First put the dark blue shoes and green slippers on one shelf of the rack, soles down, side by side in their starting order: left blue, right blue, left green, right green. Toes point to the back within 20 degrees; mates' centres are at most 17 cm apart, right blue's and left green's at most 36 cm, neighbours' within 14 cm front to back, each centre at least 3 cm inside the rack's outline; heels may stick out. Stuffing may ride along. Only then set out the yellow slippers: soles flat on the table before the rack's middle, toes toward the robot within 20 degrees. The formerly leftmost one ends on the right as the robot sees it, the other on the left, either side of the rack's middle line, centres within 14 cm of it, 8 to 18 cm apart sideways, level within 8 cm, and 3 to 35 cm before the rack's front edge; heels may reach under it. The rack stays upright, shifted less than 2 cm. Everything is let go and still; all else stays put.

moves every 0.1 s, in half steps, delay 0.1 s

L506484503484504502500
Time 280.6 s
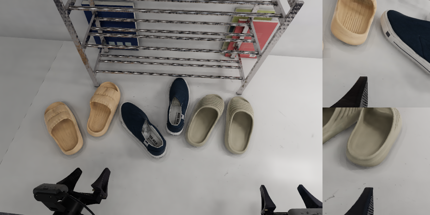C560 R588643265501539592600493502100 L449642279525538589592462490100

L513470507470506503500
L518458516460508504500
L518460522456510505500
L523470528454508501500
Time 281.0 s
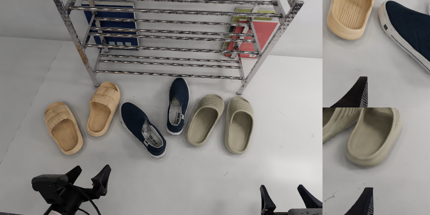C560 R588643265501539592600493502100 L451637280527552581592462493100

L525478532452508499500
L529488531451502497500
L533498527451500497500
L537506524451492497500
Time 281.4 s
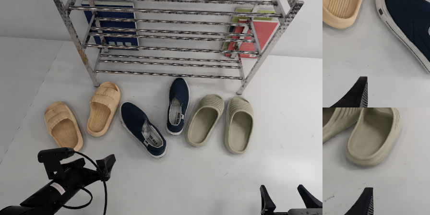C560 R588643265501539592600493502100 L455634285530571564592461500100

L539510524452490499500
L545514527454484503495
L549518529457480509495
L557524530461474516500
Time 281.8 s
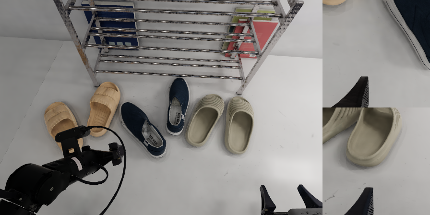C560 R588643265501539592600493502100 L462635288528585544592463515098

L564528532466470520500
L569528529478466522500
L571528525486466524500
L558522520494472521500
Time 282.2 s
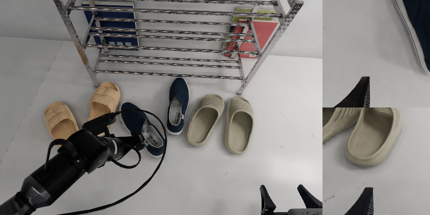C560 R588643265501539592600493502100 L474640293512594531591477535096

L560520516502474518500
L566520511508474517500
L567520509510474517500
L547514507507480513500
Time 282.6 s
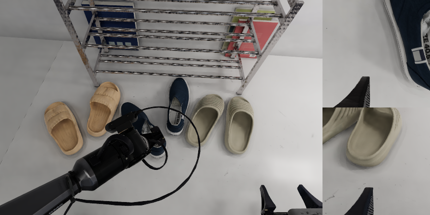C560 R588643265501539592600493502100 L485643296499594533587485547096

L536510502509484509500
L532508501511488507500
L532508501511488507500
L528508501509490505500
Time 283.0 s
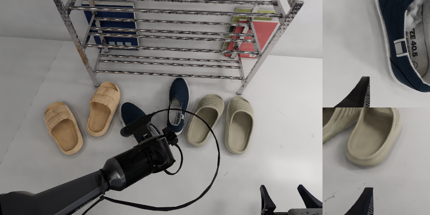C560 R588643265501539592600493502100 L493645296492592538584485553096

L522506500509492505500
L518506500507492505500
L516504500507494505500
L514504501505494506500
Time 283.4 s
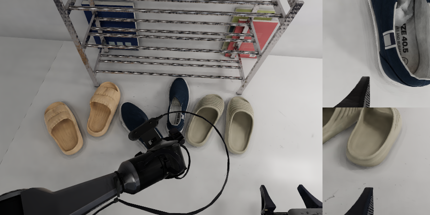C560 R588643265501539592600493502100 L497646296490590541581484556096

L514504499505494506500
L512504499505494506500
L506504499505496506500
hold
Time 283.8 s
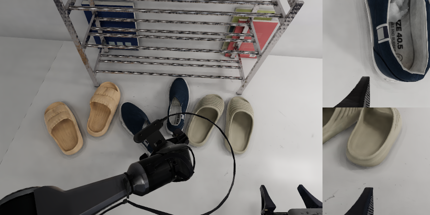C560 R588643265501539592600493502100 L500647296488589543580483557096

hold
hold
hold
hold
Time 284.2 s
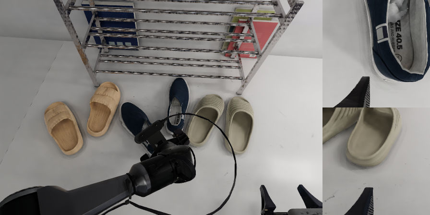C560 R588643265501539592600493502100 L500647296487589544580484557096

hold
hold
hold
hold
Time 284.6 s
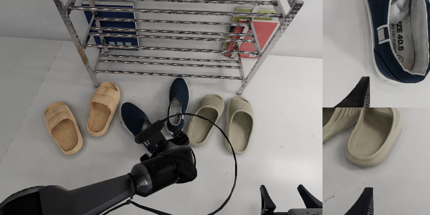C560 R588643265501539592600493502100 L500647296486589544580484558096

L488522515491500507500
L475546529484500516500
L475544527484502516500
L474552525485502512500
L475558527487502509500
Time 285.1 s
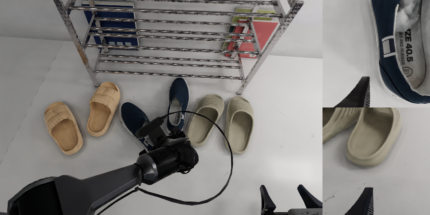C560 R588643265501539592600493502100 L496654300478590538581495558096

L479562526490500505500
L480564524492500503500
L487544513
L493524507
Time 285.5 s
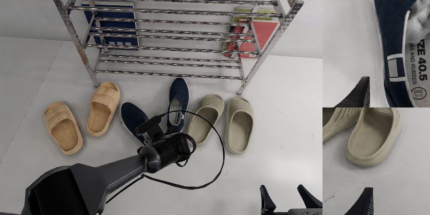C560 R588643265501539592600493502100 L493662304476591534581499559096

L494510503500502500460
L494506501500502500460
L494506501500502500460
L496504500500502500460
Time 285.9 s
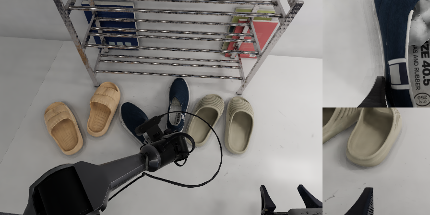C560 R588643265501539592600493502100 L493663304476591534581500558071

L496504500500502498460
L496504500498502500460
L496466500505502493490
L496430500513500489490
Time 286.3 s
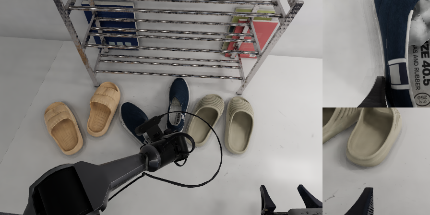C560 R588643265501539592600493502100 L493663304476591534581499558071

L498398502520500482490
L498380504524500479490
L494376505524500481490
L494378503524500483490
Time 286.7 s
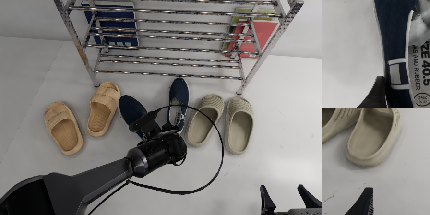C560 R588643265501539592600493502100 L493650305484589542581487558071

L478390516521510488490
L461402528517520490490
L457436531510524497490
L461466528504522502490
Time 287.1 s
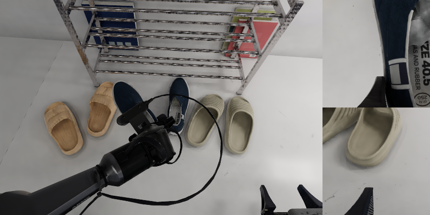C560 R588643265501539592600493502100 L489634307492586551582477552071

L474488519500518502490
L483494512500514500490
L487492511502512500490
L487488511502512498490
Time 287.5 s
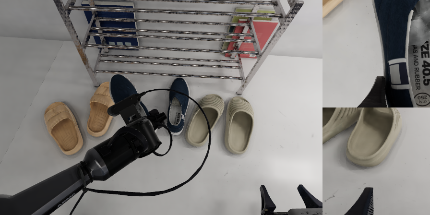C560 R588643265501539592600493502100 L484634310493586550587481545071

L487488511502510498490
L489488511502510498490
L493488509504508498490
L497486506504506496490
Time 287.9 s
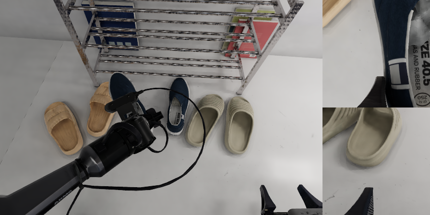C560 R588643265501539592600493502100 L482634312493587550589483542071

L500484504504504496490
L502484502503504494490
L502484502505504493490
L502484502505502493490
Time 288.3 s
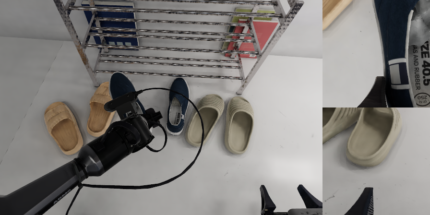C560 R588643265501539592600493502100 L481635312494587549590483541071

L502484504506502495490
L502484504506502495490
L504484504505502493490
L502484504506502495490
L504484504506502495490
L504484504504502496490
L502484504504502496490
L502484504506502495490
L478480518502514500490
L451478535498526504490
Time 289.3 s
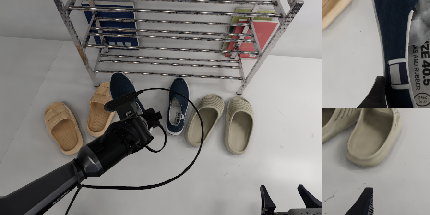C560 R588643265501539592600493502100 L481635312494587549590483540071

L449478535498528504490
L448476538501534506490
L444474542501536506490
L454474537502534504490
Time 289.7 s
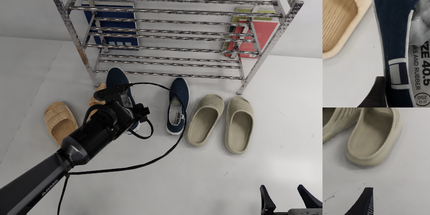C560 R588643265501539592600493502100 L471634317496589545596490528071

L450470543502534504490
L449466550503536506490
L457466547504534504490
L464480560504530504490
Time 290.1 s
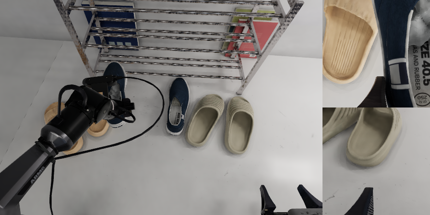C560 R588643265501539592600493502100 L461633323500591542599496510071

L471492571504524504490
L470496582504522504490
L485500588508516501490
L498502593510510497490
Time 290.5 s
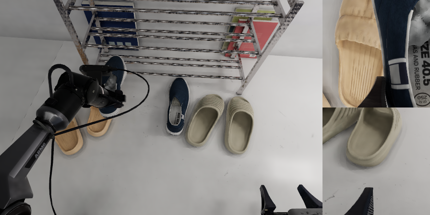C560 R588643265501539592600493502100 L455634333501592539600500497071

L508504596512504495490
L510494573512502495490
L508488576512502495490
L509484586512502495490
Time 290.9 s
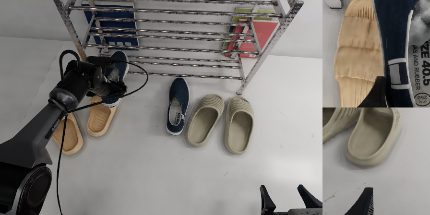C560 R588643265501539592600493502100 L455639346502592539600500494071

L510486595512502495490
L507486570510500495490
L507484568510500495490
L507480570508500495490
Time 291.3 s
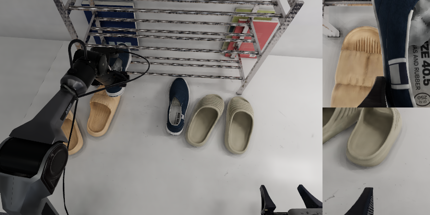C560 R588643265501539592600493502100 L456641358503592540600500494071

L508476574510500497490
L507478564508500497490
L505478548508500495490
L503486526508502495490
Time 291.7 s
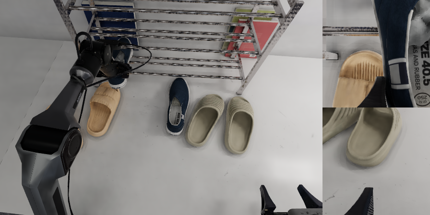C560 R588643265501539592600493502100 L457642368502592540600500494071

L501492510508502495490
L500494504510502497490
L503492506510500497490
L503494506510500495490
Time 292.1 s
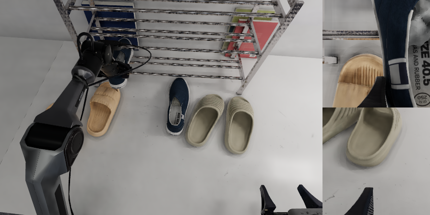C560 R588643265501539592600493502100 L457644369503592540600500494071

L504496504508500495490
L504500502508502495490
L502502502506500497490
hold
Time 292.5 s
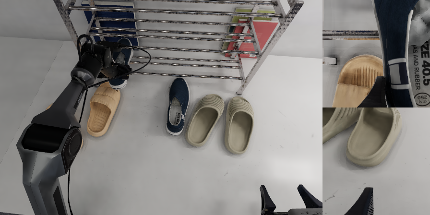C560 R588643265501539592600493502100 L457645369503591542600500494071

L504498502
L504498502
L502496502
L502496502
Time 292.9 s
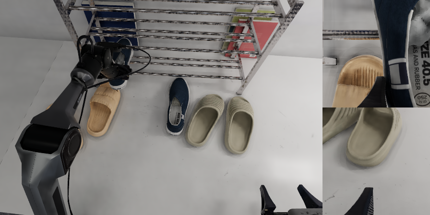C560 R588643265501539592600493502100 L457645368503591542600499494071

L502496502
L502496502
L502496502
L502496502
L502496502
L502496502
L502496502
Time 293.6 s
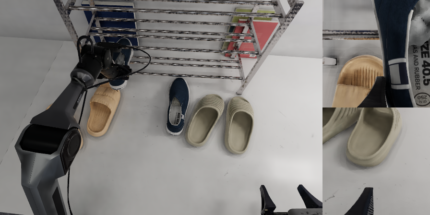C560 R588643265501539592600493502100 L457645368503590543600499494071

L502496502
R501496506484500500500 L502496502502500498522
R501492510468500501500 L502496502502500498522
R500488516466500502500 L501486474502500498518
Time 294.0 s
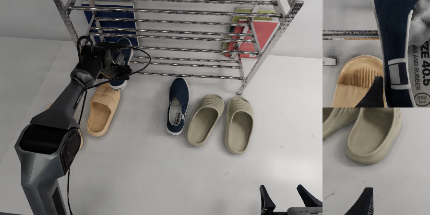C560 R588644266501544590600493502100 L457645369504590543600499494082

R500490518468500501500 L498474446
R500496520470500501500 L496462426
R499498514478500502500 L496462444
R498500518478504504500 L514470444
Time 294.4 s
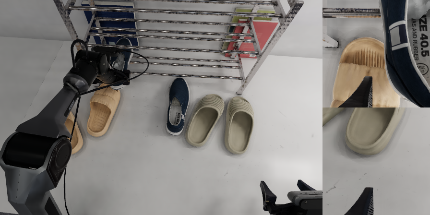C560 R588642269501561580600494503100 L455641359504590543600498494092

R495502525475506509500 L532478438504502500500
R493502531473508509500 L543482427
R496500523481506506500 L529484451
R495504525482510504500 L538492462504504502500
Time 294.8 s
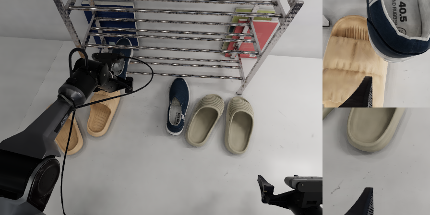C560 R586643272500570572600499501100 L460639350505590544600497494092

R489508531480512504500 L553500464506504503500
R488510541477516506500 L568506459506504503500
R492506535482512504500 L555502468506504501500
R482510540484512502500 L553502468506502501500
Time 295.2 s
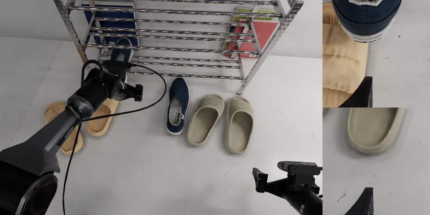C560 R585645277501578563600503495100 L469640343506589545600498492092

R471516549486516499500 L559502466506502501500
R466520560484520500500 L568506461506504501500
R475514549490518497500 L555502470506504501500
R469516546494514497500 L553502468506502501500
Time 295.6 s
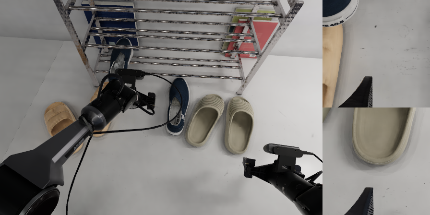C560 R580648285505583555599503487100 L480642337507588547599498490092

R460520544498514496500 L559504466506502501500
R451524551500516496500 L568506461506502501500
R464518542500514496500 L553502470506502501500
R483508526500510496500 L553504468506502501500
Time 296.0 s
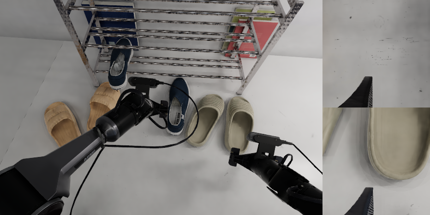C560 R571652293510585552598502479100 L491643330508586550599498488092

R497502510 L557510466506504501500
R504500504 L564512461506504501500
R504498504 L553512470
R504498504 L545514473
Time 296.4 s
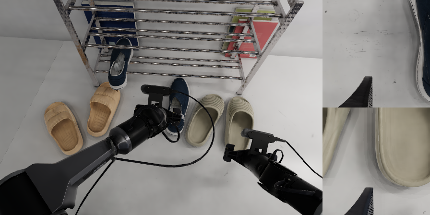C560 R570653294511585552597502477100 L500644325510585552599497486092

R504498504 L538514478502502504500
R504500504 L534510480503502506500
R504500504 L527508485503500506500
R504500502 L521506490503500506500
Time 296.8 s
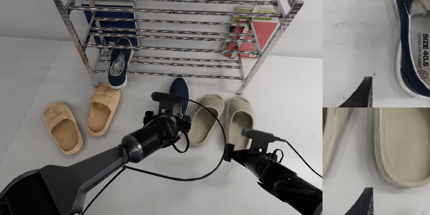C560 R570653294511585552597501477100 L507646320511584553599497485092

R504500502 L517502492
L514502495
L514502495
L512502497
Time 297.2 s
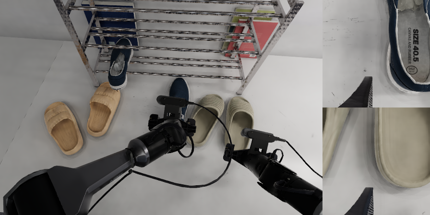C560 R571653294511585552597501477100 L511647318511584553599497484092

L512502495504500504500
L508500497
L504500500
hold
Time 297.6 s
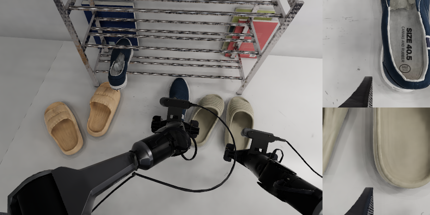C560 R571653294512585552597500477100 L513647317511583554599497484092

hold
L498502502
hold
hold
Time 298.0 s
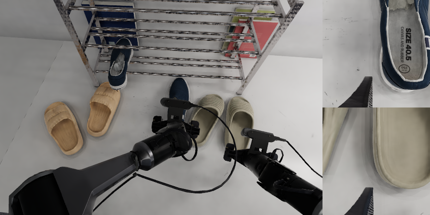C560 R571653294512585552597500477100 L513647317511583555599498484092

hold
hold
hold
hold
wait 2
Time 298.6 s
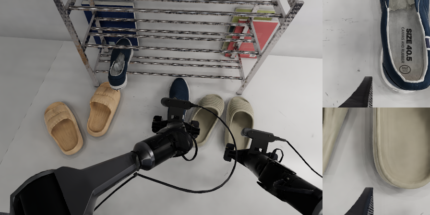C560 R571653294512585552597500477100 L513647318510583555599499484092

hold
R498528504 L501522514
R499558508 L503546526
R499570508 L501554530
R501564526 L502558536
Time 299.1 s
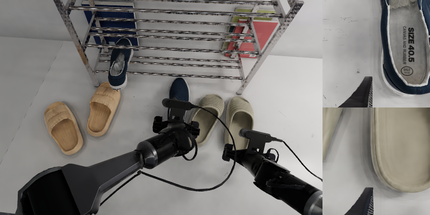C560 R571658295514585551597498476100 L513651319509583555599500484092

R507554544 L500560540
R512538557 L502560540
R511522565 L504556540
R505508546 L505532528
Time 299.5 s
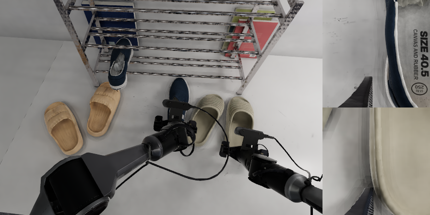C560 R574667304515585551597498475100 L513663325508584554599501484092

R500504522 L504512518
R497502506500496502460 L501498510500500496460
R496500502500496502460 L501496506500500498460
R498500502500498502460 L501498506500500498460
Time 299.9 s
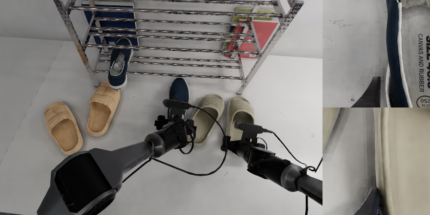C560 R574667306514585551597499475089 L514665327509583555599500484068

R498500502500498502460 L498500504500500498460
R498500502500498502460 L498500504500500498460
L498500504500500498460
R498458502 L493476473
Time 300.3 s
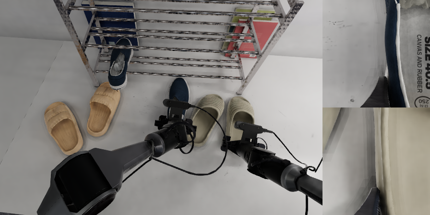C560 R574667306514585551597499475089 L514665327509583555599500484068

R498414502 L488454443
R496380500 L486422443
R500366498 L497390456
R496368504500496500490 L503368476503500494490
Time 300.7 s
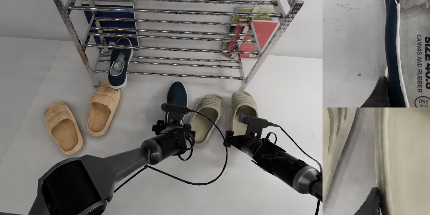C560 R573652307513585551597500476089 L511659319506585552599502486068

R489370513502492500490 L505358485505502493490
R476410537502486502490 L497372492505502493490
R468450558504480502490 L487390495505502493490
R464480564504478502490 L484408498505502493490
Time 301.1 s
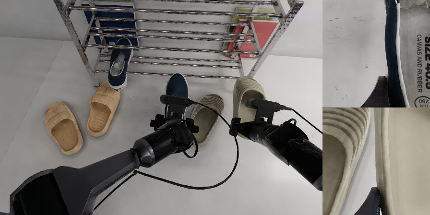C560 R571638311511585552598499479089 L510643317506585553599502486068

R473492553502482502490 L486426501505502493490
R481490534504490502490 L479444510507500493490
R488486519506494503490 L472458517507498493490
R493486513508496503490 L468466519507498493490
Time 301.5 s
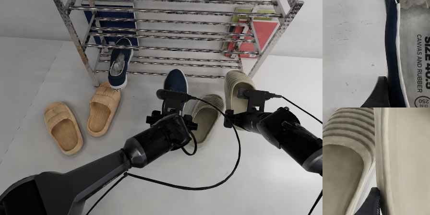C560 R568638318508586551599498487089 L508637317506585552599502486068

R493486511508498503490 L470472517507498493490
R493486511506498503490 L479474514507500493490
R495486509506498503490 L485472514507502491490
R495486509506498503490 L489470513507502491490
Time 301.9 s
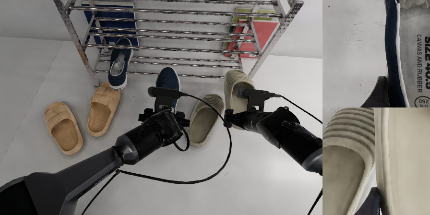C560 R568638318508586551599498487089 L502637319503585552599503489068

R495486509506498503490 L489470513509502491490
R495486509506498503490 L489470513509502491490
R495486509506498503490 L493470513509502491490
R495486509506498503490 L497470510509504493490
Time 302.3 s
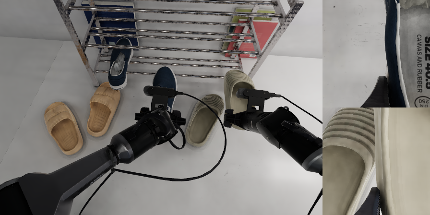C560 R568638318508586551599499488089 L499637320503585552599502490068

R495486509506498503490 L503470508507504493490
R495488507506498501490 L505470508507504493490
R496490504 L505470508507504491490
R498492502 L505470508507504491490
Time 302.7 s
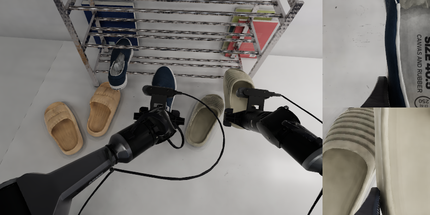C560 R567637319507585552599500488089 L499637320503585552599503489068

R498492502 L505470508509502491490
R498492502 L505468508509502491490
R498492502 L507468507509502491490
R498492502 L505468508509504493490
R498492500 L505468508509504493490
R498492500 L505468508509504493490
R500494500 L507468507509504491490
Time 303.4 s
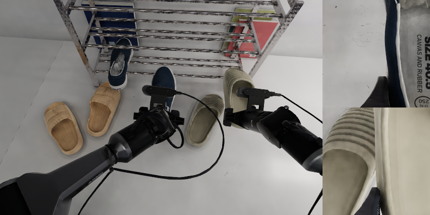C560 R567637319506585553599500488089 L499637320503585552599503489068

L505468508509502491490
L505474508507502493490
L503480506506502495490
L503480506506502495490
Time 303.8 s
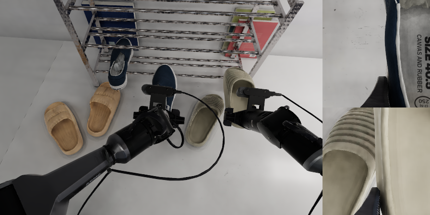C560 R567637319506585553599500489089 L499635320505585553599501489068

L503480506506502495490
L503480506506502495490
L503480506506502495490
L503480506506502495490
L503480506506502495490
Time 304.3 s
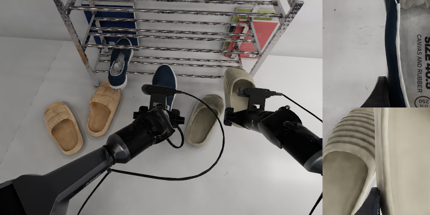C560 R567636319506584554599500489089 L499635320505585553599501489068

L503484506506502495490
L503488506
L502494504
L500496502
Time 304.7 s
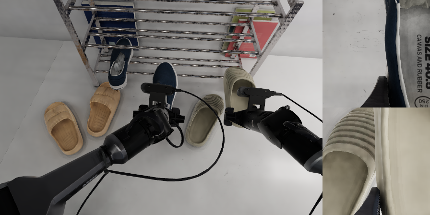C560 R567636319506584554599500489089 L499634320507583555599499488068

hold
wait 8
R494502521500498500490 L473498511500496500490
R490502543500494500490 L444498522502494500490
R484502560502490500490 L423496528502492500490
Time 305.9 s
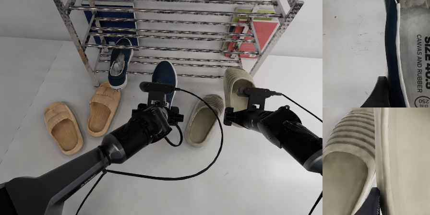C560 R567636320506584554599500489089 L497633322507583556599499489068

R487504548500492502490 L442500520
R493508549 L457506533
R496512557500496502490 L463514548500496498490
R497514567 L462518560
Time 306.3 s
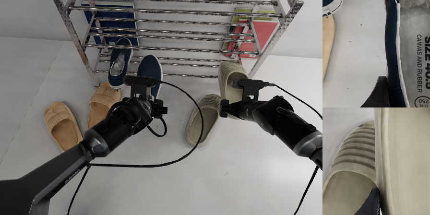C560 R565637328504584554600500493089 L486632328504582557600500492068

R499514568 L475526573
R501514568 L494530581500498498490
R503514568502498500490 L511532585
R503512548 L514524559
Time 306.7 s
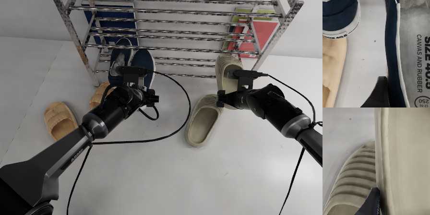C560 R565639341503583555600500494089 L481635341503581558600501494068

R505510548 L514520561
R504508556 L513518569
R505508566 L515516583502500496490
R505508546 L510516559
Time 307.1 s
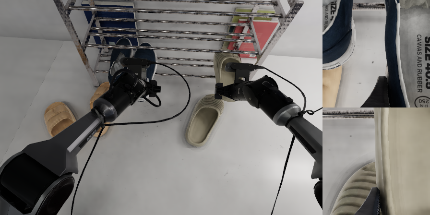C560 R565640348503582556600500494089 L482638351503581559600500494068

R507510550 L510514557
R508508555 L512510559
R508508559 L512508561
R507508550 L509510551
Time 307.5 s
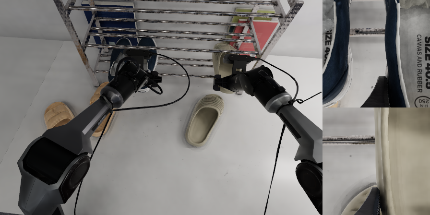C560 R566642359503582557600500494089 L483639363504580560600500493068

R506508538 L508510539
R504516518 L508518519
R504520502 L508520503
R502522496 L508522495
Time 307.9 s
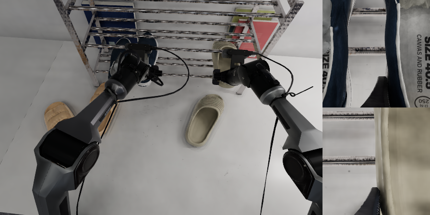C560 R566643364503583556600500494089 L483640368503581559600501493068

R502524496 L507522493
R502520496 L509522493
R502516496 L510516495
R502512498 L508512495
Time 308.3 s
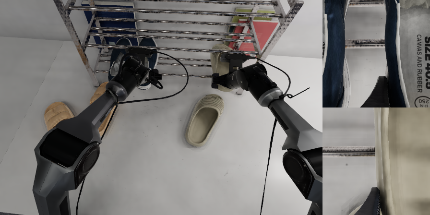C560 R566647362503584554600500495089 L483644367503582558600501493068

L508506497
L508500499
L508494501
L508494499
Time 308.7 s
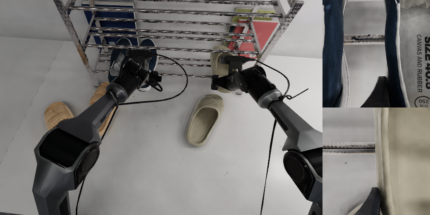C560 R566649362503584555600500495089 L483646366503582557600501493068

L508494499
L508494499
L508494499
L508494499
L508494499
L506496501
L504498500
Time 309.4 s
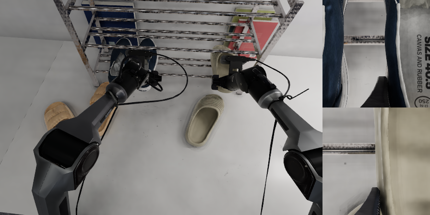C560 R566648362503584555600500495089 L483646366504581558600500494068

L504498500
L504498500
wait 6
R500500500500500500514 L502500500500500498533
R500500500500500500512 L502500500500500500533
R500500500500500500510 L502502500498500500527
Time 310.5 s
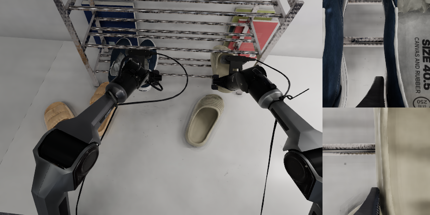C560 R566648362503583555600500495094 L484644367505580560600499494083

R502508496 L497520494492498503508
R502512496 L495534490488498505500
R502512496 L493538489488498505500
R502512496 L493540487488498505500
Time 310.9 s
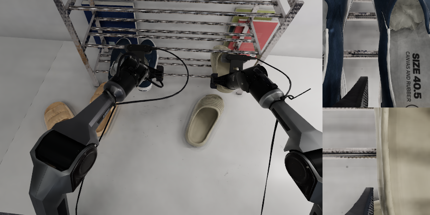C560 R566647363502583556600500495099 L485640368507578563600497493099

R499500472 L492530459486498505500
R499490448 L489518433486500505500
R495482430 L489508413489500507500
R494488446 L489512431489500507500
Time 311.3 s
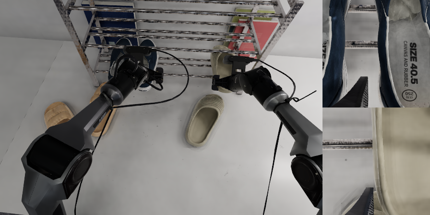C560 R567645358503583556600501494099 L484637363507578562600496493099

R486494443 L479516432489498507500
R481498438496502498500 L466520425489498507500
R478498426 L459518416489498507500
R482500444498502498500 L467522435491500509500
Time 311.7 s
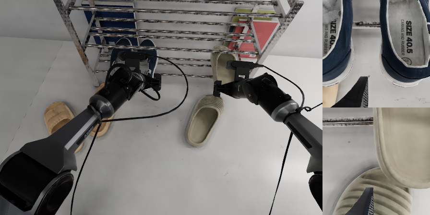C560 R565641347503583556600502492099 L481632350508578563600496493099

R473510449498506496500 L458524440491500509500
R464522447498510496500 L445528437491500509500
R455528438498514496500 L432526431491500507500
R467524451496510496500 L442528448491500509500
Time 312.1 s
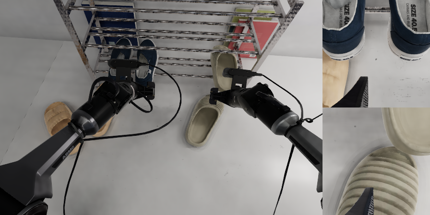C560 R560641340505582556599501488099 L477630342509576564600495492099

R467524451498512496500 L440528448489500509500
R464526445496512496500 L437530440489500507500
R461532436495516494500 L428528431489500507500
R473526449495514494500 L444530446489500507500
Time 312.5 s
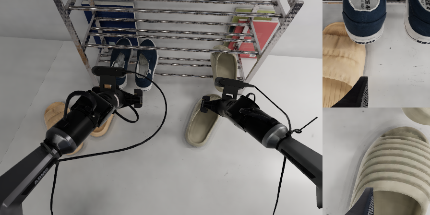C560 R552643331509582557598503481099 L466627333509575566600496491099

R475526448495514494500 L446530445489502507500
R472528443495516492500 L441530440489502507500
R467530435495518492500 L432528431488502505500
R476526446495514492500 L448530445486502505500
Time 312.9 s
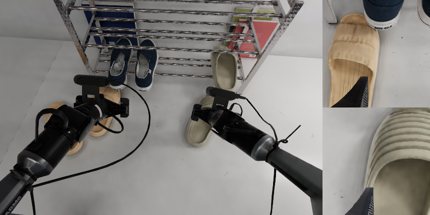C560 R546645324511582557597504475099 L459625326509574567599497491099

R478526448495514492500 L450530445486502505500
R476528444495516490500 L445528439486502505500
R471532439495518490500 L438528430486502505500
R478532448495514490500 L450532441484502504500
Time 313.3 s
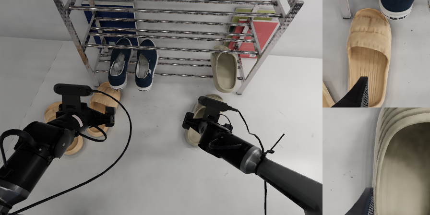C560 R539647316515582556595505468099 L450622318509572569599497490099

R487532453495512488500 L458536446484502504500
R492530459495510488500 L465538451482504504500
R494528462495510488500 L469538453482504502500
R496528466495510488500 L476538458482504502500
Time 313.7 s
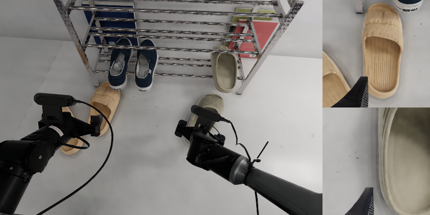C560 R534649309518582554592505462099 L442621311508571570599499490099

R499524470495508486500 L482538464482504500500
R501522476497508488500 L487538467482502500500
R502518480497506488500 L489540469482502500500
R502516482497506490500 L491540471482502498500
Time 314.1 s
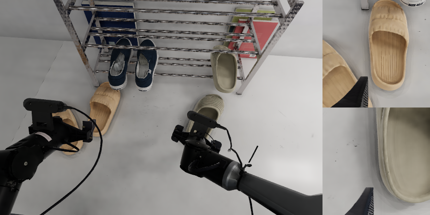C560 R532651306520582553591504459099 L439620308508571570599499489099

R502516482497504488500 L491540473482504498500
R502514482497504490500 L493538473482504498500
R503514486497504490500 L498538476482504498500
R507512489497504490500 L502540480482504498500
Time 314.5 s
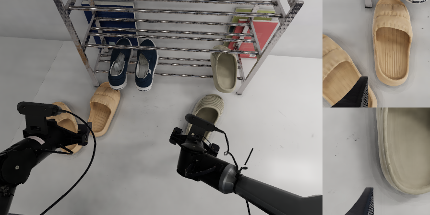C560 R530652304521582553591504458099 L437620306508571570599500489099

R509512493497504488500 L504540483483504496500
R511512493497502488500 L505540485483502496500
R511512493497502490500 L505540487481502496500
R509512493497502490500 L505540487481502496500
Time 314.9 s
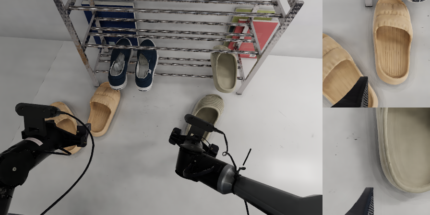C560 R530652304522582553590504457099 L436620305508571570599500489099

R509512493497502490500 L505540487482504498500
R511512493497502490500 L505540487484504498500
R511512493497502490500 L505540487483502496500
R509512493497502490500 L505540487481502496500
R509512493497502490500 L505538487483502496500
R511512493497502490500 L505538487483502496500
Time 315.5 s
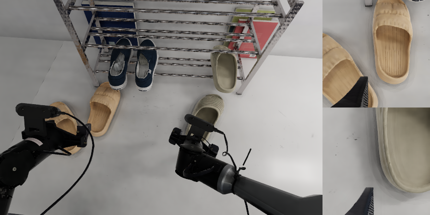C560 R530652304522582552590503457099 L436620305508571570599500489099

R511512493497502490500 L505538487484502498500
R511512493497502490500 L505538487484502498500
R509512493497500490500 L505538487483502496500
R509512493497500490500 L503538488482502498500
R509510493497500490500 L505538487482502498500
R509510493497500490500 L505538487484502498500
R509510493497500492500 L503538488484502498500
R510508495497500492500 L505538487484502498500
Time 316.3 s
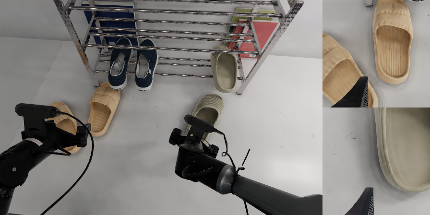C560 R530652304523582552590503457099 L436620305508571570599500489099

R510508495497500492500 L505538489482502498500
R508508495497500492500 L505538487482502498500
R510508495497502492500 L505538487484502498500
R510508495497502492500 L505538489484504498500
R508508495497502492500 L505538489484504498500
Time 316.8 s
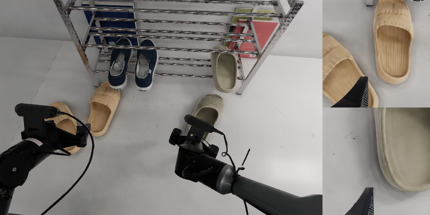C560 R530652304523582552590503457099 L436620305508571570599500490099

R508508495497500492500 L505538489484504498500
R508508495499500494500 L505538489483502496500
R506508495499500494500 L507538489483502496500
R506508495497500494500 L505538489483502496500
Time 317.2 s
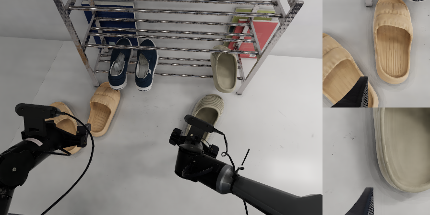C560 R531652304523582552590502456099 L436620305508571570599500489099

R508538499497500492500 L505538489483502496500
R510568503497498492500 L505538489482504498500
R510580503499498494500 L505538489481502496500
R516572522 L505538487483502496500
R526560541 L505538489483502496500
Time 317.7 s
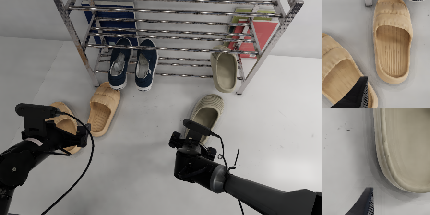C560 R531660304524582552590501457099 L436620305508571570599500489099

R536544557 L505538489484502498500
R540532560 L505538489484504498500
R526518539 L505538489483502496500
R514510521498496496500 L505538489484504498500
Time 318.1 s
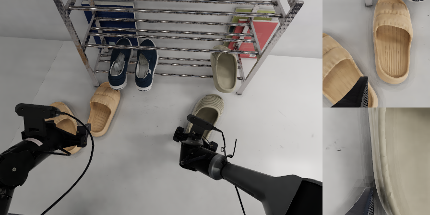C560 R536667312524582552589502455099 L436620305508571570599500489099

R505508508497496494460 L505538489482502498500
R502508504497496494460 L505538489482502498500
R504508502497498494460 L505538489483502496500
R504508500497498494460 L505538489483502496500
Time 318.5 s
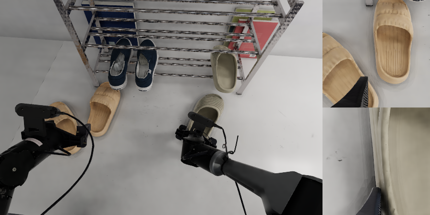C560 R536667314524582552590502456087 L436620305508571570599500489099

R506508499497498494460 L505538489484502498500
R491476469 L505538489483504496500
R476446440 L505538489484502498500
R477404438500498496490 L505538489484504498500
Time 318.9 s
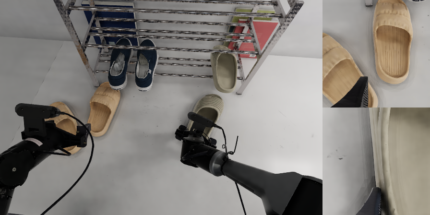C560 R535665312524582552590501456087 L436620305508571570599500489099

R487374451 L505538489482502498500
R495358468 L505538487482502498500
R499354474502500496490 L505538487483502496500
R504404479 L505538489483502496500
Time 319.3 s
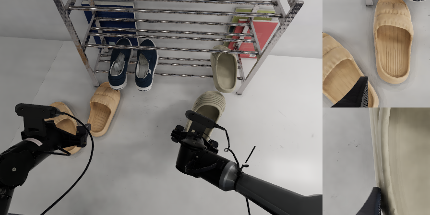C560 R531646305522582553590503457087 L436620305508571570599500489099

R507452485499500494490 L505538489484504498500
R507486493499500492490 L507538489484504498500
R506494495499498494490 L507538489482504498500
R504496498 L507538489483502496500
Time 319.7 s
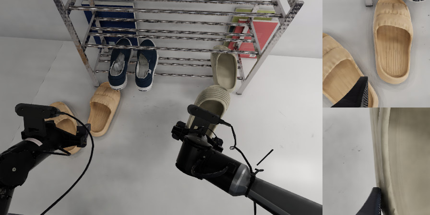C560 R531637303523582553590503456087 L436620305508571570599500489099

R504496498 L505538489483502496500
R504496498 L505538489482502498500
R504496498 L505538489482502498500
R504496498 L505538489483502496500
R504496500 L505538489483502496500
R504496500 L505538489484504498500
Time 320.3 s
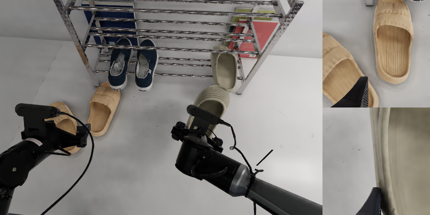C560 R530637303523582553590502457087 L436620305508571570599500489099

R504496500 L505538489484504498500
R504496502 L505538489484504498500
R502496502 L505538489483502496500
R509492531500486498490 L505538489483502496500
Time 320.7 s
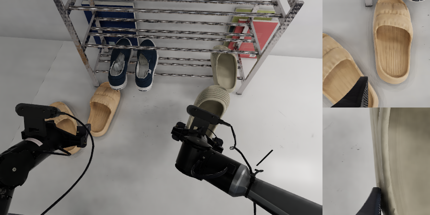C560 R531637303523582553591502457087 L436620305508571570599500489099

R514490559502472496490 L505538489483502496500
R512490561502472498490 L505538489483502496500
R507488572502468502490 L505538489483502496500
R506486580502464502490 L505538489481502496500
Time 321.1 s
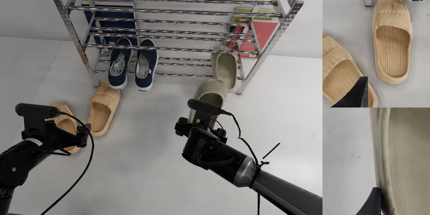C560 R534637311519582554596498471087 L436620305508571570599499489099

R505486572502468504490 L505534489484502498500
R504494576504472504490 L503524492490502499500
R501504582502476502490 L502522496492502499500
R502510592502478502490 L502520496492502499500
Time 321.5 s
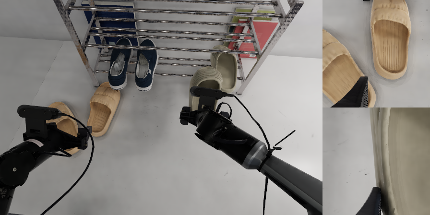C560 R535635323509582557599498486087 L437622304509573568599499488099

R499508570502484502490 L502518496492500499500
R497510569504490504490 L502516496492500499500
R496512577505494506490 L502516498492500499500
R495516591505494506490 L500516496492500499500
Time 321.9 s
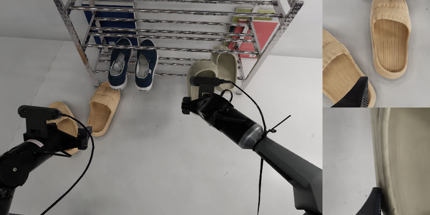C560 R536638333506582557600497493087 L437622304509573568599499488099

R500512572505496506490 L500516496492500499500
R500510572504498504490 L500516498492500499500
R498506581504498504490 L502516498492502499500
R500504593504500504490 L502516498492502499500
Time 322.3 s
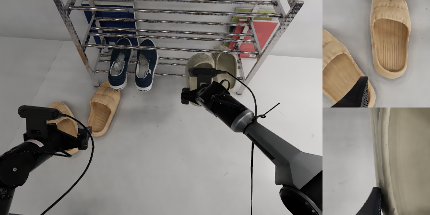C560 R536641346505581558600498495087 L437622304509573568599498488099

R505504570 L502516498492500501500
R507504568 L502516498494500499500
R505502568 L500516498494500499500
R505500570 L500514498494502501500
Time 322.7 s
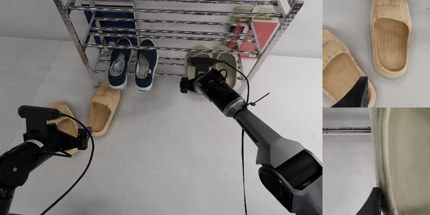C560 R536642357505581558600498494087 L437622304509573568599498488099

R506502560 L502514498494502499500
R505500548 L502516498494502499500
R503508526 L502516498494500499500
R503514510 L502516498492500499500
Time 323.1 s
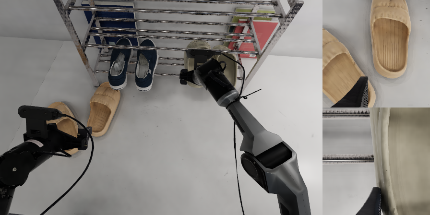C560 R537643365505582558600498494087 L437622304509573568599498488099

R500516502 L502514498492500499500
R498512504505500506490 L500516498494500501500
R499500506509500505490 L500514498494500501500
R501504506507500505490 L500514498494500501500
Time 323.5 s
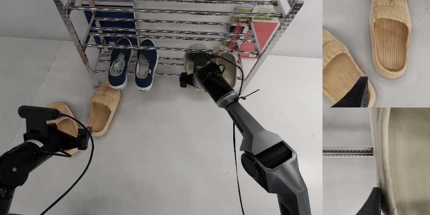C560 R537647365505583556600498495087 L437622304509573568599498488099

R498508504506500503490 L500514498494500499500
R500508504 L500516498494500499500
R500504504 L500516498494502501500
R501504506 L502514498494502499500
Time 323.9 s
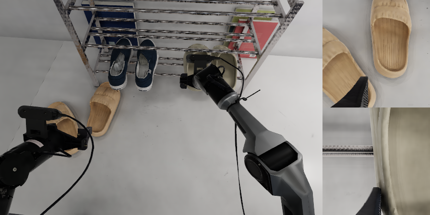C560 R537648364504581558600498496087 L437622303509573567599498488099

R501504506 L502514498494500499500
R503502506 L502514498494500499500
R503504506 L502514498494500499500
R503504506 L502514498492500501500
R500504504 L502516498492500501500
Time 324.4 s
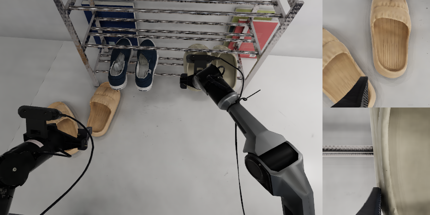C560 R537648364504581558600498496087 L437622303509573568599498488099

R500504504 L500514498494500499500
R501504506 L500514498494502499500
R503504506 L502514500494502499500
R503502506 L502514498494502499500
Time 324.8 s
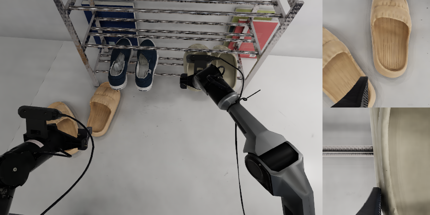C560 R537648364504581558600499496087 L437622303509573568599498488099

R503502506 L502514498494500499500
R500504504 L502514498494500501500
R500504504502502502514 L502532520480494498489
R500504504502502502514 L500548540467486495489
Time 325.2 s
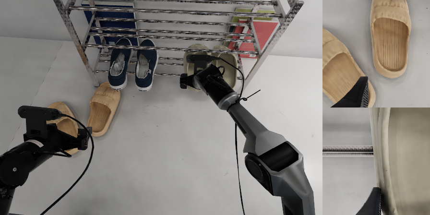C560 R537648364504581558600499495087 L437622304509574567599498489097

R502492478500502502512 L501552548463482496482
R497478450 L501548544466482498487
R491468433 L500546538468484497493
R489472451505500506500 L500532524478490498500
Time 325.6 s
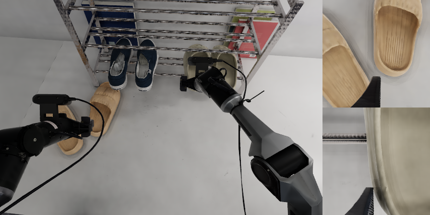C560 R538645357505582557600497495099 L437631312505585552600494500078

R499476450505500506500 L500532524478490498487
R512478442504502504500 L501536528474488499487
R521476431 L502540534470486499493
R513480452504502504500 L500534522476490500500
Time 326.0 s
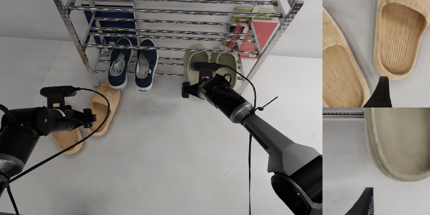C560 R540641348505582558600498495099 L437634317504589544600492506066

R524484459504500504500 L500534522476490499488
R540488456504502504500 L501536526474490499488
R553490448504502504500 L501540532472488499493
R543492465504502504500 L502534520476490500500
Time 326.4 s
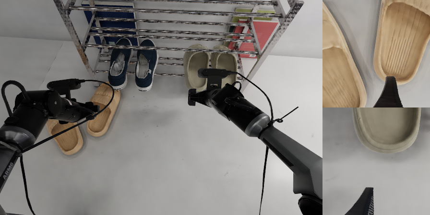C560 R544638339505581559600498495099 L437638322503594534599492513054

R545490467504504504500 L502534520476490500487
R550490459504504504500 L502536524474488499487
R559488450504504504500 L501540530470488499494
R545492465504502504500 L500534518476490499500
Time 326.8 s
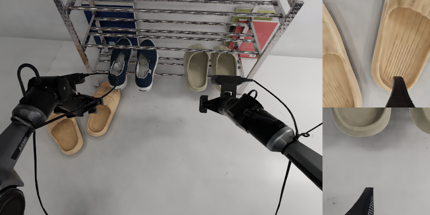C560 R553635331505580560600498494099 L437643327503597524598492521042

R547492465504502504500 L500524504483468494500
R550492459 L500514496489444491500
R559490450 L499510494493424487500
R542492463502502504500 L499510494493442491500
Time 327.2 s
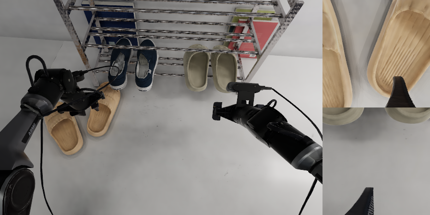C560 R563632322506578562600498493099 L437645329503598518588489546042

R542494461 L501510494493440491500
R548494455502502504500 L501510494493434489500
R557492448 L501510494493422487500
R540496464 L501510494493440491500
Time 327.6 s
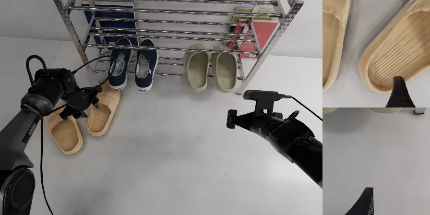C560 R571630314506578562600499492099 L437645329503598519564484575042

R540494462502500504500 L501510494493440491500
R546494455504502504500 L501512494493434489500
R557490446 L501512494493422487500
R540494462 L500512496493442491500
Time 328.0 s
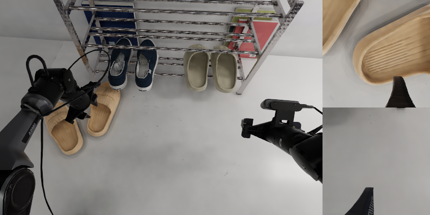C560 R579628307507577563600499491099 L437645328502598519536481591042

R540494462 L500510496493468495500
R546494457502500504500 L501510494492490501500
R553492450 L501512494492498501500
R540496460 L501512494492500501500
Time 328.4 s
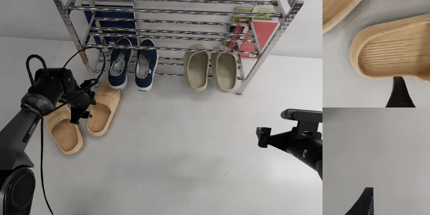C560 R587625300507576565600499491099 L437645329502598520517480596042

R533498466500502502500 L499512494494500503500
R531502469 L499512494494500503500
R529502471 L499512494494500501500
R523502473 L501512492492500501500
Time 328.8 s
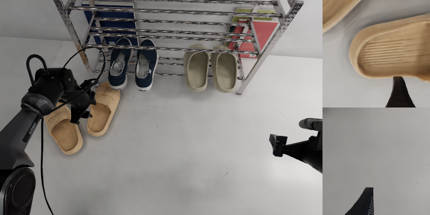C560 R593623294507575566600499490099 L437645329502598520517480597042

R518502480 L499512492492500503500
R514504484 L499512492492500503500
R511504487500500504500 L501512492492500501500
R511506487 L501512494492500503500
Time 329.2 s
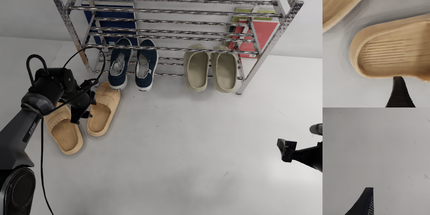C560 R597622291507575566600499491099 L437645329502598520517480597042

R511504487 L499512494494500503500
R511504489 L499512494494500503500
R507504493 L499512494494502503500
R504506496 L499512492492502503500
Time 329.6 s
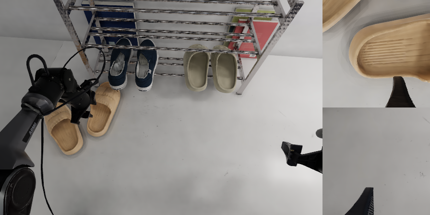C560 R599622289507574566600499491099 L438645329502598520516480597042

R500506500 L499512492492502503500
R498506500 L499512492492502503500
R500506500 L499512492492502503500
R500506500 L499512492492502503500
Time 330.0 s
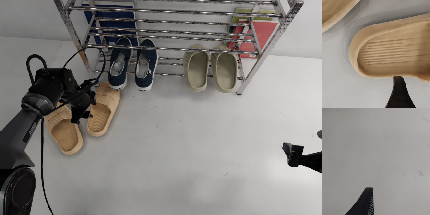C560 R599622288506575566600499491099 L438645329502598520516480597042

R498506500 L499510494
R498506500 L500508496
R498506502 L500508496
R498508502 L500506496
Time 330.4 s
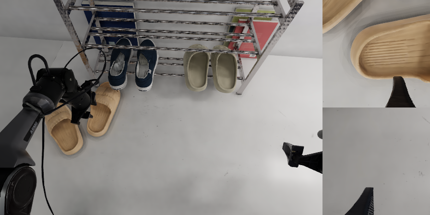C560 R599622288506574566600499491099 L437646328502598518517482597042

R498508502 L500504496
R498506502 L500504496
R498506502 L500504498
R500506502 L500504498
R500506502 L500504496
R498506502 L500504496
R498506502 L500504498
R498506502 L500504498
R498506502 L500502496
R498506502 L500534496486500501500
R498506502 L499564494476500500500
R500506502 L499576494472500501500
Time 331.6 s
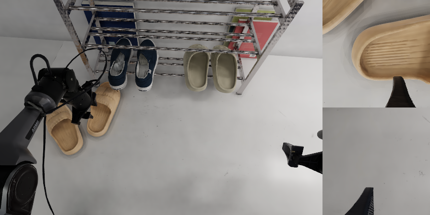C560 R599622288506575566600499491099 L437648328501599515517485597042

R500504502 L499580492474500501500
L499578494480500500500
L500570496486500501500
L500562498494500501500
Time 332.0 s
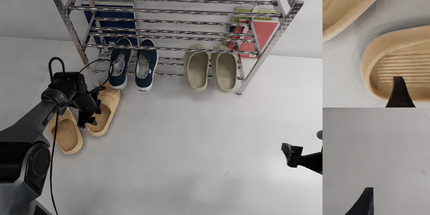C560 R599622288505575566600501491099 L437661327501600501517499599042

L500542498
L500524496
L495512472
L493510448
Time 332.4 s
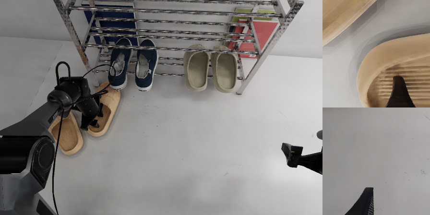C560 R599622288505575566600501491099 L437666327501600501517499599042

L489508429
L485510417494500501500
L483512413492500501500
L481510414492500501500
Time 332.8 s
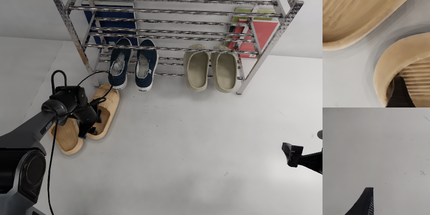C560 R599622288506575566600500491099 L437666319501600503517497598042

L483510415494500501500
L483510415
L486508441
L490508463
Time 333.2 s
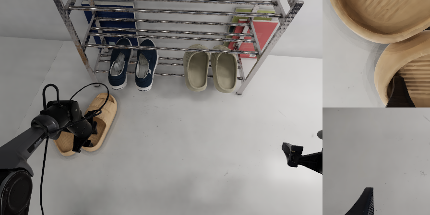C560 R599622288506574566600500491099 L434666307501600503517497599042

L495470486
L498432498
L502410524500500500512
L505404548506500499512
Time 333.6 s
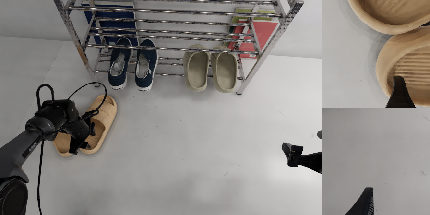C560 R599622288506574566600500491099 L434659307501600502517498599046

L508428561510500501530
L509452563512500501525
L512476559510500499513
L508492537
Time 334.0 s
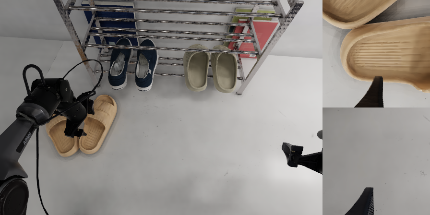C560 R599622288506574566600500491099 L435648318501600510518490598075

L507494529504498500524
L507494527504498500524
L507494529504498500513
L507494527
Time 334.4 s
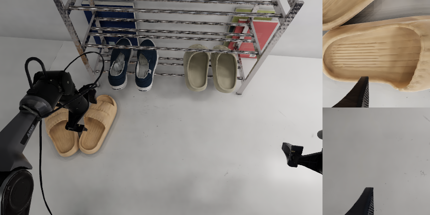C560 R599622288506574566600500491099 L436646324501599514518486598099

L506496521502500500500
L506498515
L503500514502500500500
L503500514
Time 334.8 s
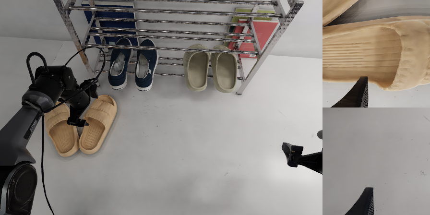C560 R599622288506574566600500491099 L437645328501599516518484597099

L504498516
L503498512500498500500
L503500506
L502504500
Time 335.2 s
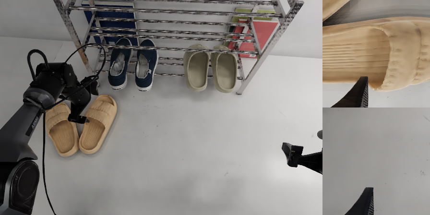C560 R599622288506574566600500491099 L437644331501598518518482597099

L502504498
L502504498
L502504498
L502504498
L502504498
L500504498
hold
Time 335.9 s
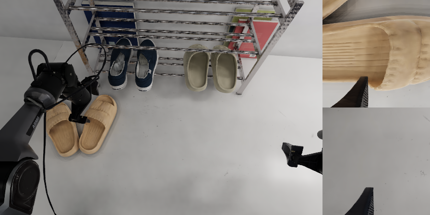C560 R599622288506574566600501491099 L437645331501598517517483597099

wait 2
L505528510492504501500
L510554521486510501500
L510558523486510501500
L508554521488508501500
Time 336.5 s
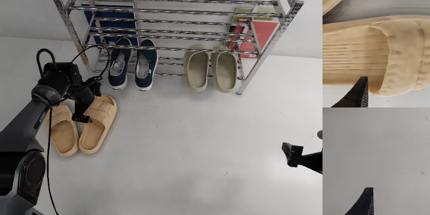C560 R599622288506574566600501491099 L438652333501599511519489598099

L506546519490508501500
L506540517490506501500
L503538514490504501500
L503540506488504501500
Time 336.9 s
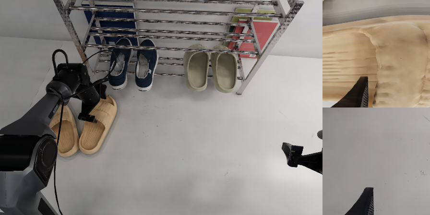C560 R599622288506574566600501491099 L439659336501600506520494598099

L500544500488502501500
L500530498492502501500
L500514498
L500500500498502500460
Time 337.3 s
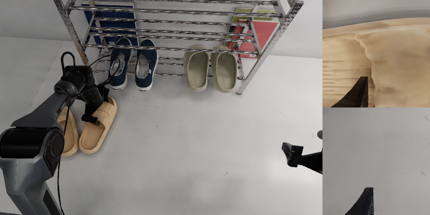C560 R599622288506574566600501491099 L440665336501600500521500598099

L500498502500502500460
L500498500500502500460
L500498500500502500460
L500498500500502500460
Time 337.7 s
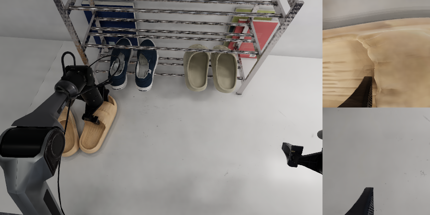C560 R599622288506574566600501491099 L440665336501600499521500598092

L500468502510502499490
L500438502520502500490
L500412502528502499490
L501400506534502498490
L501428506526502499490
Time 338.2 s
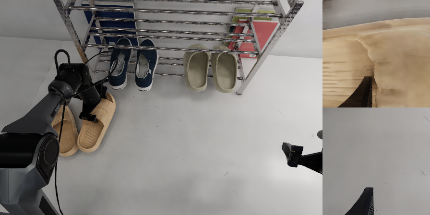C560 R599622288506574566600501491099 L440657336501600507521493598092

L500462504516502500490
L498484502508502499490
L500490500
L500488502
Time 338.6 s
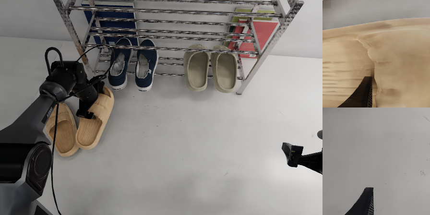C560 R599622288506574566600501491099 L440651336501599514521486597092

L498488502
L498488502
L500488502
L500488502
L498488502
L498488502
L500488502
L498488502
L522488484502512502490
L547488465500522502490
L565488451498528502490
L550486463500524500490
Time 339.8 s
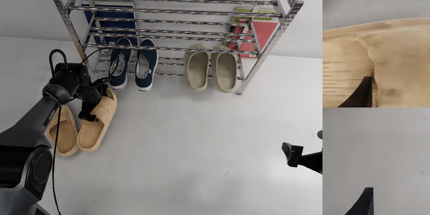C560 R599622288506574566600501491099 L446652332502599512529488595092

L550488463500524500490
L556488456500526500490
L565490447500530500490
L550490461502524500490
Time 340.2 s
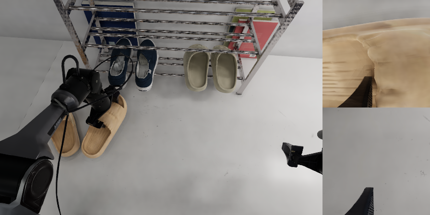C560 R599622288506574566600501491099 L453651326503599510539490591092

L550488461502524500490
L556488456502526500490
L565490449500530500490
L548490463500522500490
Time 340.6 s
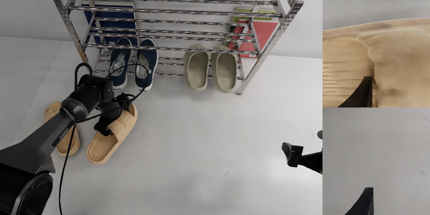C560 R599622288506574566600501491099 L464651317504600507553492584092

L548492461502522500490
L554492456502526500490
L565492447502530500490
L548492461502522500490
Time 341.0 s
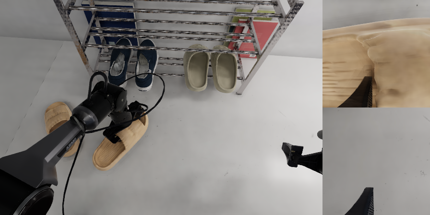C560 R599622288506574566600501491099 L472651311504600506563493578092

L548490461502522500490
L554492456502526500490
L563492449504530500490
L546492459504522498490
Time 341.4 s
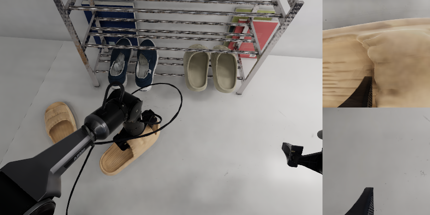C560 R599622288506574566600501491099 L482650305505600505573493568092

L522492478504556502490
L505492493506592503490
L500492498509622505490
L498492500509632507490
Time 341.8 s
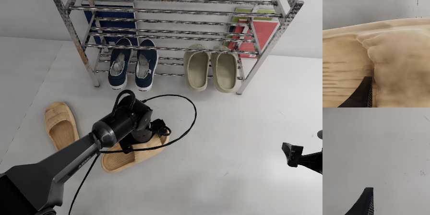C560 R599622288506574566600501491099 L486650301505600504592494539092

L498492500509634507490
L496492500509636507490
L498492500509636505490
L496492500509636507490
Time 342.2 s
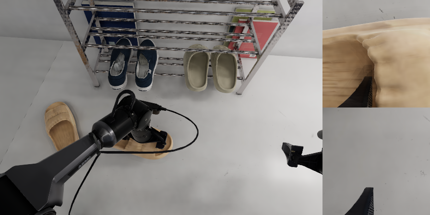C560 R599622288506574566600501491099 L487650301505600503594497465092

L496492500509636507490
L498492500509636507490
L496492500509636505490
L496492500509636505490
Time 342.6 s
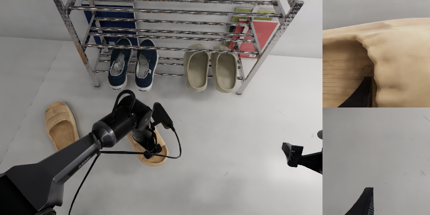C560 R599622288506574566600501491099 L488650301503600503534501406092

L498514500503592506490
L496534500497548506490
L496544500493514507490
L496546500491504507490
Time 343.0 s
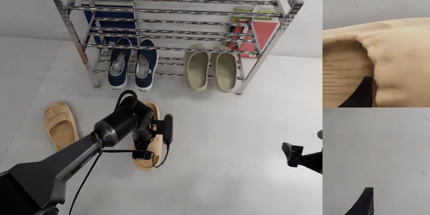C560 R599622288506574566600501491099 L487654300500600499495499400092

L498530502494502503490
L498524502
L500522504
L498522504
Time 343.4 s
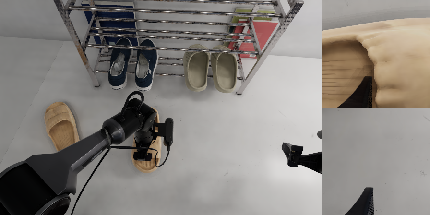C560 R599622288506574566600501491099 L487658300498600496495496400092

L498522502
L498520502
L498520502
L498518502
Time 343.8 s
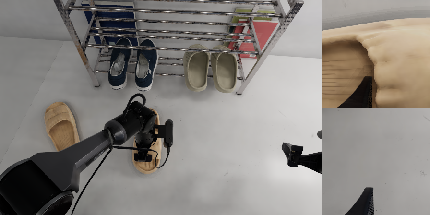C560 R599622288506574566600501491099 L487662300498600496495496400092

L498512502
L498506502
L498504502
L496504502
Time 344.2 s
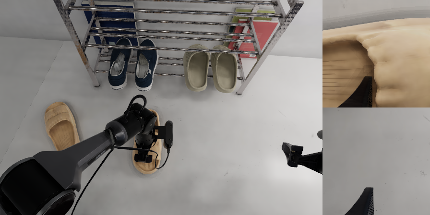C560 R599622288506574566600501491099 L487663300498600497495496400092

hold
hold
hold
hold
hold
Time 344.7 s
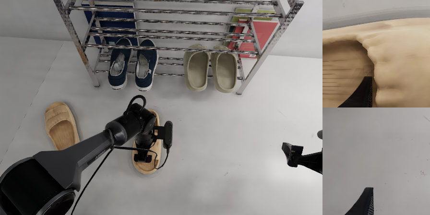C560 R599622288506574566600501491099 L487664300498600497494497400092

hold
hold
hold
L502498500500500500514
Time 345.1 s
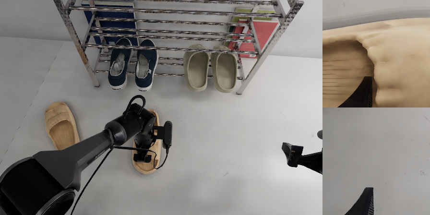C560 R599622288506574566600501491099 L487664301498600497494497400092

L502498500500500500509
L502498500500500500508
hold
hold
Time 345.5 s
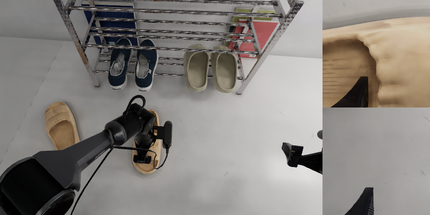C560 R599622288506574566600501491099 L487664301498600497494497400099

hold
L498454502504498498500
L494410505509496493500
L469410511511484493500
L441432516510474495500
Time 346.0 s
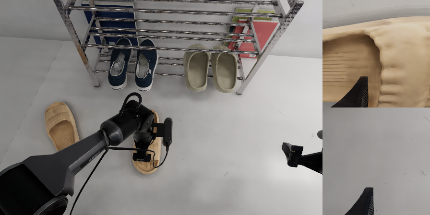C560 R599622288506574566600501491099 L486654302502600502496502400099

L437462515506472497500
L429482513502468500500
L421492514500466500500
L429496511500470500500
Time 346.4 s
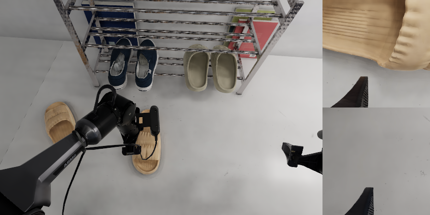C560 R599622288506574566600501491099 L477649306504600506510505401099

L427496514500468500500
L423496516500464500500
L433498513500468500500
L431498513502468498500
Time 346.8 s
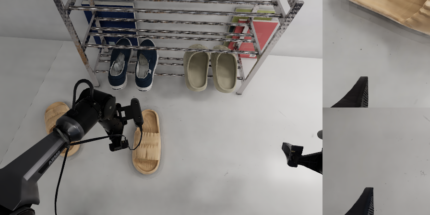C560 R599622288506574566600501491099 L465648309503600507528506404099

L425496514502466498500
L433496513502468498500
L433496515502466498500
L429496517502464498500
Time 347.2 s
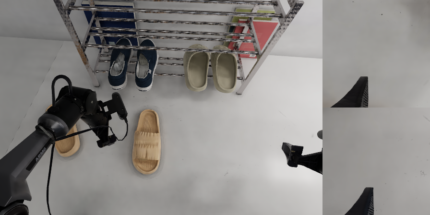C560 R599622288506574566600501491099 L453648312501600507544506411099

L437494517504468498500
L436494521504468498500
L430492525504466498500
L438494525504468498500
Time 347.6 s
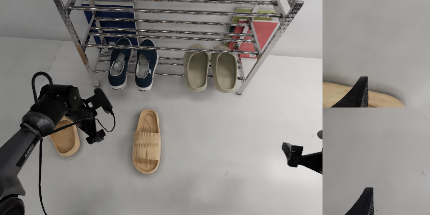C560 R599622288506574566600501491099 L441647314500600509559507420099

L436498523504466496500
L430500523502464496500
L440500522502468496500
L436500523502468498500
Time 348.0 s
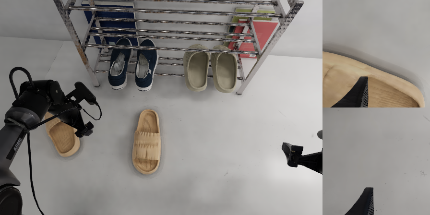C560 R599622288506574566600501491100 L429646318499599511573508432099

L430500521502464496500
L438500519502468496500
L436500519500468496500
L438500519500468496500
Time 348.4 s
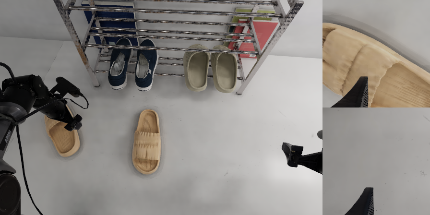C560 R599622288506574566600501491100 L418645322498599513584509446099

L439500516500468496500
L463502508500478496500
L471502507500482496500
L473502509500484496500
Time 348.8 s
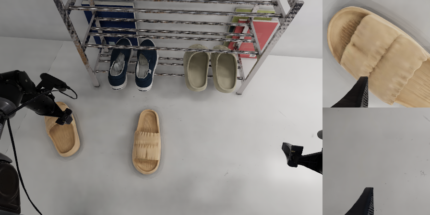C560 R599622288506574566600501491100 L409645325496599514590510458099

L471502509500482496500
L475504507498484498500
L480504504498486498500
L482504504498488498500
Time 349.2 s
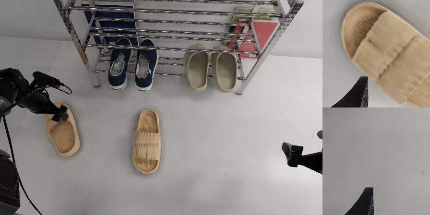C560 R599622288506574566600501491100 L404644327496599515593509465099

L480504502498488498500
L480504502498490498500
L482502502498490498500
L488502501501452492500
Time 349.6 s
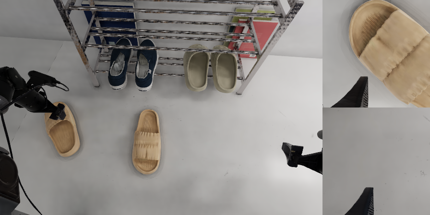C560 R599622288506574566600501491100 L401644328495599515595509470099

L494504501505414485500
L496504498506386479500
L498504498506378477500
L498506496506376477500
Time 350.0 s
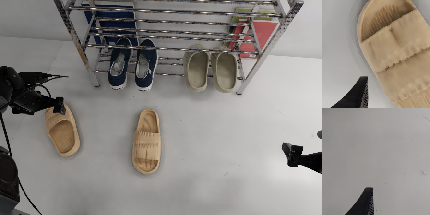C560 R599622288506574566600501491100 L400644328496599515599502514099

L500504498506376477500
L500504498506374477500
L500506498506374477500
L500504500506374477500
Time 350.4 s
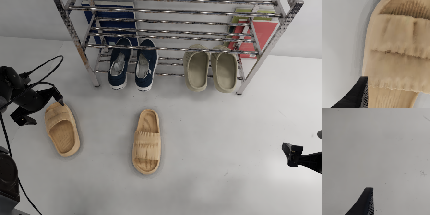C560 R599622288506574566600501491100 L400645327495599516567491574099

L500504500506376477500
L500504500506376477500
L502504500506376479500
L502504500508376479500
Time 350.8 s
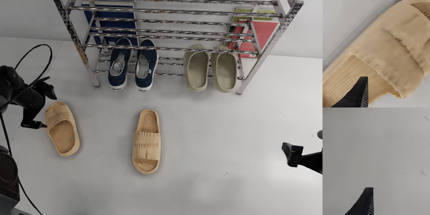C560 R599622288506574566600501491100 L400645326494598516502484599099

L500504500508376479500
L500504500505416485500
L502504498501456492500
L502504498498486496500
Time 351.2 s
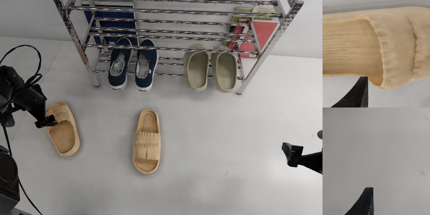C560 R599622288506574566600501491100 L401645326493598516445483582099

L502504498
hold
L500504502
L500504502
hold
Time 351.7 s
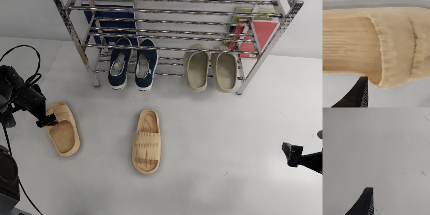C560 R599622288506574566600501491100 L400645327493598517443483580099

hold
L502504498
L502502498
hold
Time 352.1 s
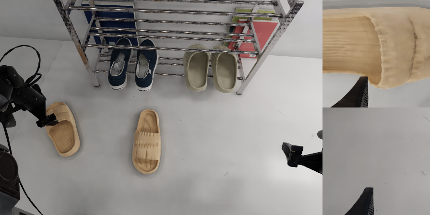C560 R599622288506574566600501491100 L400645326494598516442483580099

hold
L494530503492506499500
L489560507485514495500
L489562507485516495500
L489554507488514497500
L489544509492508497500
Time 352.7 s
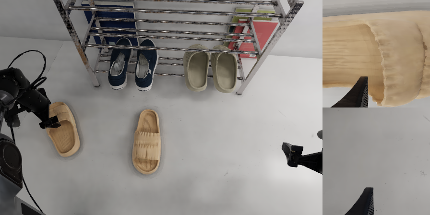C560 R599622288506574566600501491100 L399654327497600508447491584099

L489538511492504497500
L489538511492502497500
L492540505490502497500
L496544498487502495500
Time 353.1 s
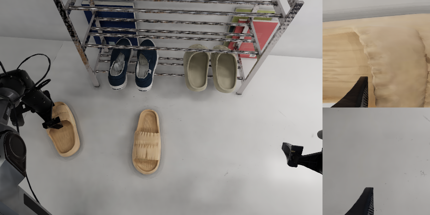C560 R599622288506574566600501491100 L398661329499600504447496585099

L498530496492502497500
L498514496
L498502498498502500460
L496498498500502500460
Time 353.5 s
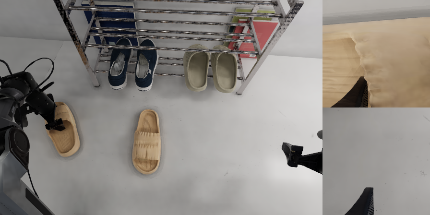C560 R599622288506574566600501491100 L398665329500600500447500585091

L496498498500502500460
L496500498500502500460
L498500498500502500460
L496470498508502503490
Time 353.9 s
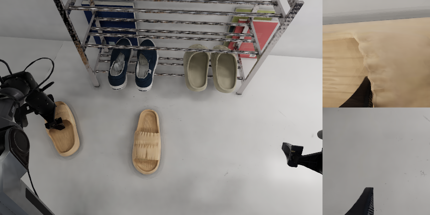C560 R599622288506574566600501491100 L398665329500600500447500585091

L496438500519502508490
L496414500527502511490
L494400505531502513490
L494430503523502510490
L496462502513502507490
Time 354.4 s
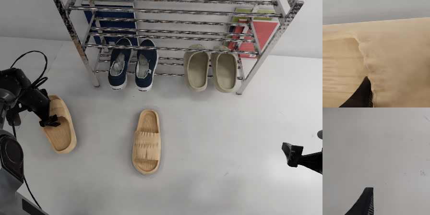C560 R599622288506574566600501491100 L398653329496599511448488584091

L496484500506502503490
L498492498
L498490498
L496490500
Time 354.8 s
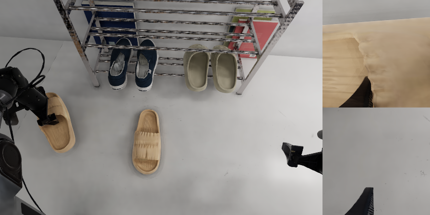C560 R599622288506574566600501491100 L398651329495599513448486584091

L496488500
L496488500
L496488500
L496488500
L496488500
L496490500
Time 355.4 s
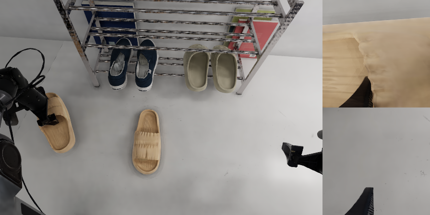C560 R599622288506574567600501491100 L398651329495599514448485584091

L498494500
hold
hold
hold
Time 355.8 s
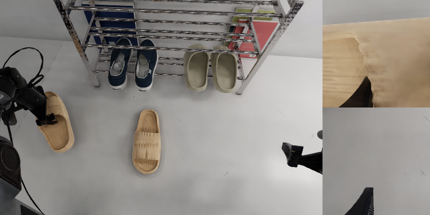C560 R599622288506574567600501491100 L398650329494599515449484584091

hold
L500500500497542506490
L500500500493584513490
L500500500492616519490
L500500500492626521490
L500500500490628521490
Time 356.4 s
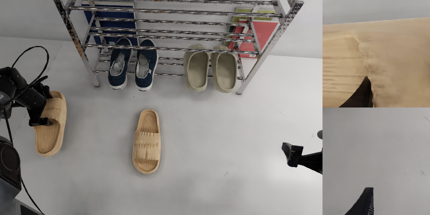C560 R599622288506574567600501491100 L397650329495599515492484598091

L500500500490630521490
L500500500492630521490
L500500500492630521490
L500500500492630521490
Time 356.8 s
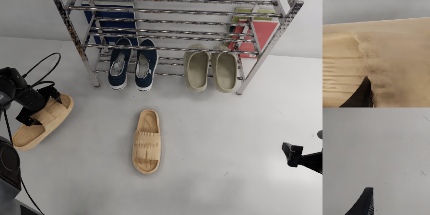C560 R599622288506574567600501491100 L397650329496599514562491578091

L500498502492628521490
L500498504492628521490
L500498504492628521490
L525486489495596515490
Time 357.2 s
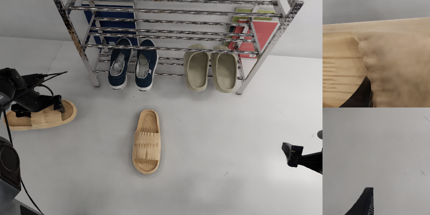C560 R599622288506574567600501491100 L397650330496599513600503506091

L548474475499562508490
L565466465502536504490
L556474476502522502490
L560480478502520502490
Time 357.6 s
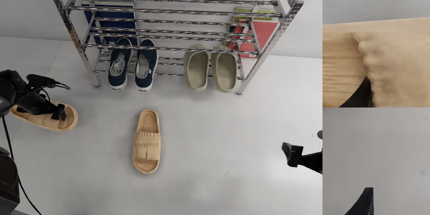C560 R599622288506574567600501491100 L403646325496599514598507479091

L568482473500524502490
L577482466500528500490
L556486476500520500490
L558492474500520500490
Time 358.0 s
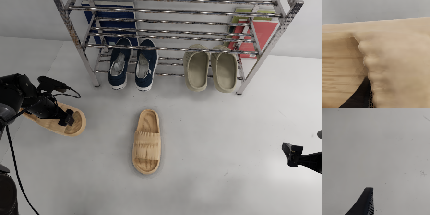C560 R599622288506574567600501491100 L415642320497599515593508465091

L569496469498524500490
L581498463498528500490
L560498476498522500490
L560500476498520500490
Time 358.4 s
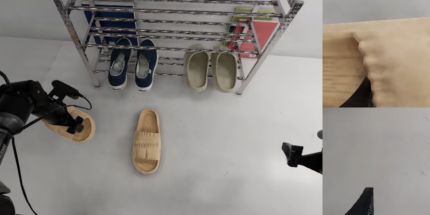C560 R599622288506574567600501491100 L424642315499599514589507455091

L570500473498524500490
L581500467498528500490
L560500476498520500490
L560500478498520500490
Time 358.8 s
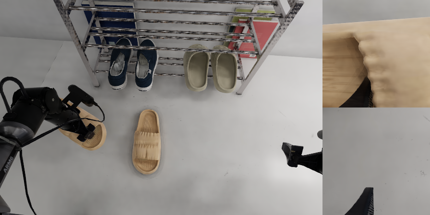C560 R599622288506574567600501491100 L435641311501599514582507443091

L568502475498524500490
L581502469496528500490
L560502478498520500490
L560500480498518500490
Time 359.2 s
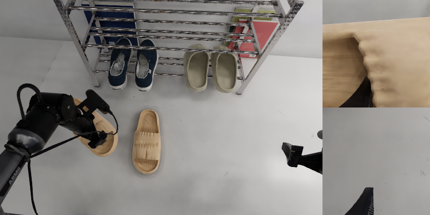C560 R599622288506574567600501491100 L447641307504599513573507431091

L570500479498522500490
L584500475498526500490
L560502480498518500490
L561502484498518500490
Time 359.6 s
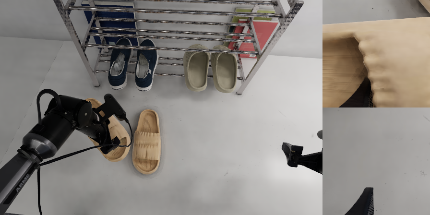C560 R599622288506574567600501491100 L460641303506599512561506421091

L569502485500522500490
L585502483500526500490
L565502491500520500490
L568502497502518500490
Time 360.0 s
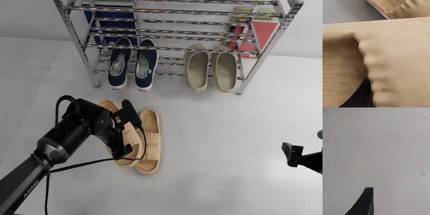C560 R599622288506574567600501491100 L469641300508599512551506414091

L576502500502522500490
L589502501504526500490
L569502503504520500490
L569502505504520500490
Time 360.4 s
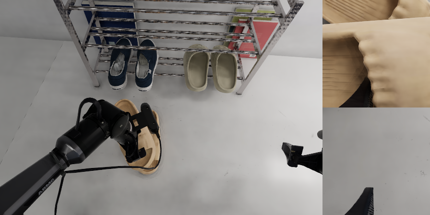C560 R599622288506574567600501491100 L481641299510599511539507408091

L577502506504522500490
L591502507504526498490
L571504505504520498490
L571504507504522500490
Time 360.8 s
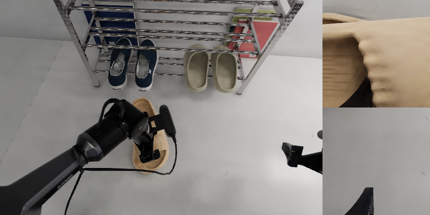C560 R599622288506574567600501491100 L492641299512599512528508404091

L579504508504526500490
L591502509504530500490
L569504505504522502490
L569510503502522504490
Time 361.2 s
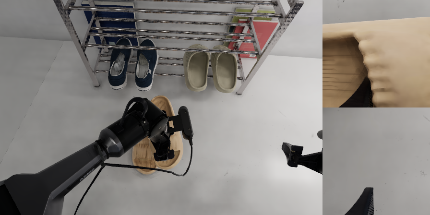C560 R599622288506574567600501491100 L505641300515598512515510402091

L575518502501524506490
L587522503501528506490
L562518500500522504490
L536540498495514511490
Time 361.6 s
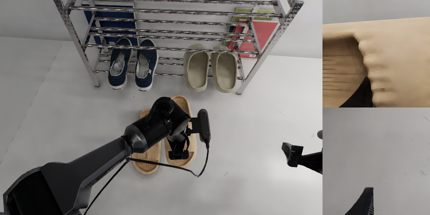C560 R599622288506574567600501491100 L517643300516598511502511401091

L520560498490508515490
L516570496488506517490
L514566497488506515490
L510542497493504511490
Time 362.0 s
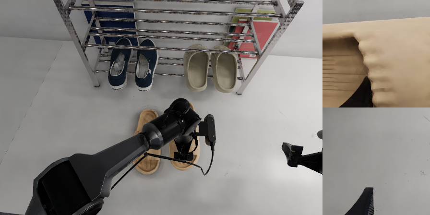C560 R599622288506574567600501491100 L520652300509599506497506400091

L508532497495502509490
L506530497495502507490
L506530495495502507490
L504528496495502507490
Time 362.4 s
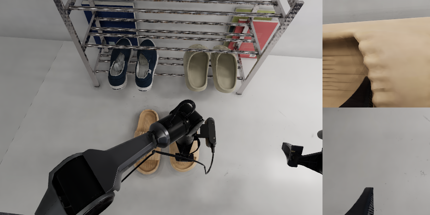C560 R599622288506574567600501491100 L520658300506600503496503400091

L504526498495502507490
L506524497497502506490
L506522497497500506490
L504522498497500506490
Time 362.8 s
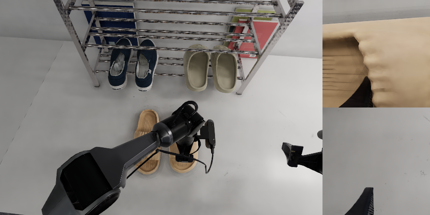C560 R599622288506574567600501491100 L520661300503600501495501400091

L504518496497500506490
L504514496
L504508496
L504506496
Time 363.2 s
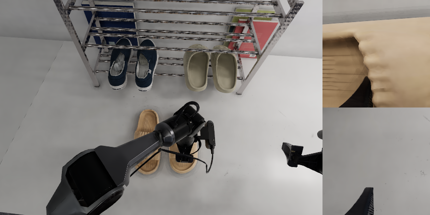C560 R599622288506574567600501491100 L520663300502600500495500400091

L504506496
L504506496
L504506496
L504506496
L504504496
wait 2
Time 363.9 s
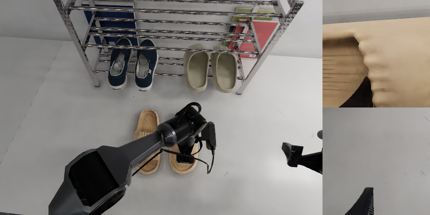C560 R599622288506574567600501491100 L521664300501600499495499400091

hold
hold
L500500500500500500514
L500500500500500500510
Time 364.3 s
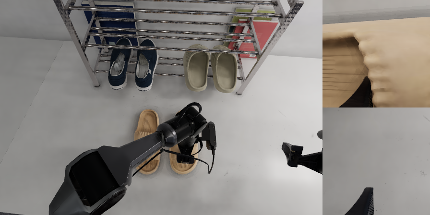C560 R599622288506574567600501491100 L521664300501600499495499400091

L500500500500500500509
hold
hold
hold
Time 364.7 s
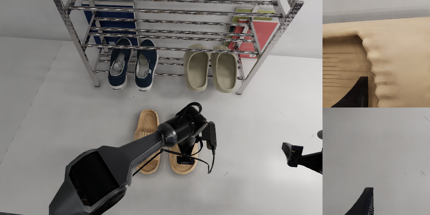C560 R599622288506574567600501491100 L521664300501600499495499400099

L496454498509500489500
L492406499516500478500
L465378492521500474500
L440376488523500473500
L416390483524500477500
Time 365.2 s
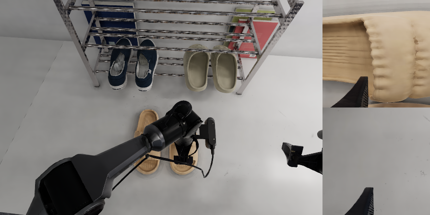C560 R599622288506574567600501491100 L518649298510599507495507400099

L402402482522500482500
L397406481522502484500
L397406481520502484500
L430438487515502488500
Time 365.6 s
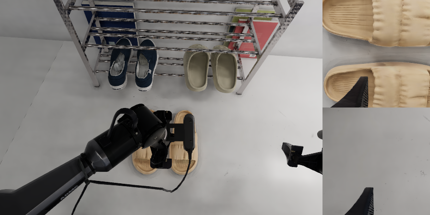C560 R599622288506574567600501491100 L503631295521596519497520402099

L463472494508502495500
L487498495
L496506496
L496504496
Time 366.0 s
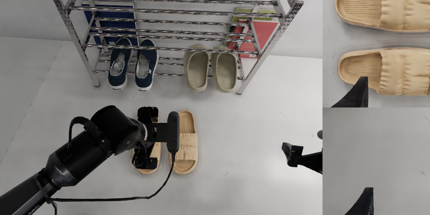C560 R599622288506574567600501491100 L497625294524594524497526403099

L496504496
L498504496
L498504496
L498502496
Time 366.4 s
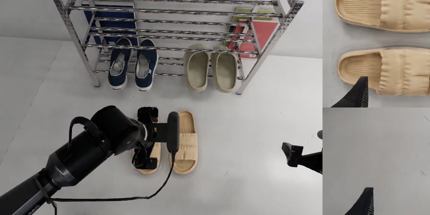C560 R599622288506574567600501491100 L497625294524594524497526403099

L498502496
L498504496
L496504498
L496502498
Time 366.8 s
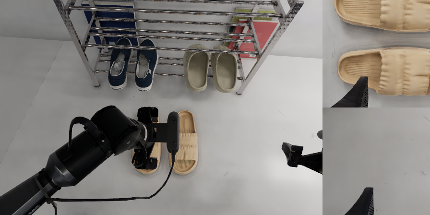C560 R599622288506574567600501491100 L497625294524594524497525403099

L498502496
L498504496
L498502496
L498502496
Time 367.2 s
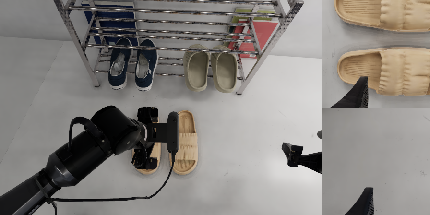C560 R599622288506574567600501491100 L496625294524594524497525403099

L498504496
L498502498
L496502498
L496504496
L498502496
L498502496
L498502496
done
